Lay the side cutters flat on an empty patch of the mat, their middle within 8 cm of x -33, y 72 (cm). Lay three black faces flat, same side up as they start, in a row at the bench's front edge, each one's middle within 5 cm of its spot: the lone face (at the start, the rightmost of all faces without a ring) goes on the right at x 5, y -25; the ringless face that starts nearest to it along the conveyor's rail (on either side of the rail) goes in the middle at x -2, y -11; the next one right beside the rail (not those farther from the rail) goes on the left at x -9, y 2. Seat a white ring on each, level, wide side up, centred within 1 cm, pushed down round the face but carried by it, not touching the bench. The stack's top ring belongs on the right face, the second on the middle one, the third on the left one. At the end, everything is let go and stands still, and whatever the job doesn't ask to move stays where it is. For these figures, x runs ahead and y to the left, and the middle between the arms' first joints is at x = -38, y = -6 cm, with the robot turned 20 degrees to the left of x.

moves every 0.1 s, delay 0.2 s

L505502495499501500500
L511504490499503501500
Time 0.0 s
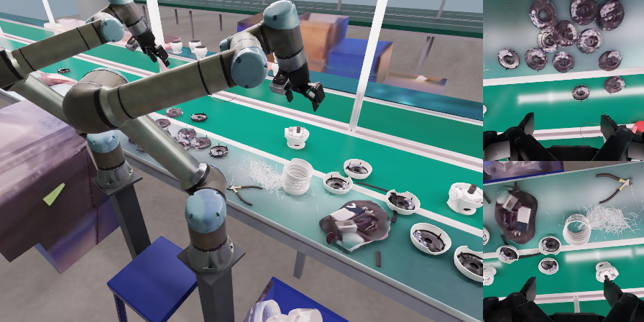C536 R547598459533588535426501567087 L409602582528589535424499565088

L525514476498506502500
L534523467497509504500
L544533456496511504500
L547536454495512505500
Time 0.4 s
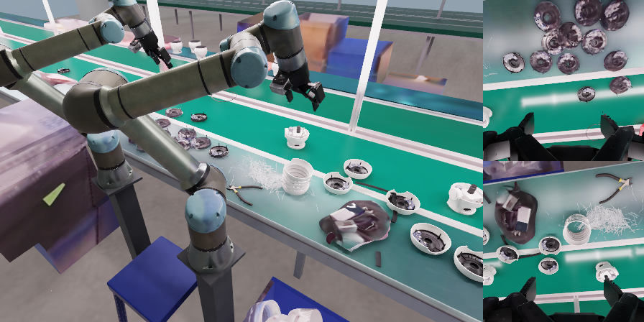C536 R547598459533588535426501567087 L416606575529591531428499570088

L550539452495512505492
L550539453496513505492
L550540453496513505482
L549540452496513505490
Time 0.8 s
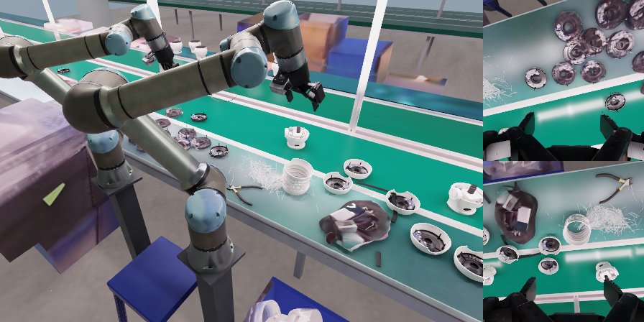C536 R547598459533588535426501567087 L436622556527594520442499581079

L549541453496512506481
L549541452497512506491
L549541453497512506480
L548541453497512506491
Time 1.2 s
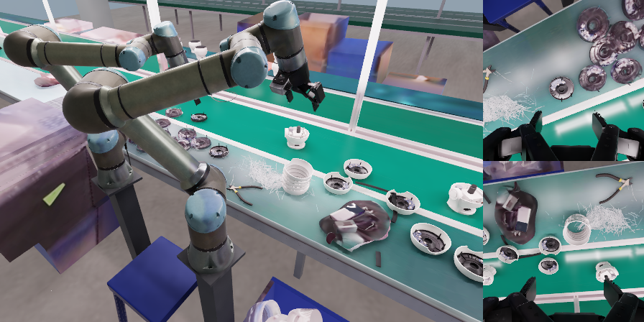C536 R547598459533588535426501567087 L452635541523597512454499589059

L548542454498512506482
L549541453498512506491
L549540453498512506483
L548540453498513506492
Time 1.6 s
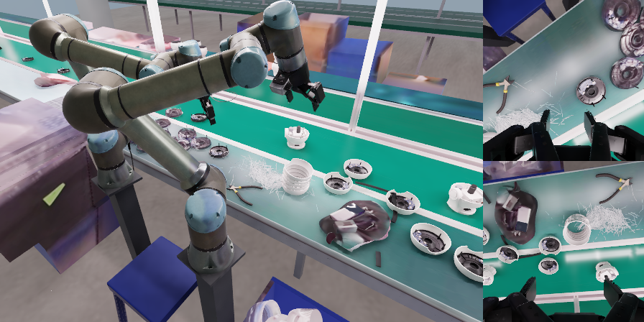C536 R547598459533588535426501567087 L470650524517598507468499595040

L548541454498513506493
L548542454498512506500
L549542454499512506500
L548543454499512506500
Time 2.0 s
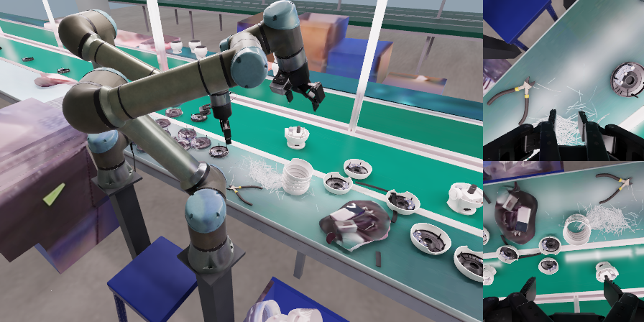C536 R547598459533588535426501567087 L487665507509600502483500599032

L544541458500512506500
L540539461500510506500
L528529473500507504500
L518522482500504502500
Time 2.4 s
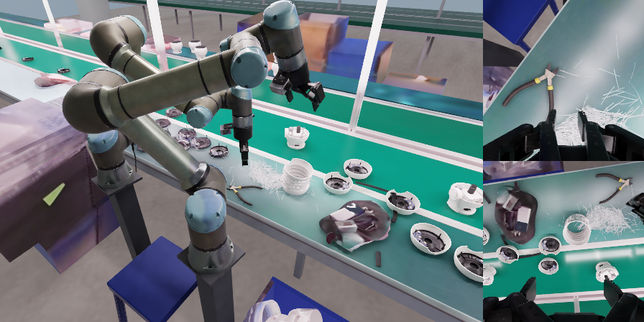C536 R547598459533588535426501567087 L505682490501600501499499600032

L507510493
L504504496
hold
hold
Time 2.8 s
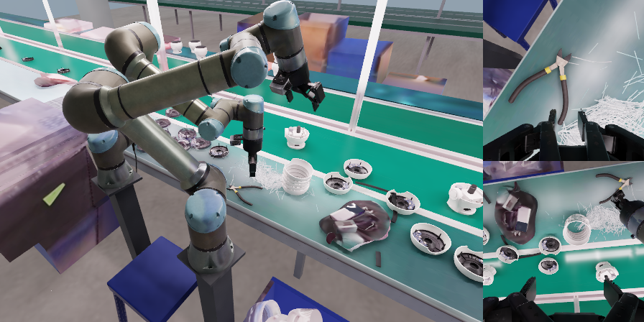C536 R547598459533588535426501567087 L508686487500600500501500600032

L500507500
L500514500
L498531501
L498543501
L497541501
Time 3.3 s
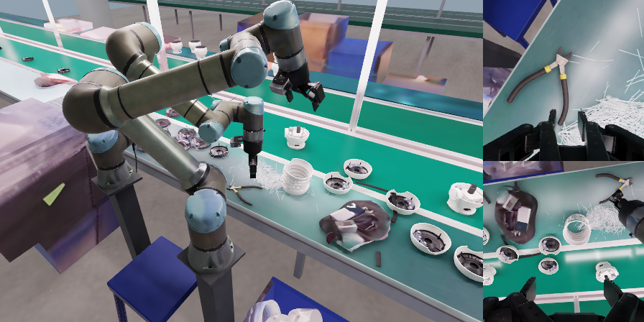C536 R547598459533588535426501567087 L508692487501600500501500600032

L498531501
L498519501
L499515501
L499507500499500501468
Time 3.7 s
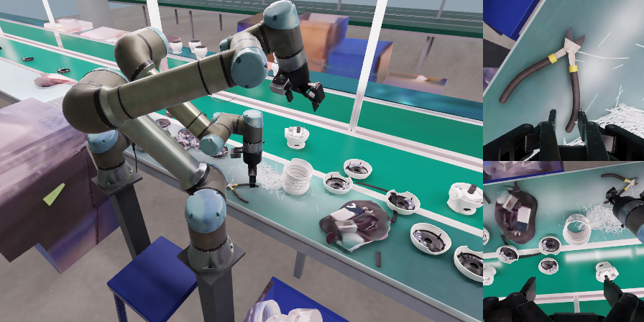C536 R547598459533588535426501567087 L508702487501600500501500600032

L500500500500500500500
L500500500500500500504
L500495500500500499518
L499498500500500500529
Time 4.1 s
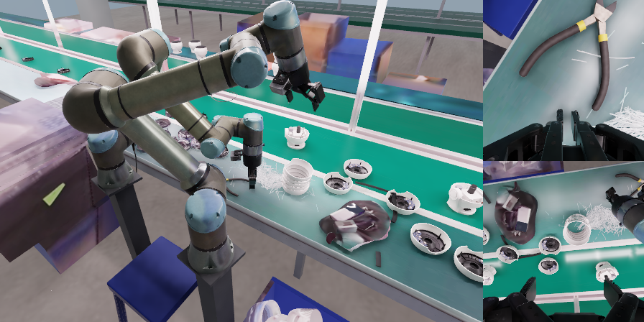C536 R547598459533588535426501567087 L508703487501600500502500600009

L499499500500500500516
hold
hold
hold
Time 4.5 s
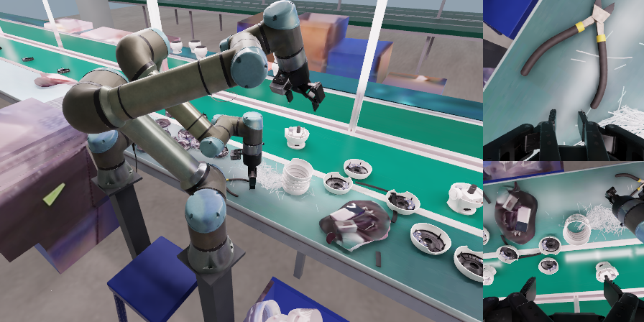C536 R547598459533588535426501567087 L508702487501600500502500600032

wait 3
L498492502
L496484504
L486471513
L477464522
L468485530500501501500
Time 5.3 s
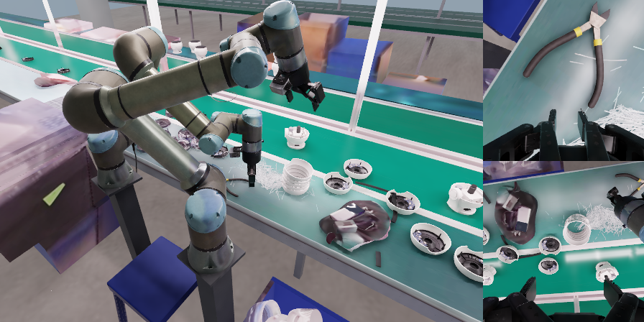C536 R547598459533588535426501567087 L506697488501600500502500600032

L466512531
L475532523
L486530514
L496523506
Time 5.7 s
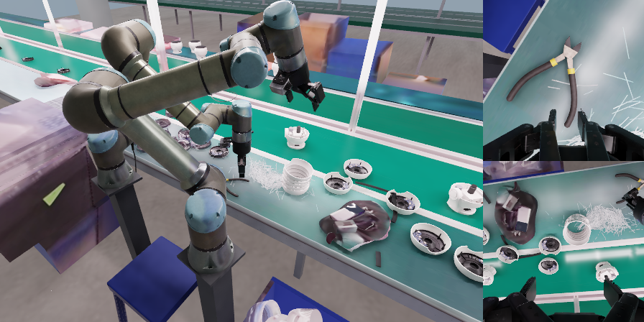C536 R547598459533588535426501567087 L494697498500600500502500600032

L497517504
L499508501500500500468
L500504501500500500468
L500501501500500500471
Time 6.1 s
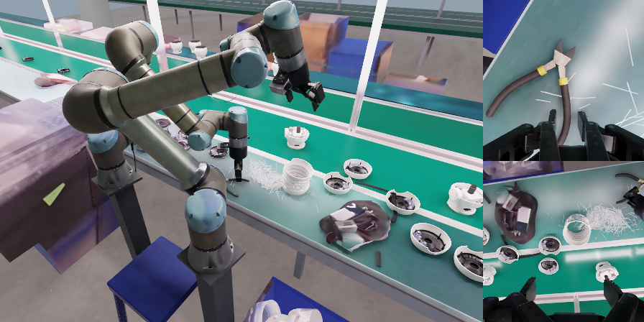C536 R547598459533588535426501567087 L493703500500600500503500600029

L500501501500500500486
L500501501500500500487
L500501501500500500487
L500494501500500500487
L500487501
L500471500
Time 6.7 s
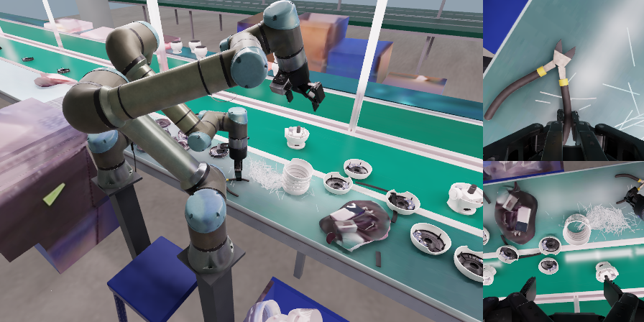C536 R547598459533588535426501567087 L493703500500600500503500600013

L502460500
L502463500
L502473500
L501487499
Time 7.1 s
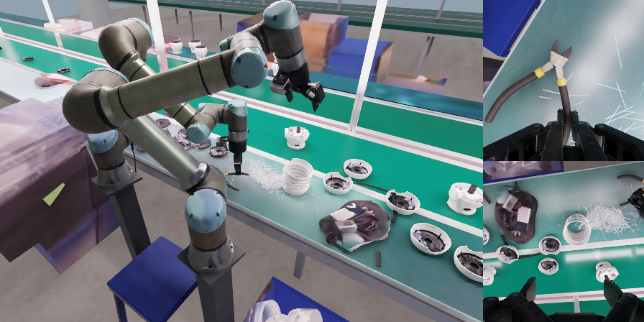C536 R547598459533588535426501567087 L493692500500600500503500600012

L501493499
L501498500
L501498500
L501498499
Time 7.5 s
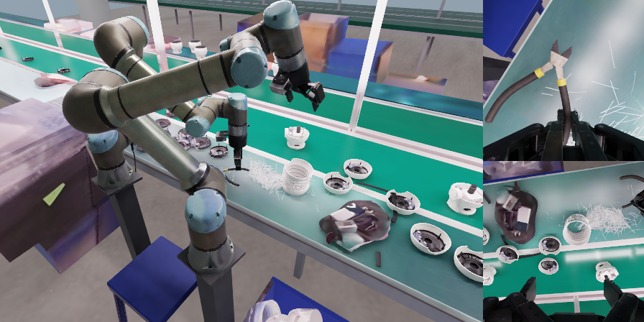C536 R547598459533588535426501567087 L493689500500600500503500600012

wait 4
R496502506499499501500 L495497505
R492504511 L489494510500501500490
R481515526497497502500 L473492524500503500490
R474524536497495503500 L461491535500504500490
R465535547495493504500 L449491546500504500490
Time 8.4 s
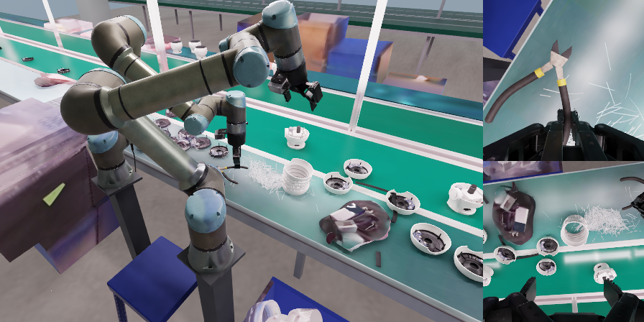C536 R544599463532589534425501566087 L490687503500600500504500600012

R463539550495493505500 L446491550500504500490
R461542553494493505500 L442492552500505501490
R462542552494493505500 L442493553500505501490
R462543552494493504491 L442494552500505500490
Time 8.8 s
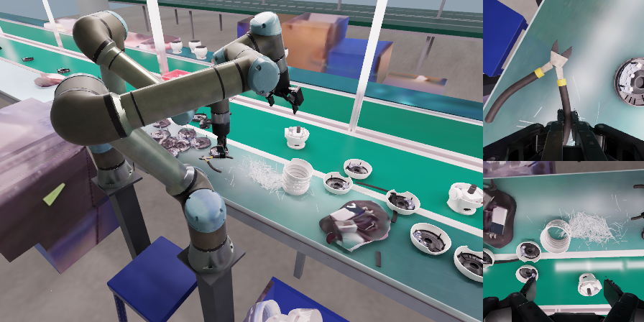C536 R531613481523592531420501559087 L471683521500600500510500600012

R461543552494493504491 L442495552500504500490
R461544552494493504487 L441495552500505500490
R462544551494493504495 L441496553500505500490
R463544551494493504491 L441497552500505500490
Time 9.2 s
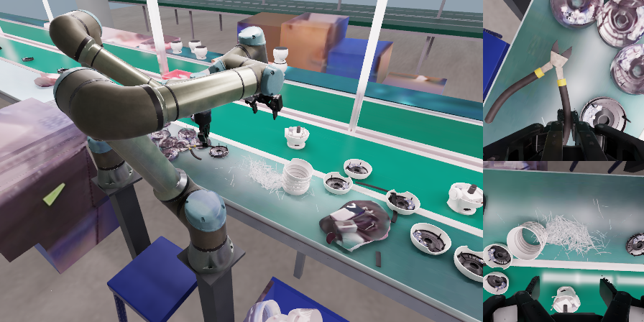C536 R515630502515596524414501551077 L447680542500600500517500599012

R462543551494493504495 L442498552500504501490
R462543552494493503491 L441499552500505501490
R462543551493493503495 L441500552500505500490
R463544551493493503492 L441501552500505500490
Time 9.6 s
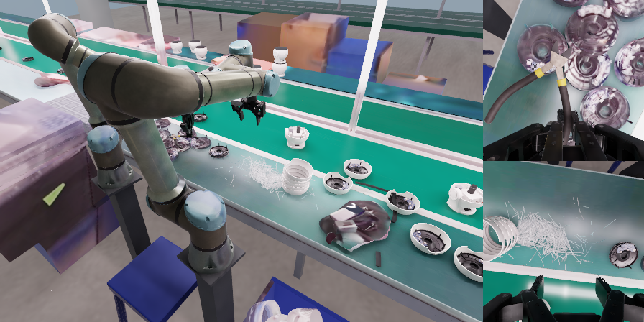C536 R503644519509598519410500544069 L429679559500600500522500598012

R463544551493493503500 L442501552500504500490
R463544551494493502500 L442503552500505500490
R463544551494493502500 L442503552500505500490
R463545550494493502500 L442505552500505500490
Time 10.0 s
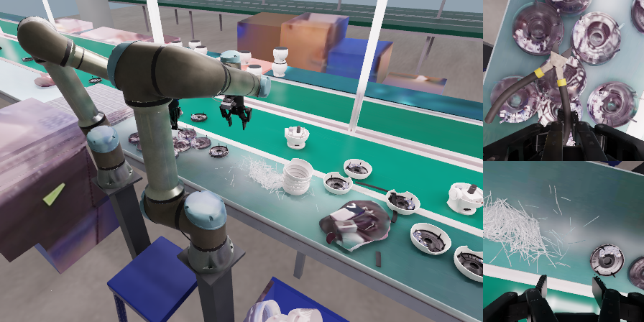C536 R489660538505599511407500536062 L407679578500600500528500596012

R463546550493493503500 L442505552500504500490
R466544546494494502500 L442508552500505500490
R469541541494495502500 L443509552500505500490
R479531528496496501500 L443513551499505500490
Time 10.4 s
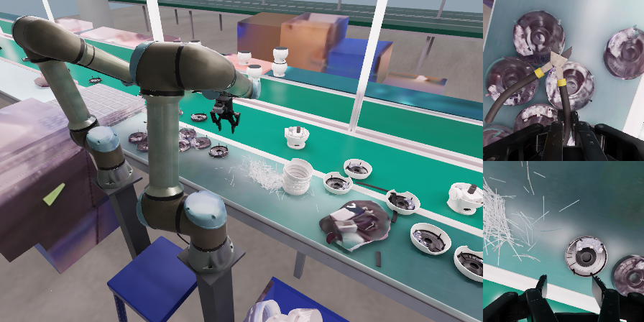C536 R476676556501600503404500527062 L386681597500600500533500594012

R486522518497497501500 L443515551500504501490
R494511507 L444522550500505500490
R497505503 L446526549500505500490
L455534540499504500490
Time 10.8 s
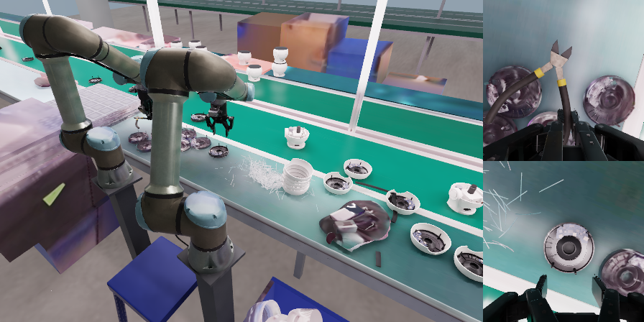C536 R470685564500600499403500523062 L365686616500600500539500592012

L463538532
L478534518500501500490
L488526510
L497516502
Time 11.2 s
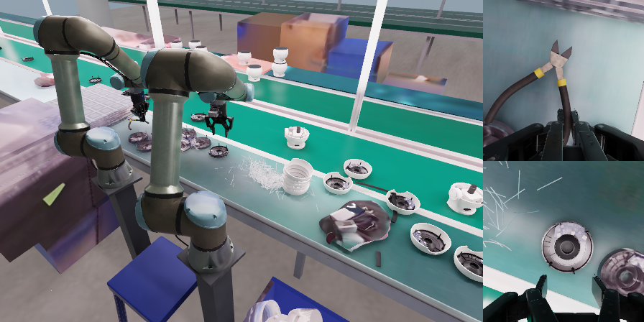C536 R470685564500600499403500523062 L351699629500600500543500590012

L498512499
L499506499499501500514
L499503499499501500512
L499501499500500500512
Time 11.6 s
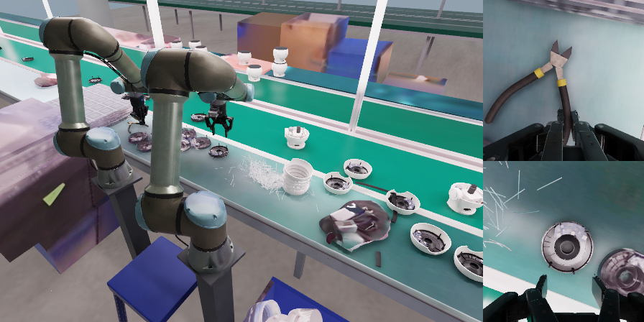C536 R470686564500600499403500523062 L351703630500600500543500590017

hold
hold
hold
hold
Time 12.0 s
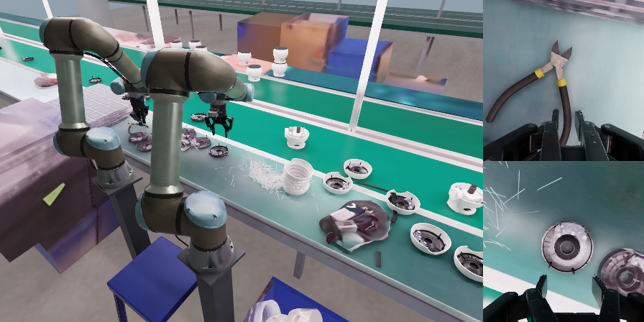C536 R470686564500600499403500523062 L350703630500600500543500590024

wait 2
R502505499500506500500
R504509498500511500500
R506524496500517500500
R507536495500519500500
R506535496500516500500
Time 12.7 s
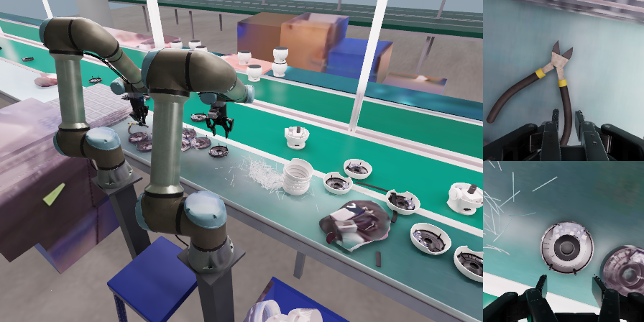C536 R471689563500600499406500534062 L350703630500600500543500590024

R505524497500511500500
R502510499500505500460
R501504499500502500460
R500500500500500500460
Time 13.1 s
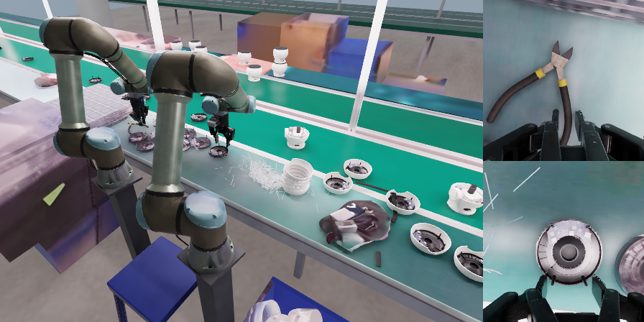C536 R473699562500600499413500549061 L350703630500600500543500590024

R500500500500500500460
R500500500500500500460
R500499500500500500460
R500493500
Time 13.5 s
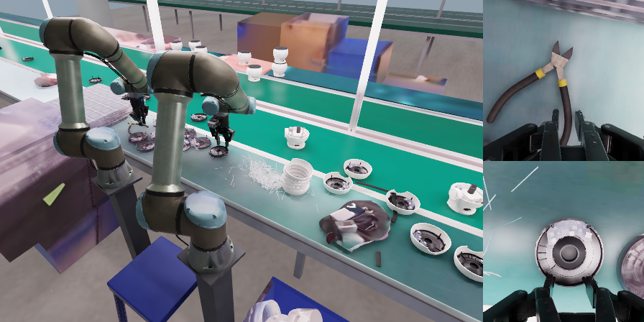C536 R473699562500600499413500549046 L350703630500600500543500590024

R500487500
R501472501
R501462501
R501464501
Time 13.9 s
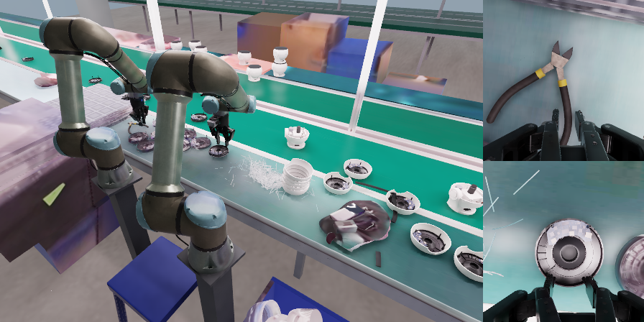C536 R473696562500600499413500549046 L350703630500600500543500590024

R500474501
R500487501
R500493501
R500497501
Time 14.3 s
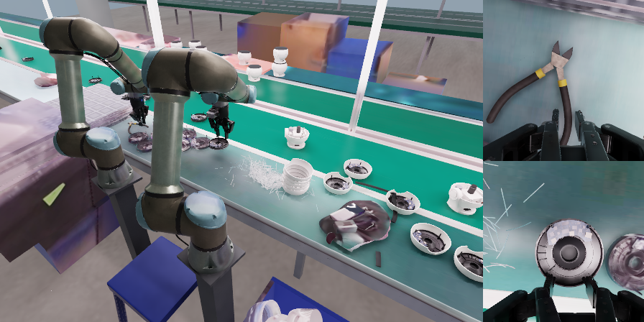C536 R473686562500600499413500549046 L350703630500600500543500590024

R500497501
R500498501
hold
hold
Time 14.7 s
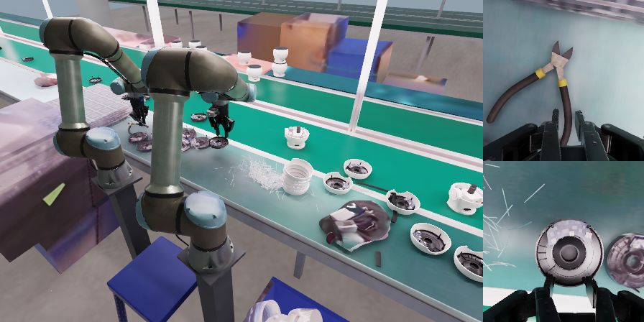C536 R473685562500600499413500549046 L350703630500600500543500590024

hold
R504498494500501500490 L501493500
R508498488500502500490 L502487499
R520495470500505500490 L513471494500497501500
R528493458500507500490 L523461491501495502500
R537490444500509500490 L543461482501490503500
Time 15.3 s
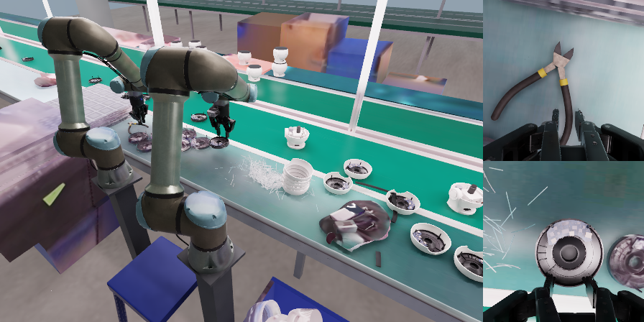C536 R477684555500600499415500552046 L353697628499600500541500591024

R539489440500510500490 L555470476501487503500
R542489437500510500490 L565482470501484504513
R542489437500510500490 L565488470501484504513
R542490437500510500490 L567495468501484505522
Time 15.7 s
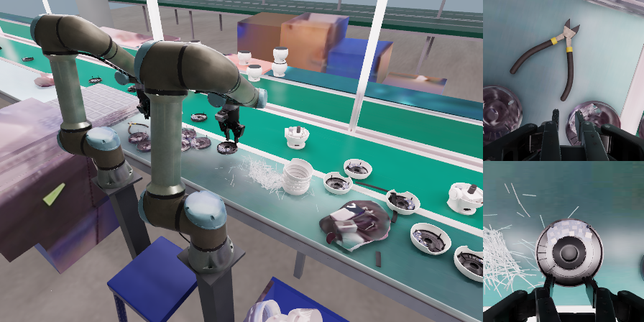C536 R489680537500600500421500561046 L369687621496600501528500596026

R541490436500511500490 L567498468501484505511
R541492436500511500490 L567501468501484505519
R542494436500510500490 L566502468500483504510
R542497436500510500490 L567502468500483504513
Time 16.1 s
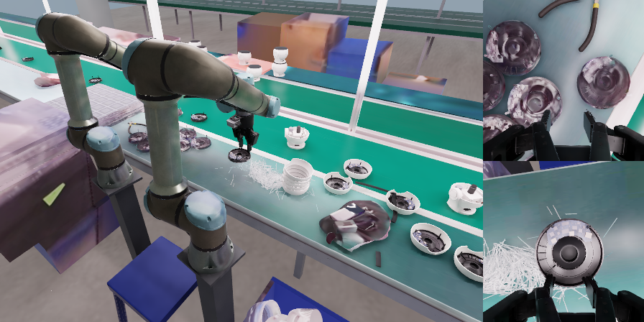C536 R505676513500600500430500571046 L394685609489599501507500600049

R542499436499510500490 L568503469500483504505
R541504436499511500490 L568503469499484505500
R541507436499510500490 L567503469499484505500
R540517437500510500490 L567502468499484504500
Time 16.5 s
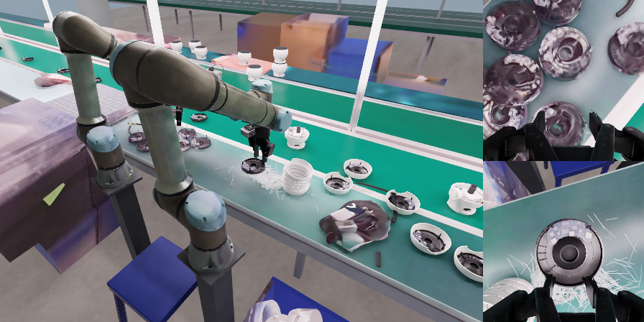C536 R522675487500600500441500581046 L421687596483599497483500598062

R539524439500509500490 L567501468499484504500
R532539450500508500490 L562499470498485504500
R525547460500507500490 L557497473498486504500
R513545477500504501490 L540497481499490502500
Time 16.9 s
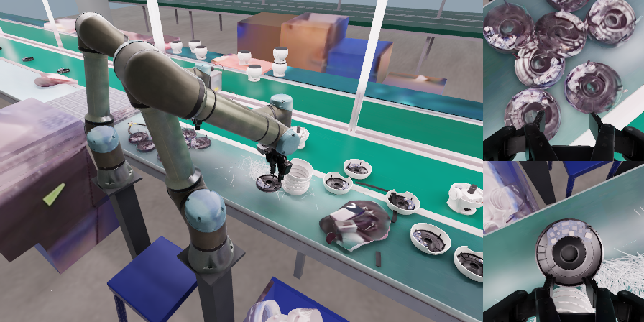C536 R536685467501600500450500587046 L444687585479597492463500593062

R506536487 L527498487499494501500
R501523497 L511499495
R500516498 L506499497
R499507499500500500516
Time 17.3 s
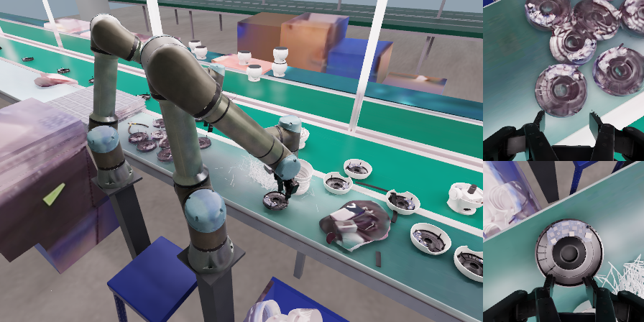C536 R539697462500600500453500588046 L453686581478597489456501590062

R498504499500500500516
R498502499500500501516
R499501499499500501513
hold
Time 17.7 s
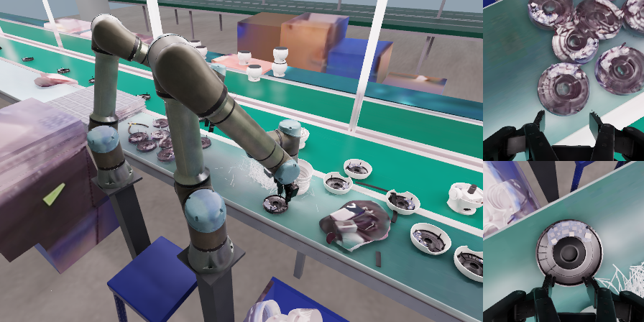C536 R538698462500600500453500588061 L453686581478597489456501590062

hold
hold
hold
R500493500 L497507499
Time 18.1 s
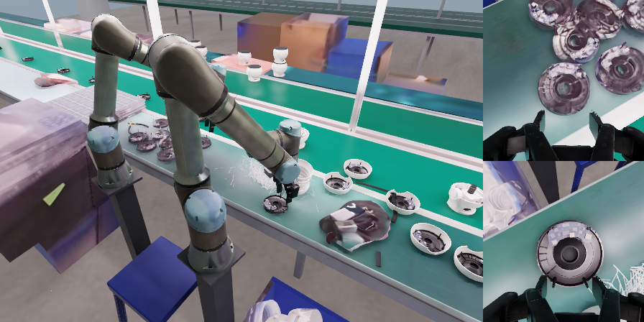C536 R538698462500600499453500588062 L454686581478597489456501590062

R500485500 L494514498
R502464502500502500500 L492528496
R503450504 L491537496
R509436512499508500500 L493533497500499501500
R514433518497512501500 L494523498
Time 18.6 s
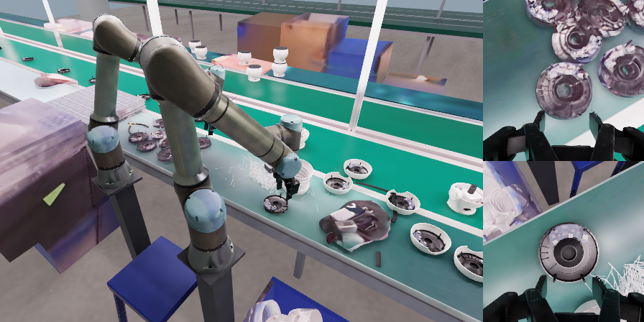C536 R539685463499600499455500589062 L451696580478597489456501590062

R525442533495523502477 L497509499501499500460
R532455544493529504477 L498504499501500500460
R539479556492536506462 L499500500500500500460
R541493558492538508477 L500500500500500500460
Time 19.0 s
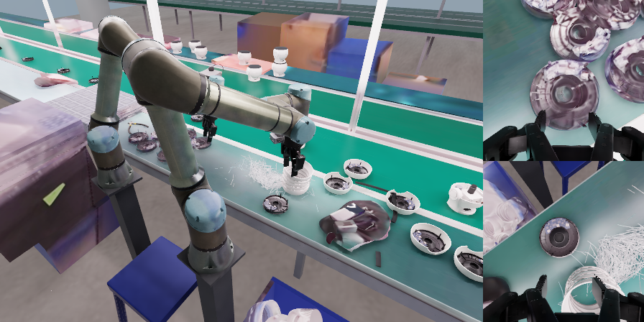C536 R546667473495600495477504597047 L450700579478597489455500590047

R540502556494537508485 L500500501500500500460
R536500551496533508500 L500500501500500500460
R525498536497523506500 L499494500
R516496524498515504500 L500487500
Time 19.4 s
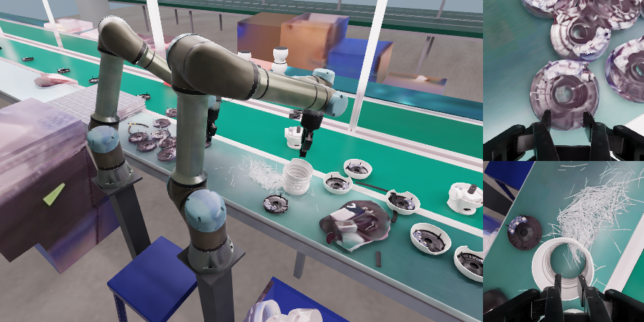C536 R561665493482598492522512597024 L450700579478597489455500590047

R506497510499506502500 L500473500
R503498505 L501463501
L501466501
L501475501
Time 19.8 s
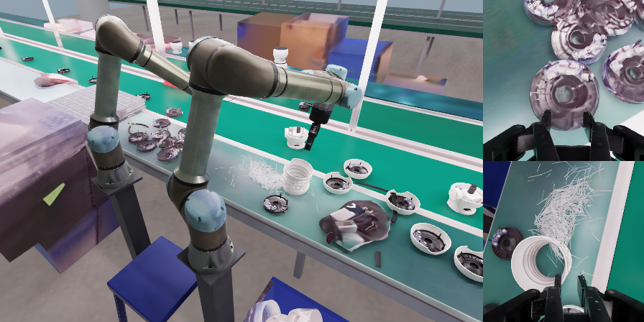C536 R565664499477597493534515593024 L450692579478597489456500590047

L500489501
L500494501
hold
hold
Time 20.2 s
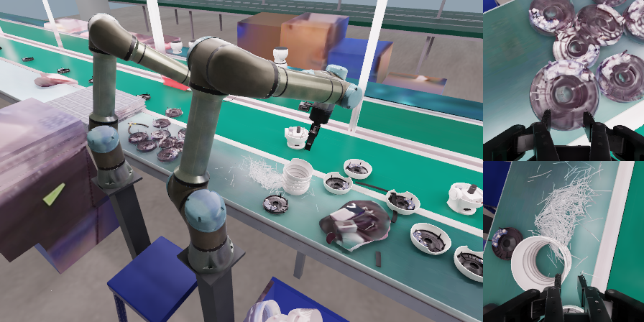C536 R565664499477597493534515593024 L450686579478597489456500590047

hold
R496509499500500499500 L503496495
R493517497499500498500 L507492489
R488534494499500497500 L517489471500498500490
R487542493499500496500 L525488458
R489538495 L533489443500496500490
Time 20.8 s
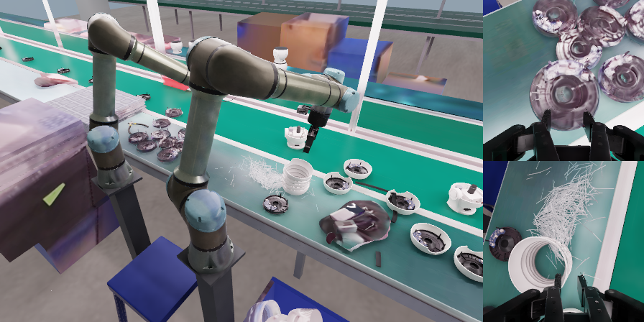C536 R563669499479597492534515593024 L453684575478597489455500589047

R493525497 L536491438500496500490
R497511499500500500476 L539493434500495500490
R498505499500500500476 L539494434500496500490
R500501500500500500476 L538496434500496500490
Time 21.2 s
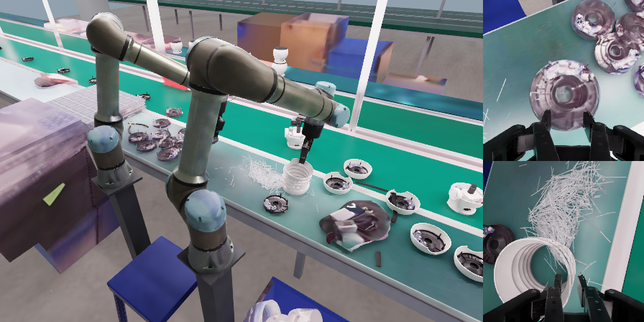C536 R560680497481598492535515593024 L465680554479597488451500587047

R500501500500500500491 L538498434500496500490
R499501500499500500495 L538501434500496500490
R499500500500500500495 L539503434500496500490
R500495499500500500495 L538507434500496500490
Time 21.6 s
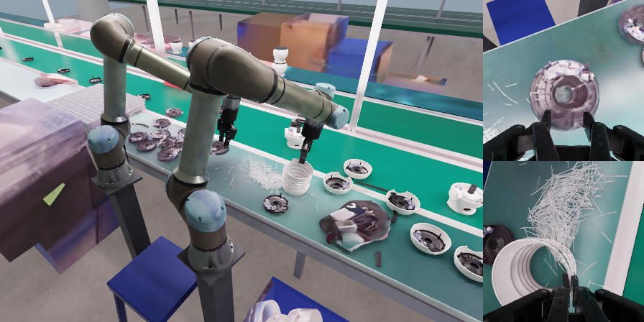C536 R560680497482598491535515593005 L479679529479597487446500584047

R501490498 L538509434500496500490
R503479497 L537515435500496500490
R505470497 L537520436500496500490
R505470497 L533529444500497500490
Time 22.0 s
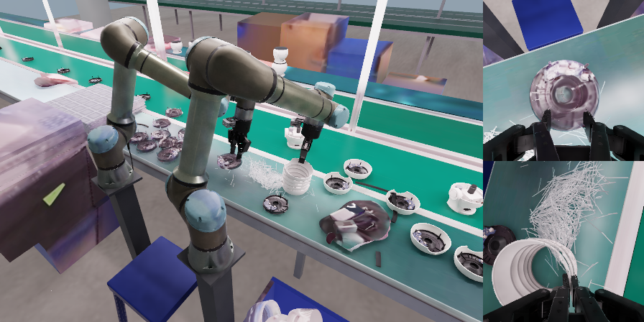C536 R560676497481598491535515593005 L495683503480597486441500581047

R503475498 L529535451500497500490
R502486499 L518534469
R502493500 L510529481
R502498500 L503520494
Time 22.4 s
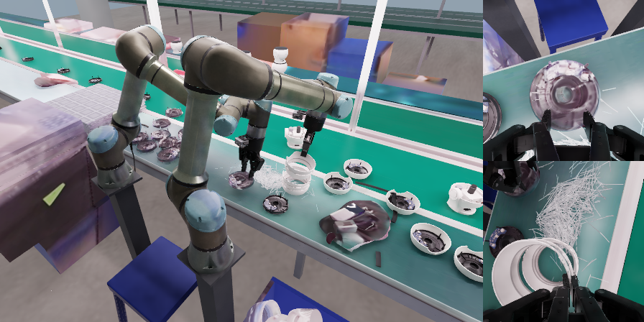C536 R561669496481598491535515593005 L504693487481597485439500579047

R501498500 L500515497
R501498500 L499508499500500500515
L499504499500500500515
L499502499500500501515
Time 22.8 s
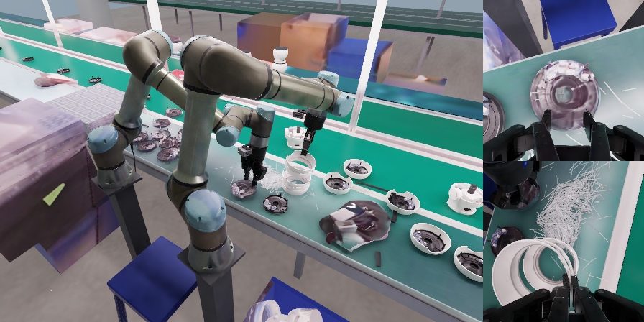C536 R561669496481598491535515593005 L505698486481597485439500579047

L499502499501500501510
hold
hold
hold
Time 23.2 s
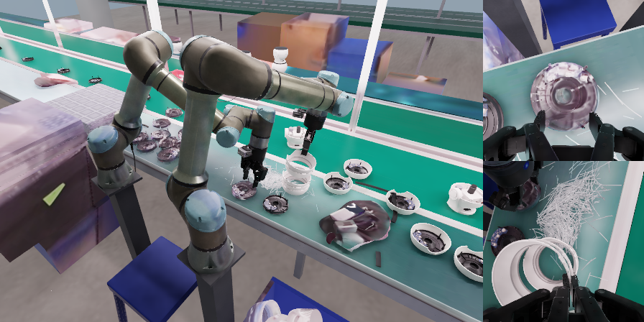C536 R561669496482598491535515593005 L505699486481597486439500579062

hold
R500507500 L502493501499497499500
R499513501 L505485501499495497500
R498521502 L520467501498486491486
R496524502 L532455501497479486486
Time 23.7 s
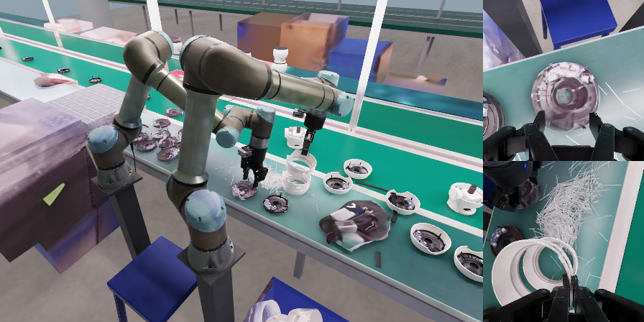C536 R561670496482598492535514593005 L506697486482597484436501577062

R496521502 L547445503498469479460
R497516502 L553444504499465475471
R498513502 L556451504502464473474
R497513501 L554459503503466474489
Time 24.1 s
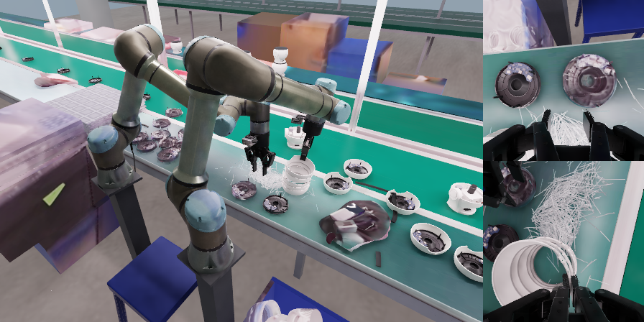C536 R561677497482598492535514593005 L521679487512598481417520552030

R497509500 L540475502504475482500
R498505500 L527486502504483488500
R499502500 L511496501502493495500
R499502500 L506498500501497497500
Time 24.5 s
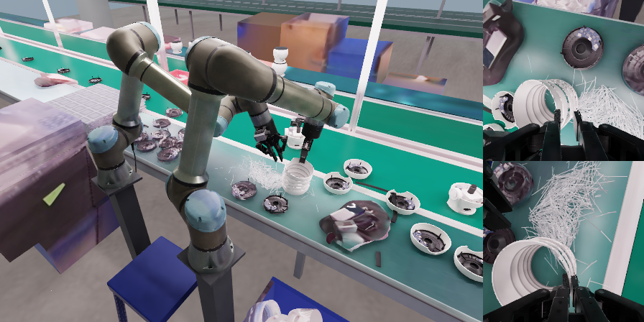C536 R560679497482598492535514593005 L536669488540591494411540523020

hold
hold
hold
hold
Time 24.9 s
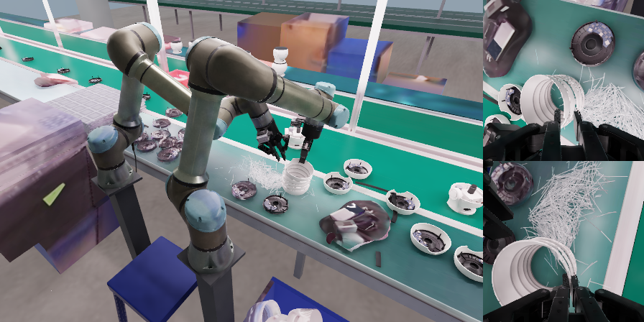C536 R560680497482598491535515593005 L538668488543590496412542521020

L503505500501500501500
L506510499
L511518499503500503500
L514522498503500503500
L512520498503500503500
L508514498
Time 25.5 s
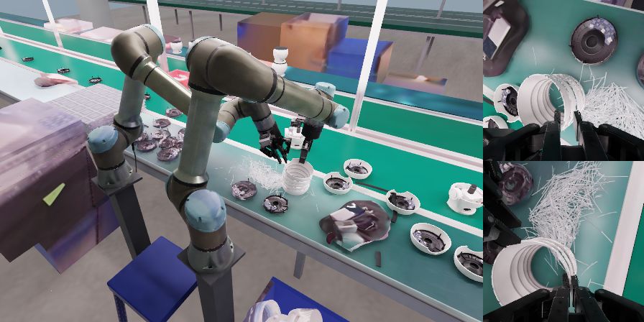C536 R560680497482598491535515593005 L541674488540592499411539522020

L504508499
L504506499
L503503500
L502501500
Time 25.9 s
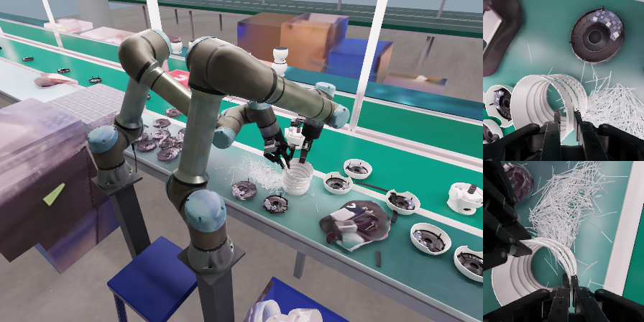C536 R560680497482598491535515593005 L543679487539592500410538522020

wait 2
R500498500
R500496500
R501493500
R502490500
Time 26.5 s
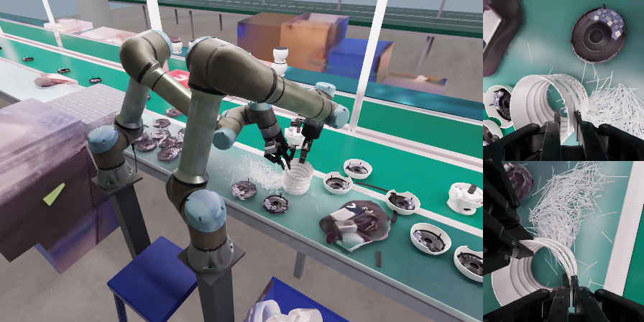C536 R560679497481598491535515593005 L543679487539592500410538523020

R502490500
R502491499
R502494500
R502495500
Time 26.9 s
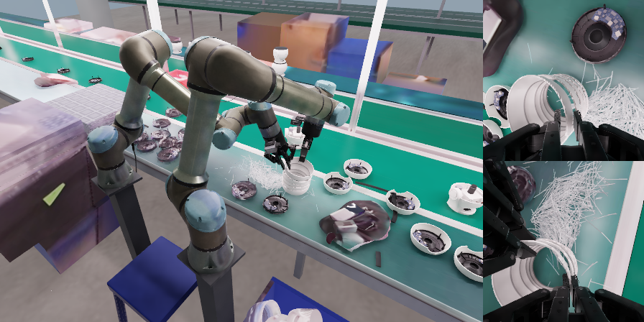C536 R560677497481598491535515593005 L543679487539592500410538523020

R502497500
R502497500
R502498500
R502498500
R501498500
hold
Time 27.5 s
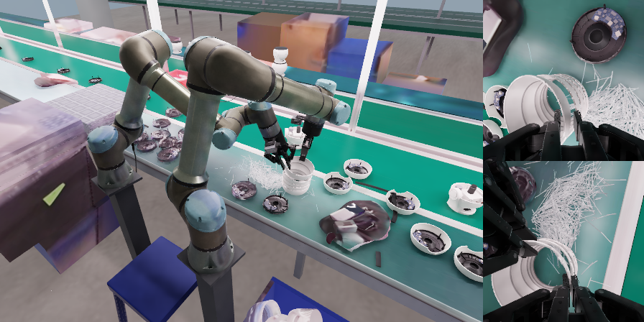C536 R560676497481598491535515593005 L543679487539592500410538523020

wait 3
L497493500
L494486500
L486468501
L479458501
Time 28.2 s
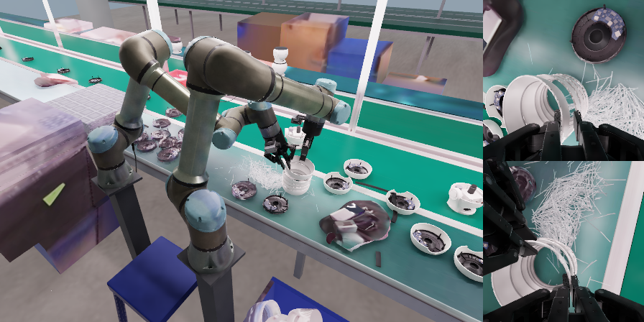C536 R560676497482598491535515593005 L543677487539592500410538523020

L469463513500500501500
L463479525499501503500
R500492500 L455498543498502505506
R500484500 L451505551497503506506
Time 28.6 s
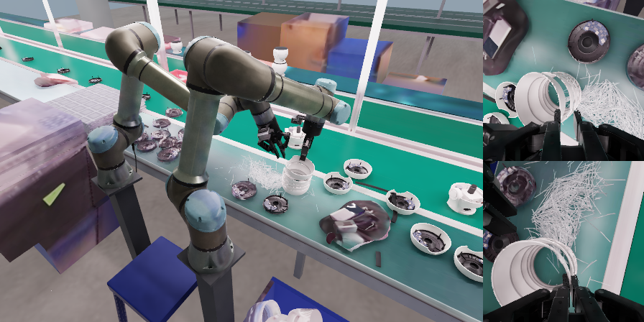C536 R560676497482598491535515593005 L533665492538593500410537523020

R488472490499495498495 L447511556498503506509
R475466480498489495495 L447510556498503506500
R455478465497480490495 L447511556498503507507
R445494457497476487495 L447511556497503507500
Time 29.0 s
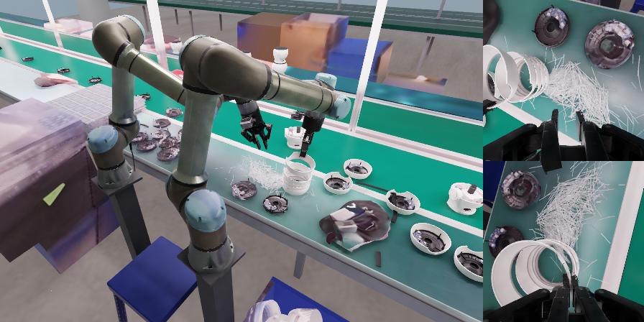C536 R557667493485598489530515594005 L515667511531595495408531525029

R440518453498474486495 L447511556497503507507
R443529456499475487495 L447511556497502506500
R455545465499480490495 L448511556497502506507
R465550473500485492495 L447511555497503506500
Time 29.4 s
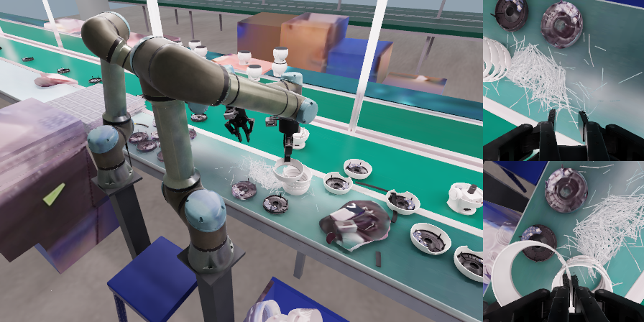C536 R537670478506599485502515599005 L496671532522597491407524527036

R482543486500492496495 L447511556497503507507
R490531493500496499495 L447511556498503507500
R498515499 L447512556498502506507
R498508499 L447511555497503506500
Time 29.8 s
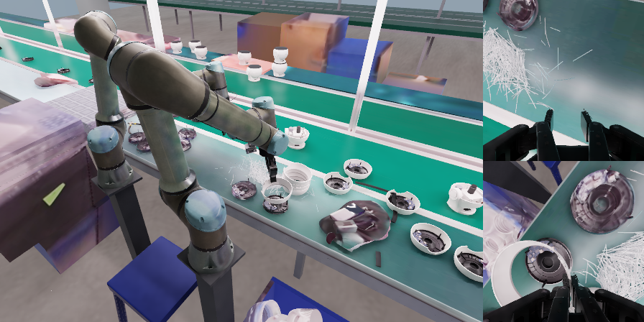C536 R528685471515598487489515598005 L477675553514598487406517530043

R499502499 L447511555497503506507
R499502499 L448511555497503507500
R499502499 L448511556497503506507
L448511556497503507500
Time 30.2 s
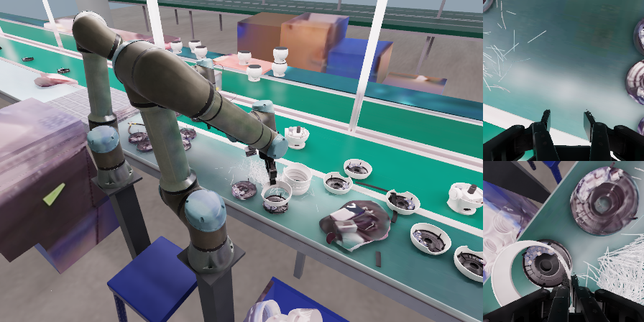C536 R528686471514598486489515598005 L458679573506598483406511533051

L448511556497503506507
L449511556498502507500
L452510552498502506506
L456510548498502506500
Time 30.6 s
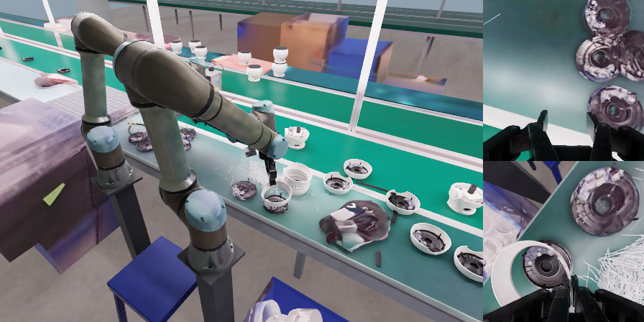C536 R528687471514598486489515598005 L439683594497598480407505536058

L468507533498502504500
L479505522499501502500
L491502508
L496501504
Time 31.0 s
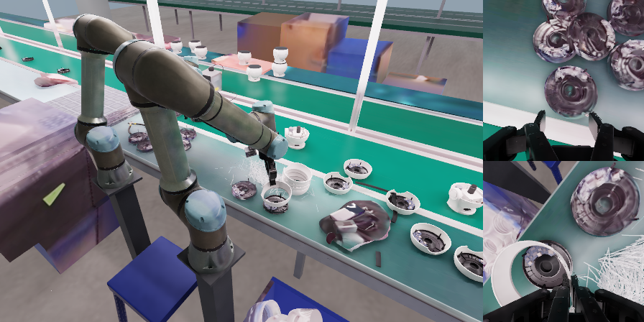C536 R528687470514598486489515598005 L426686608491597478407500538061

hold
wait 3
R499504502 L498507497
R497509503 L497514495
R497512503 L496528492
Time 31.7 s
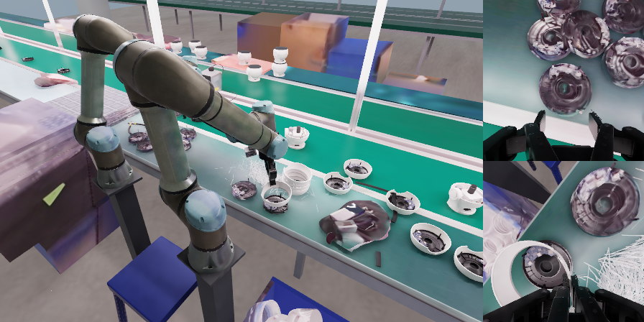C536 R528687471514598486489515598005 L425686609491597478407500538061

R499512501 L497537492
R500512500 L498533493
R500512500499500501495 L498522495
R500510500 L499509497499500501460
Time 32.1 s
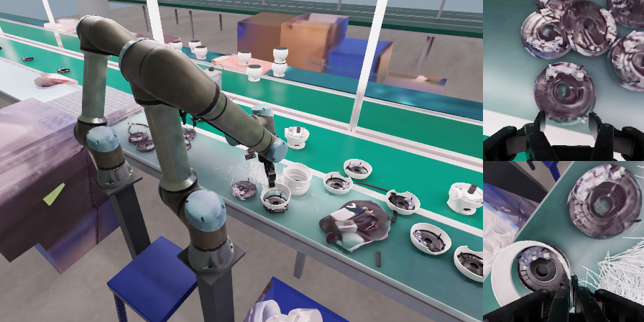C536 R527692471514598486489515598005 L424698606491597478407500538061

R501509501 L500504498499500501460
R502506501 L501501499500500500460
R502506501500500502495 L501500499500500500460
R502505501499500505495 L500500499500500500460
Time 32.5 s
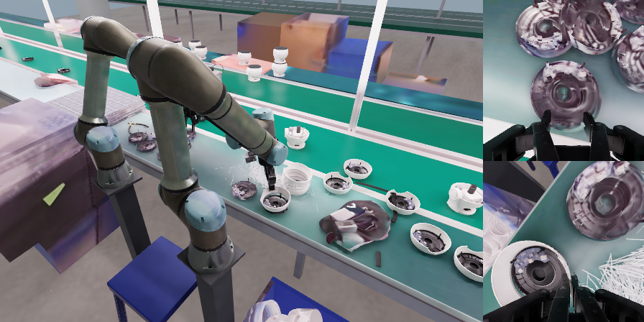C536 R527695471513598486489516598005 L424700606491597477407500538047

R502505501498500507495 L500499499500500500460
R501505501497500507495 L501494499
R501505500497500505495 L500487499
R501503501498500503495 L500473499
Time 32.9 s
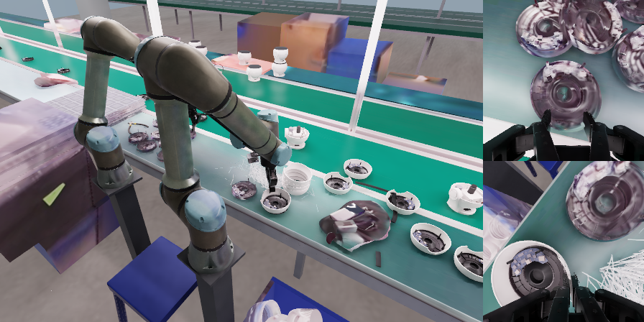C536 R528697471506598483488517598005 L424699606491597478407500538047

L501463501
L501466501
L500475500
L500488500
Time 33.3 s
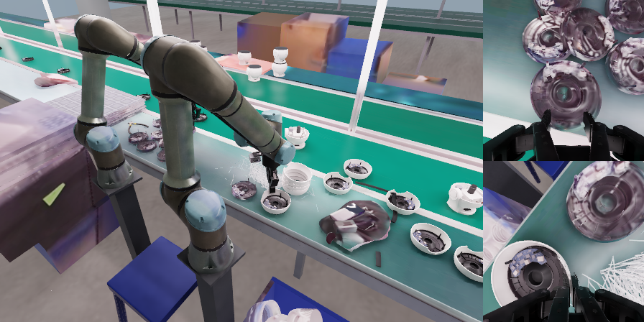C536 R528698472503598482487519597005 L424689606491597478407500538047

L500494500
hold
hold
hold
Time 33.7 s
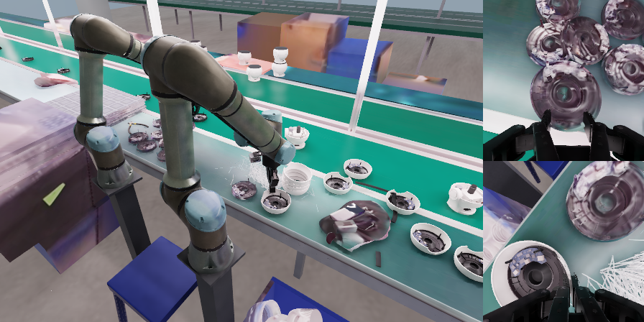C536 R528698472503598482487519597005 L424686606491597478407500538047

R500500500500500500515 L503496494500501500490
R500500500500500500515 L506493488500502500490
R500500500500500500515 L516489469500505500490
R500500500500500500506 L523489455499507500490
R500492500 L531489439499509500490
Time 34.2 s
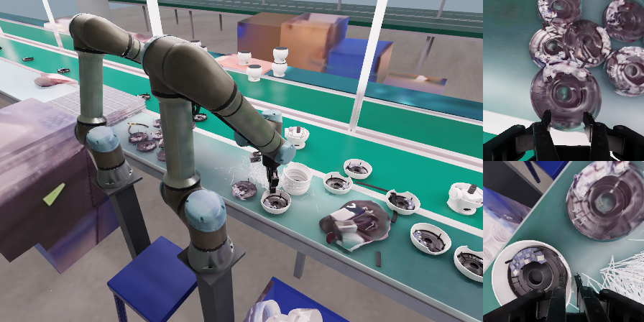C536 R528698472503598482487519597020 L426684602490597478408500540047

R500483500 L532491435500509501490
R504460503501501500500 L534493431500510501490
R508445506501503501500 L534495431500510500490
R525439520501510502500 L535497430500510500490
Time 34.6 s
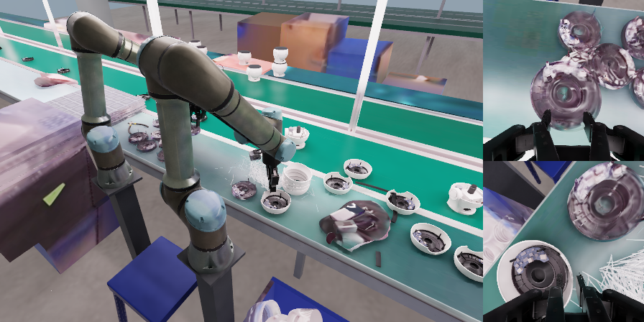C536 R528692472503598481487519597020 L438680578487597479414500551047

R538445530500516504500 L535498430500510500490
R553463542501523505500 L535501431500510500490
R557477546501525506500 L534503431500510500490
R557491547502525506500 L534506431500510500490
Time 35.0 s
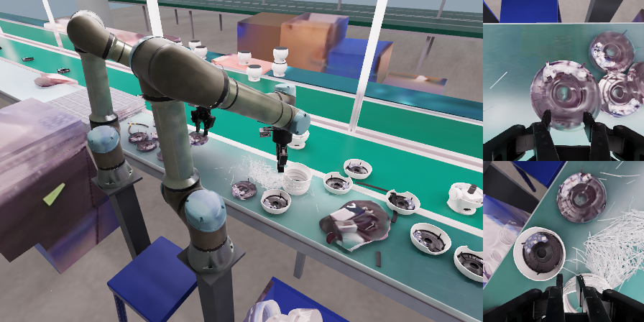C536 R540672481495598483504518598020 L451679553485597481421500562047

R554493544502523506500 L534508431500511500490
R538497531502517504500 L534515432500510500490
R526497521501511503500 L534519433500510500490
R510498508500505501500 L531527440500509500490
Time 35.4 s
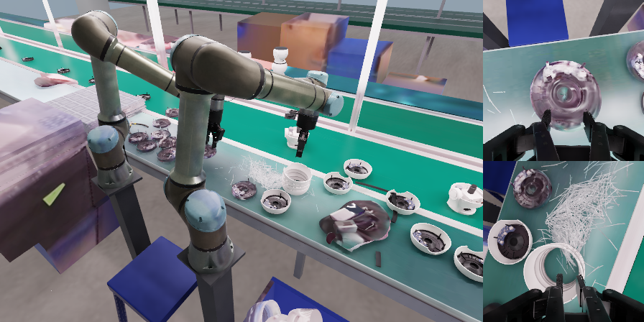C536 R560669498484598489532516593020 L465683525482597484431500573047

R505499503 L527533447500508500490
L517534466500505500490
L510529480
L503520494
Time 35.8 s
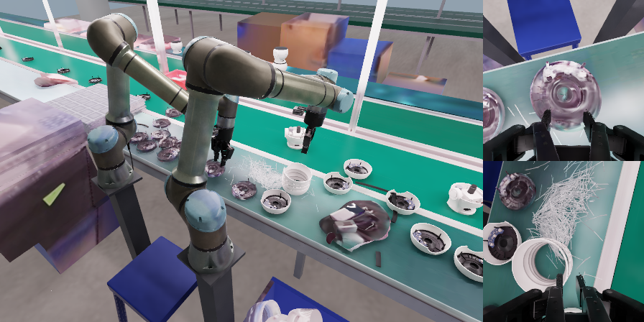C536 R562668500483598489535517592020 L473693508481597485438500578047

L501515496
L500508499500501501515
L499504499500501501515
L499501500500500500515
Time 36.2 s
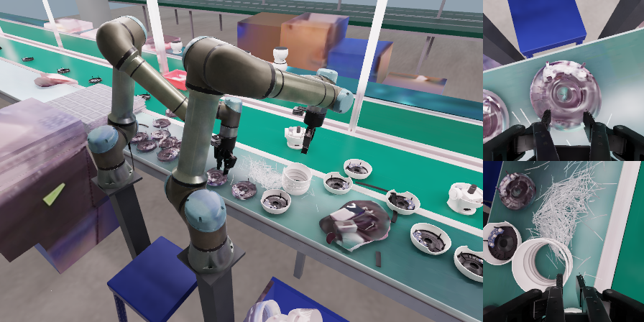C536 R562668500483598489535517592020 L474699506481597485438500578047

L500500500500500500510
hold
hold
hold
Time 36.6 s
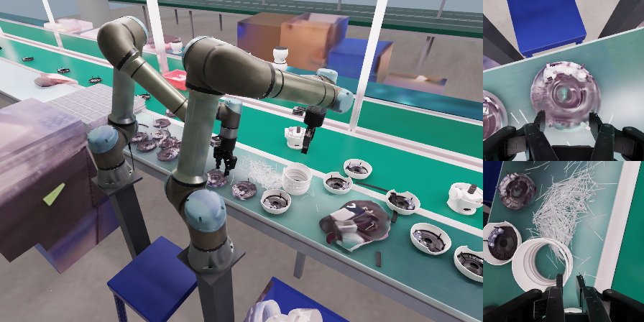C536 R562668500483598489535517592020 L474699506481597485439500579062

hold
R499509499 L499494501
R497518497499499501500 L497487502
R494536494 L487473512501500499500
R492547493498499502500 L478465521502500497500
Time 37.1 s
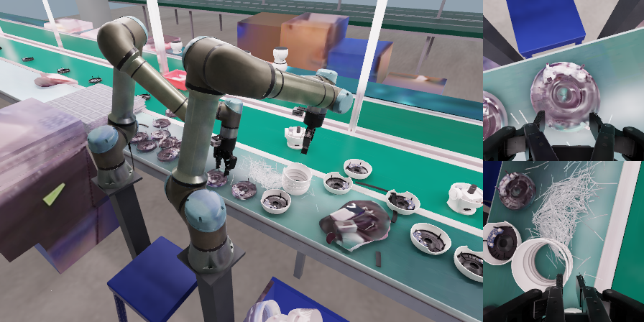C536 R562671499483598489535517592020 L474698507480597485439499579062

R493541494 L463462534503500496500
R496528496 L456465539503500496500
R498512498500500501480 L450469545503500496500
R499506499500500501480 L449472545503500496500
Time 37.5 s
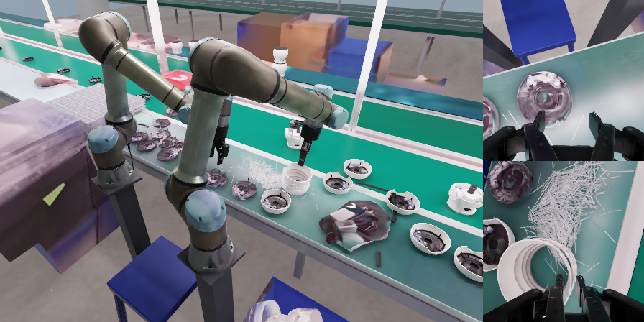C536 R560684497482597487534519592020 L463685517484598488439500579062

R500501500500500501480 L448475546503500495500
R501501500500500500495 L448476546504500495500
R501501500500500500495 L448477547504500495500
R501501500500500500495 L448477547504500496500
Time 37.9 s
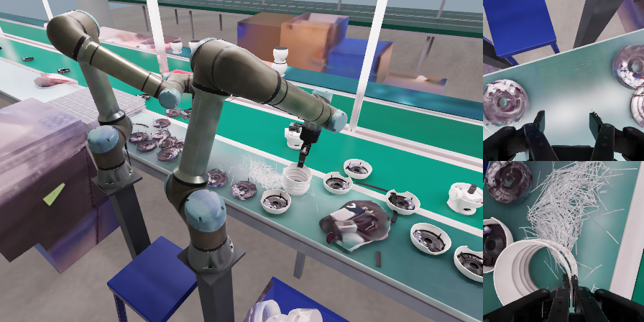C536 R559685497481597487534519592004 L444675533490599492438500579062

R501496500 L447477546503500496500
R501491499 L447477546503500496500
R503480498 L452478542503500496500
R504471498 L457479538503500496500
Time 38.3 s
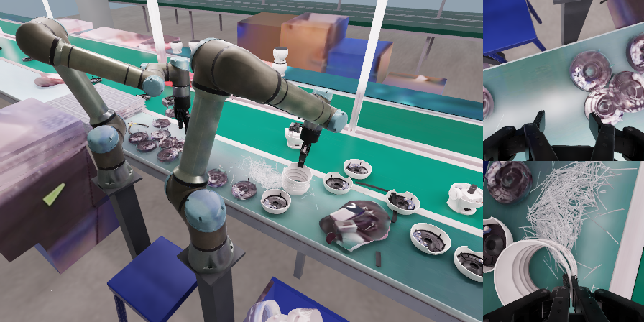C536 R559684497481597487534519592004 L423665553496600497438500579062

R504471498 L470484526502500497500
R503476499 L480488518
R502487499 L492494507
R501493500 L496497503
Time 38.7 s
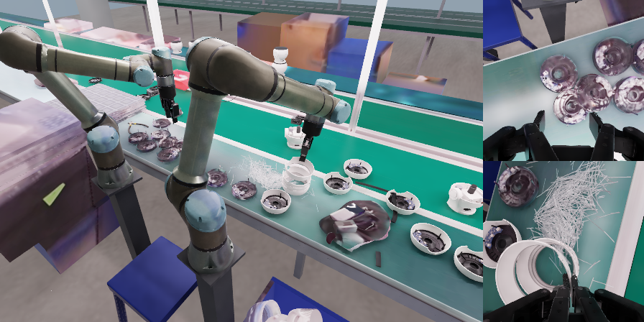C536 R560676496481597487534519592004 L413661561500600499438500579062

hold
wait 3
R493497499500498499496
R487494499499496498496
R465493498498490496496
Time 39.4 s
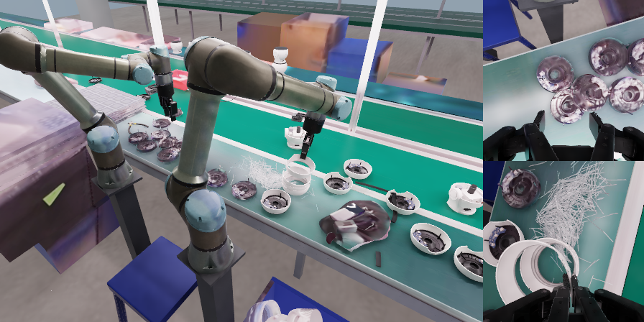C536 R560674496481597487534519592004 L412660562500600499438500579062

R449494497498486494496
R430497496498481491496
R426500495498479490496
R422505495498478490496
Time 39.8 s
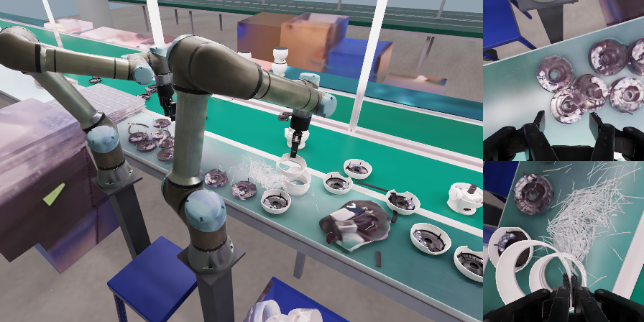C536 R544671495491598483520519596004 L412660562500600499438500579062

R424508495499478490496
R424513496500478490496
R425516496500478490496
R433523496501481491496
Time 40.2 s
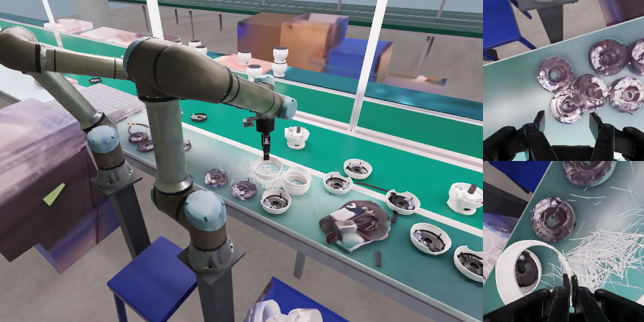C536 R516674493509598481495520598004 L412660562500600499438500579062

R441528497501484492496
R463528498501490495496
R480524499500495498496
R495514499
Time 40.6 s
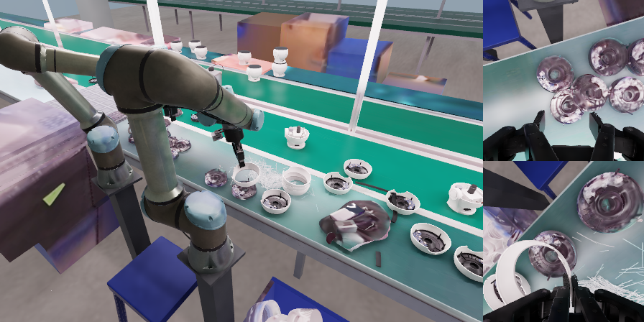C536 R494683492523596485476520595004 L412660562500600499438500579062

R498507499
hold
hold
hold
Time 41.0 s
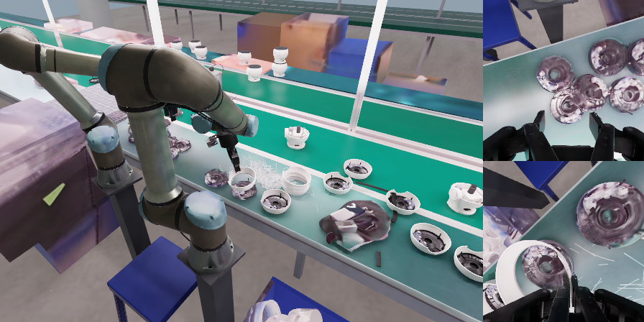C536 R493686492523596486475520595004 L412660562500600499438500579062

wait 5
R499505499
R498509498501499499496
R498512498
R499511499
R502508502
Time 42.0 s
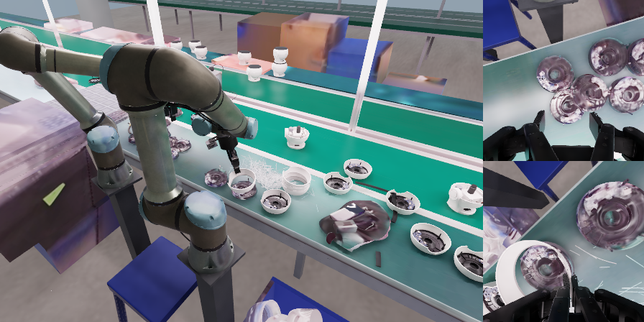C536 R492689492524596487475519595004 L412660562500600499438500579062

R504506503
R506504505499500501496
R508503507
R506504506495500506496
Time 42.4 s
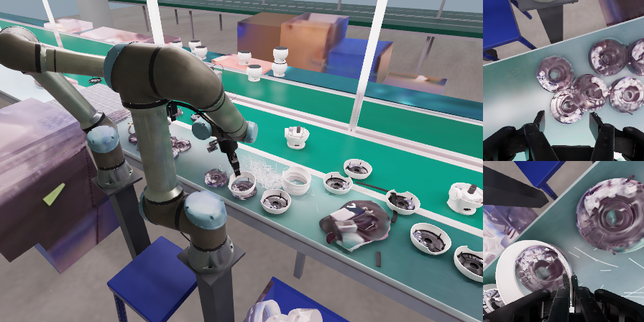C536 R493692492523596486475520595004 L412660562500600499438500579062

R505507504492500510496
R503509503490500513496
R503509503491500513496
R502507502493500511496
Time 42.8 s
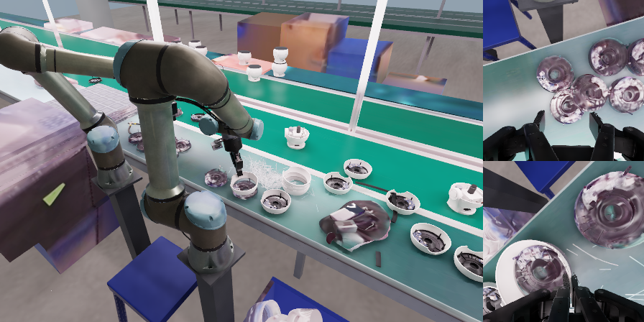C536 R495694494513597478472525593004 L412660562500600499438500579062

R502505501495500509496
R499503499498500505496
R498502499
R498502499
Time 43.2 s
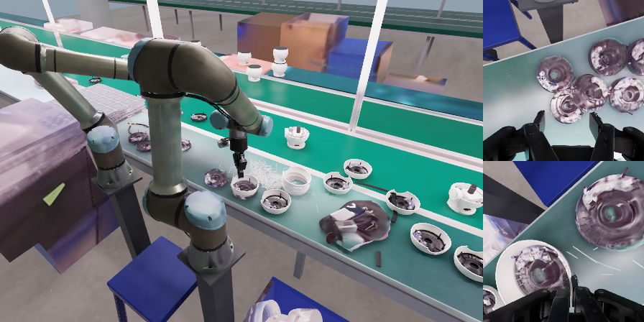C536 R495697494501596471469528591004 L412660562500600499438500579062

R499502500501500499496
R499502500503500497496
R499502499504500496496
R499502499505500494496
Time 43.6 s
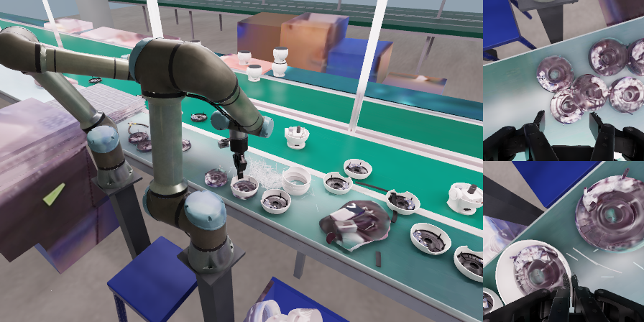C536 R495698494502596472469527591004 L412660562500600499438500579062

R500502500505500494496
R500502500503500496496
hold
hold
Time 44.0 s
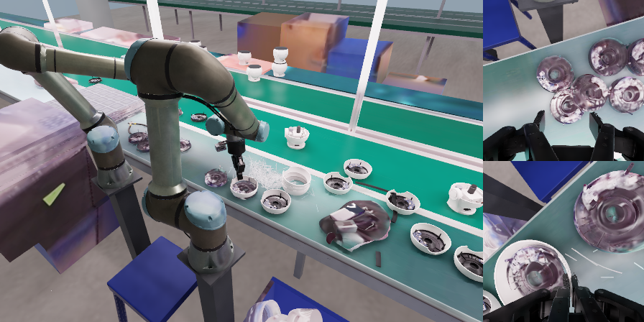C536 R495698494508597478471524593004 L412660562500600499438500579062

hold
R500499500500500500515
R500499500500500500515
R500499500500500500515
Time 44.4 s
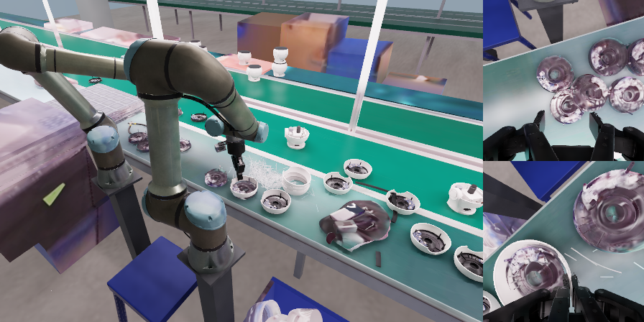C536 R495698494508597478471524593004 L412660562500600499438500579062

R500500500500500499506
R500491500
R500482500
R516467502501505501500
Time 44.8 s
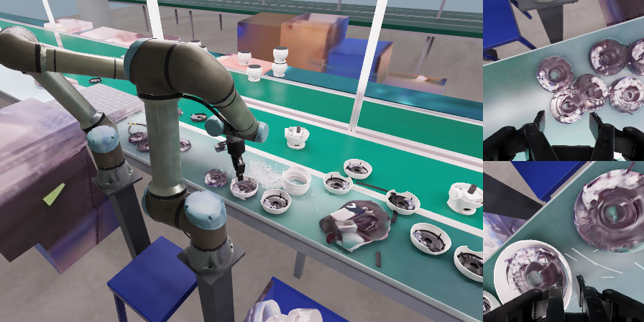C536 R495698493509597478471524593019 L412660562500600499438500579062

R532458504501510502500
R557461506501517503500
R568470506501520504500
R578481507501522504500
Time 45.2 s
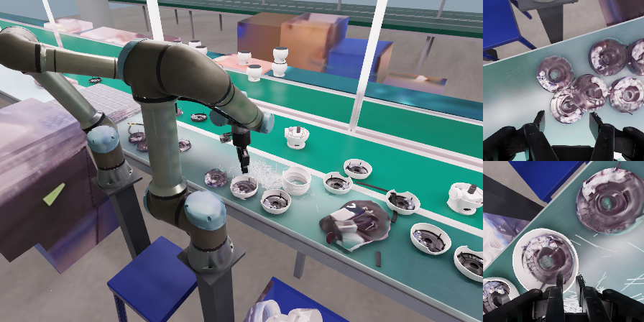C536 R504685494505597478481523595019 L412660562500600499438500579062

R578485507501523505500
R579488507501523504500
R580488507502523504500
R574488507502521504500
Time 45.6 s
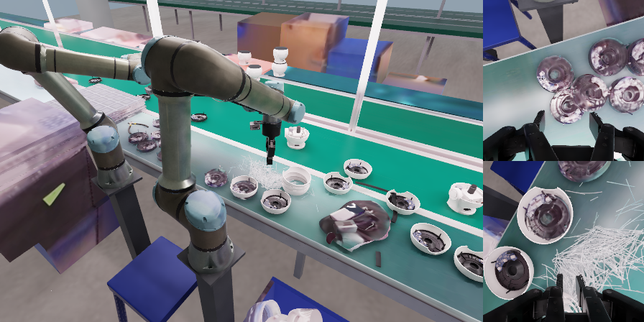C536 R537678497492598480511521597019 L412660562500600499438500579062

R569488507502520504500
R549491505502515503500
R534493503501510501500
R514497501501504501500
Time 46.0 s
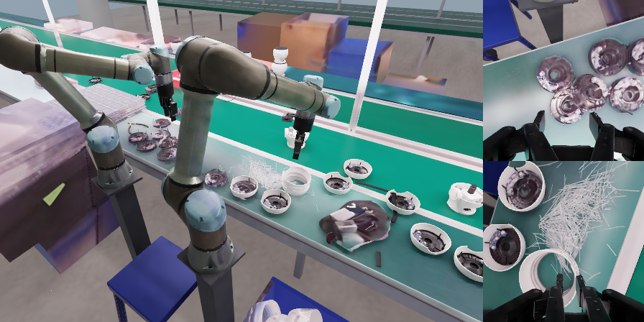C536 R560674499484598485532519593019 L412660562500600499438500579062

R506498501
hold
hold
hold
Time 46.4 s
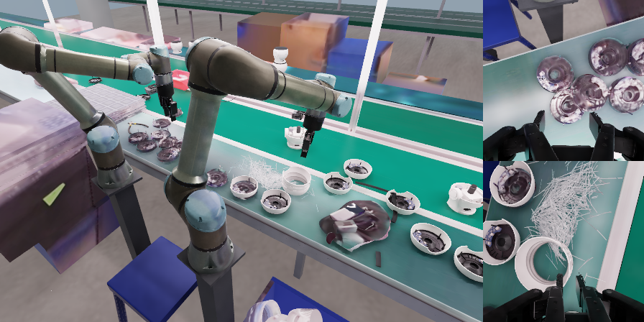C536 R562673499483598486535519592019 L412660562500600499438500579062

hold
R498509499
R496519498500500499500
R493536496
R491546495500500499500
R492541495
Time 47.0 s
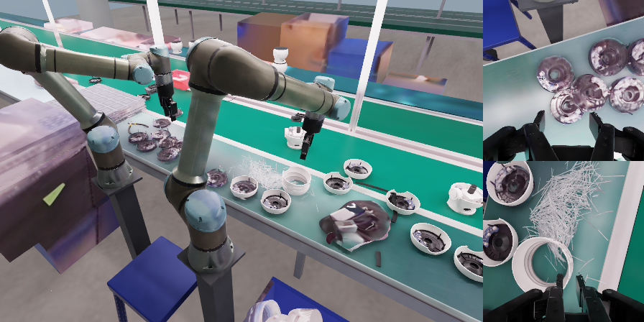C536 R561679499484598487535518592019 L412660562500600499438500579062

R494528496
R498512498500500500480
R499505498500500500480
R500501499500500500481
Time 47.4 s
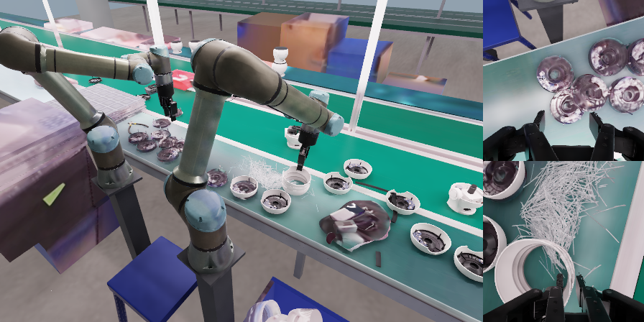C536 R559690498484598487535518592019 L412660562500600499438500579062

R500501499500500500495
R499501499500500500495
R499500499500500500495
R500495499
R500490499
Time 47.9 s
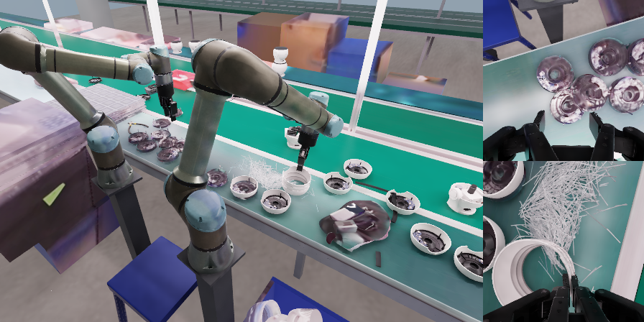C536 R559690498484598487535518592005 L412660562500600499438500579062

R502479498
R503470498
R503471498
R503476499
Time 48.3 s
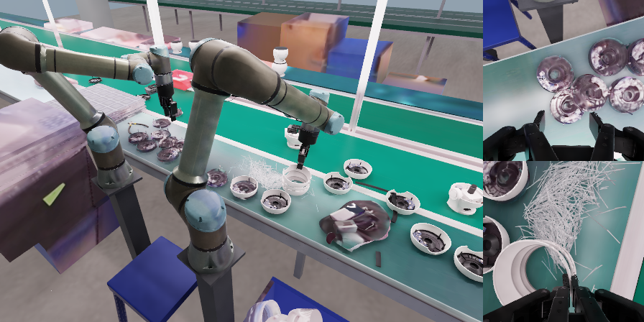C536 R559683497484598487535518592005 L412660562500600499438500579062

R502488499
R502493500
hold
hold
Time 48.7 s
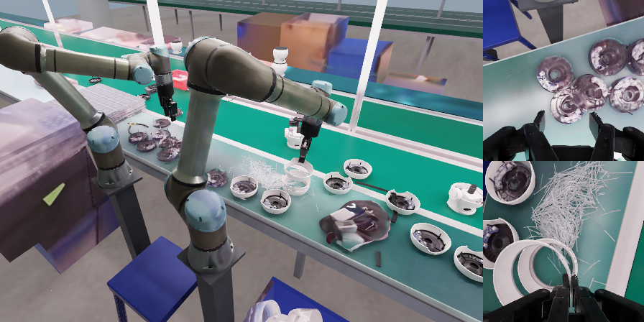C536 R560679497484598487535518592005 L412660562500600499438500579062

R492498501500499499495
R484498503500497498495
R462497506499492497495
R447496508499489496495
R431494510499485495495
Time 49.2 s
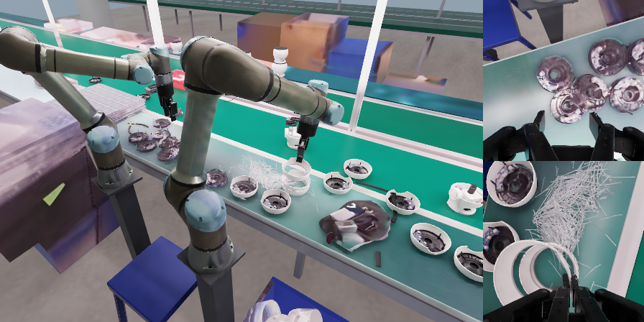C536 R554678498486598486532518593005 L412660562500600499438500579062

R426494511499484494495
R422495512499483493495
R422496512500484493495
R423497512500484493495
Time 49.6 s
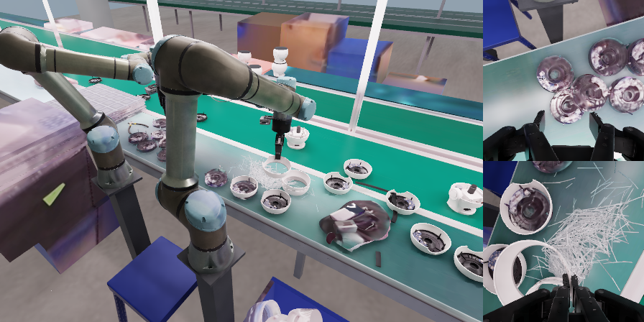C536 R528677502496598482514518597005 L412660562500600499438500579062

R422498512500484494495
R422500511500484494495
R422501511501484494495
R423504511502483493495
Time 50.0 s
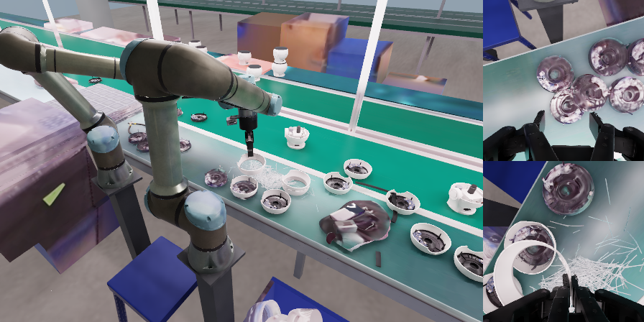C536 R499676506508598483495517598005 L412660562500600499438500579062

R422508512502483493495
R430516511502485494495
R437524509501487496495
R462525505501492497495
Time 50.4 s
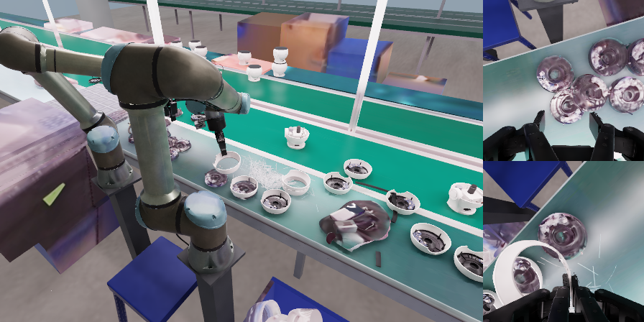C536 R471678511520597488476516596005 L412660562500600499438500579062

R479523502500496499495
R496514500
R497507500
hold
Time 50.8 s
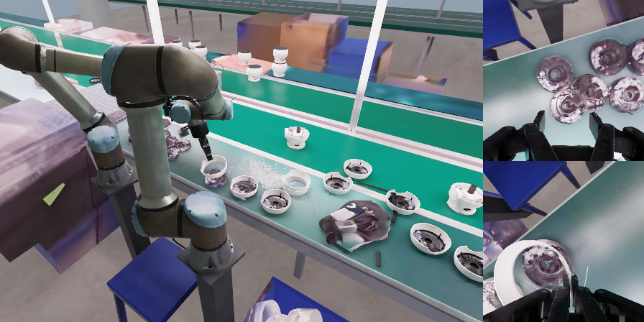C536 R461686512522597491469516594005 L412660562500600499438500579062

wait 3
R499505498499500499495
R499509497
R500512498
R500512499
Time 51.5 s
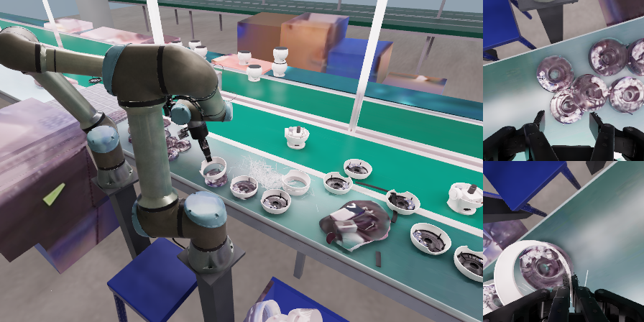C536 R461688512523597490470517594005 L412660562500600499438500579062

R502509501
R504506502
R507504505499500500495
R508504506498500501495
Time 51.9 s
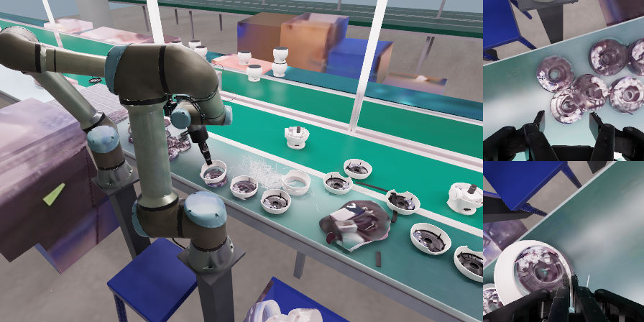C536 R461691512523597490469517594005 L412660562500600499438500579062

R507506506495500506495
R505508504492500510495
R503509503490500513495
R503509502489500512495
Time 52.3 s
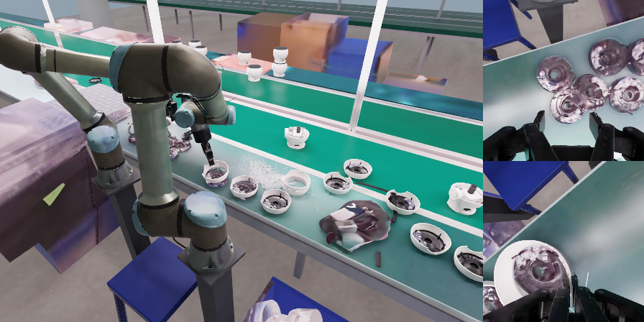C536 R463693514517597484468521593005 L412660562500600499438500579062

R502507502492500510495
R502506501494500508495
R499503499498500505495
R498502498
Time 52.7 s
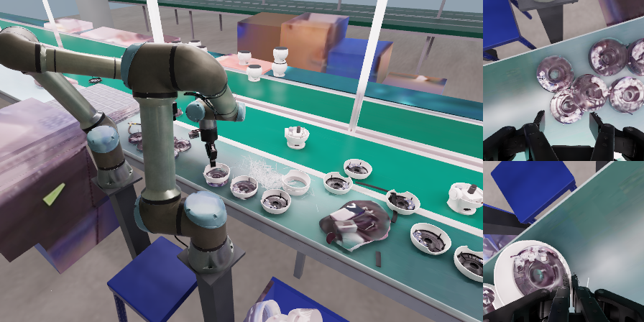C536 R464696514504596474465526590005 L412660562500600499438500579062

R498502498
R499502499501500500495
R500502499503500498495
R500502499505500497495
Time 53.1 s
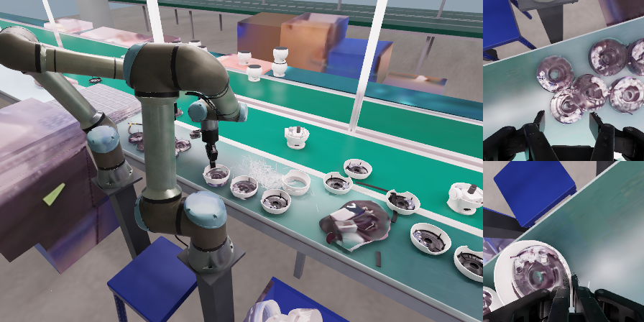C536 R464697514502596473465526590005 L412660562500600499438500579062

R500502499506500495495
R499503500506500494495
R500502500503500495495
hold
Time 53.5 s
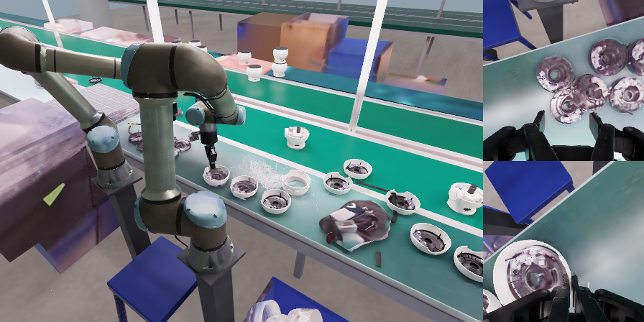C536 R463698514507598480466522591005 L412660562500600499438500579062

hold
hold
hold
R500500500500500500515
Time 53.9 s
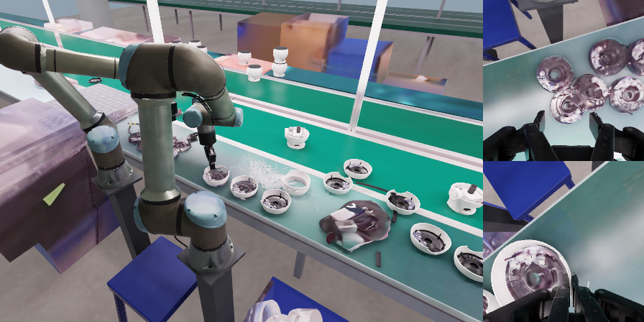C536 R463699513509598480466522592005 L412660562500600499438500579062

R500500500500500500515
R500500500500500500515
R500500500500500500506
R500493500
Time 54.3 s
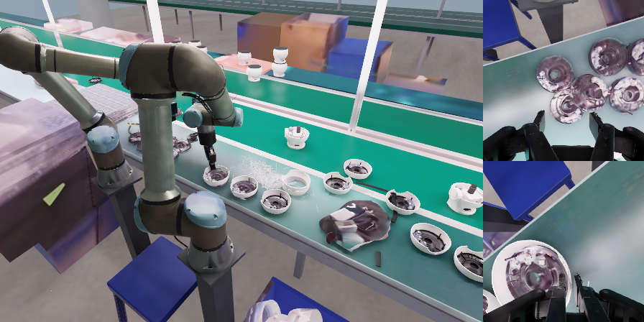C536 R463699513509598480466522592020 L412660562500600499438500579062

R500485500
R510468495502500501500
R521456490503500501500
R537449482505500502517
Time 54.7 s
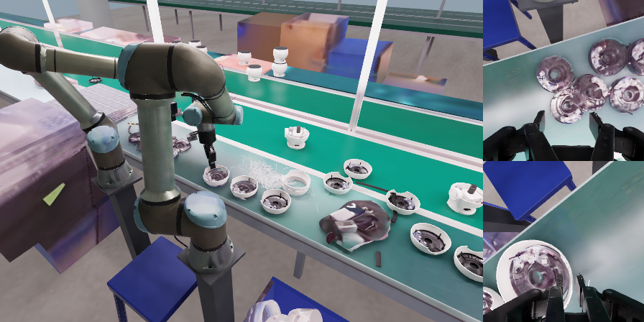C536 R465692512509598481466521592020 L412660562500600499438500579062

R545450477505500502517
R553453473506500503537
R555456472506500503525
R558461471507500504525
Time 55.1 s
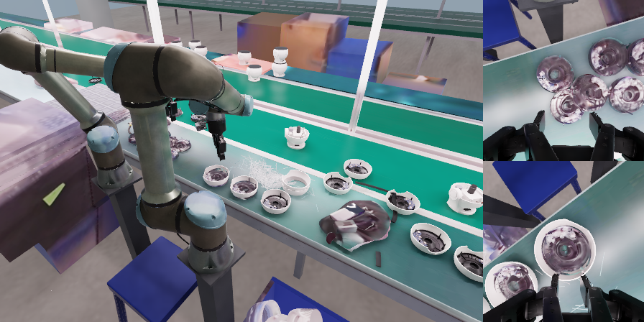C536 R479676505506599486466515593037 L412660562500600499438500579062

R559464470507500503514
R556471471507500503505
R552476473506500503500
R537486480505500502500
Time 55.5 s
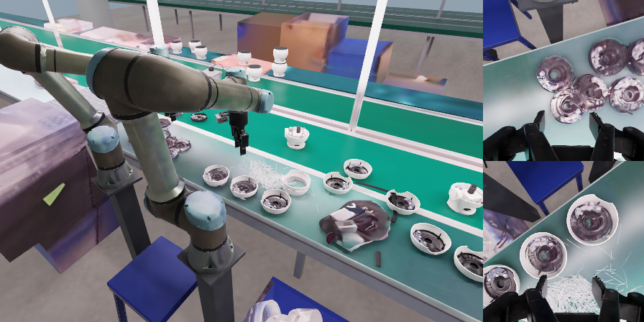C536 R503661494502600496465504594062 L412660562500600499438500579062

R526491487503500501500
R510497495
R505498498
hold
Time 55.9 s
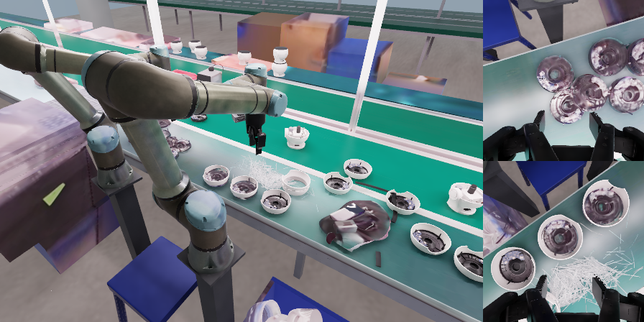C536 R512659489500600499465501594062 L412660562500600499438500579062

hold
hold
hold
hold
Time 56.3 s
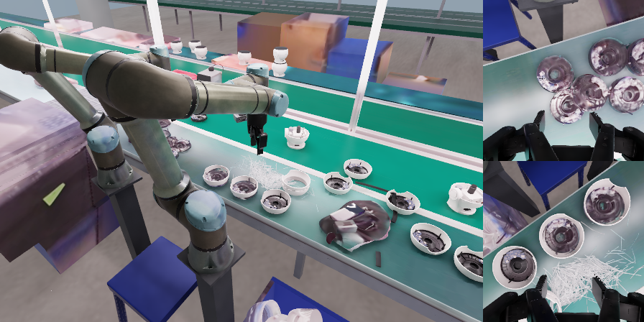C536 R512659489500600499465501594062 L412660562500600499438500579062

hold
hold
hold
hold
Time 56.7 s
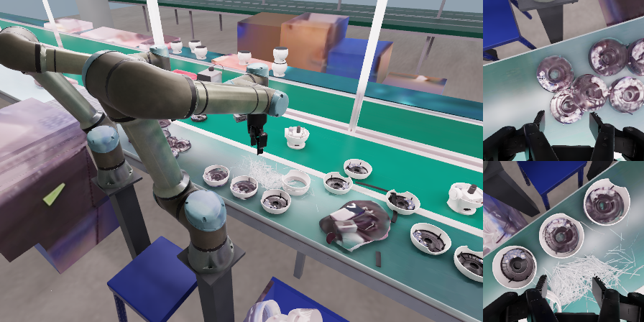C536 R512658489500600500465500594062 L412660562500600499438500579062

hold
hold
hold
hold
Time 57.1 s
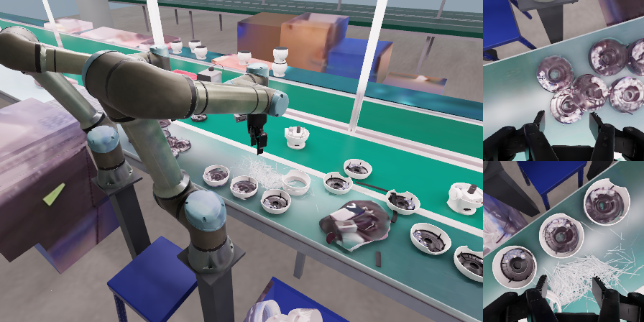C536 R512658489500600500465500594062 L412660562500600499438500579062

done
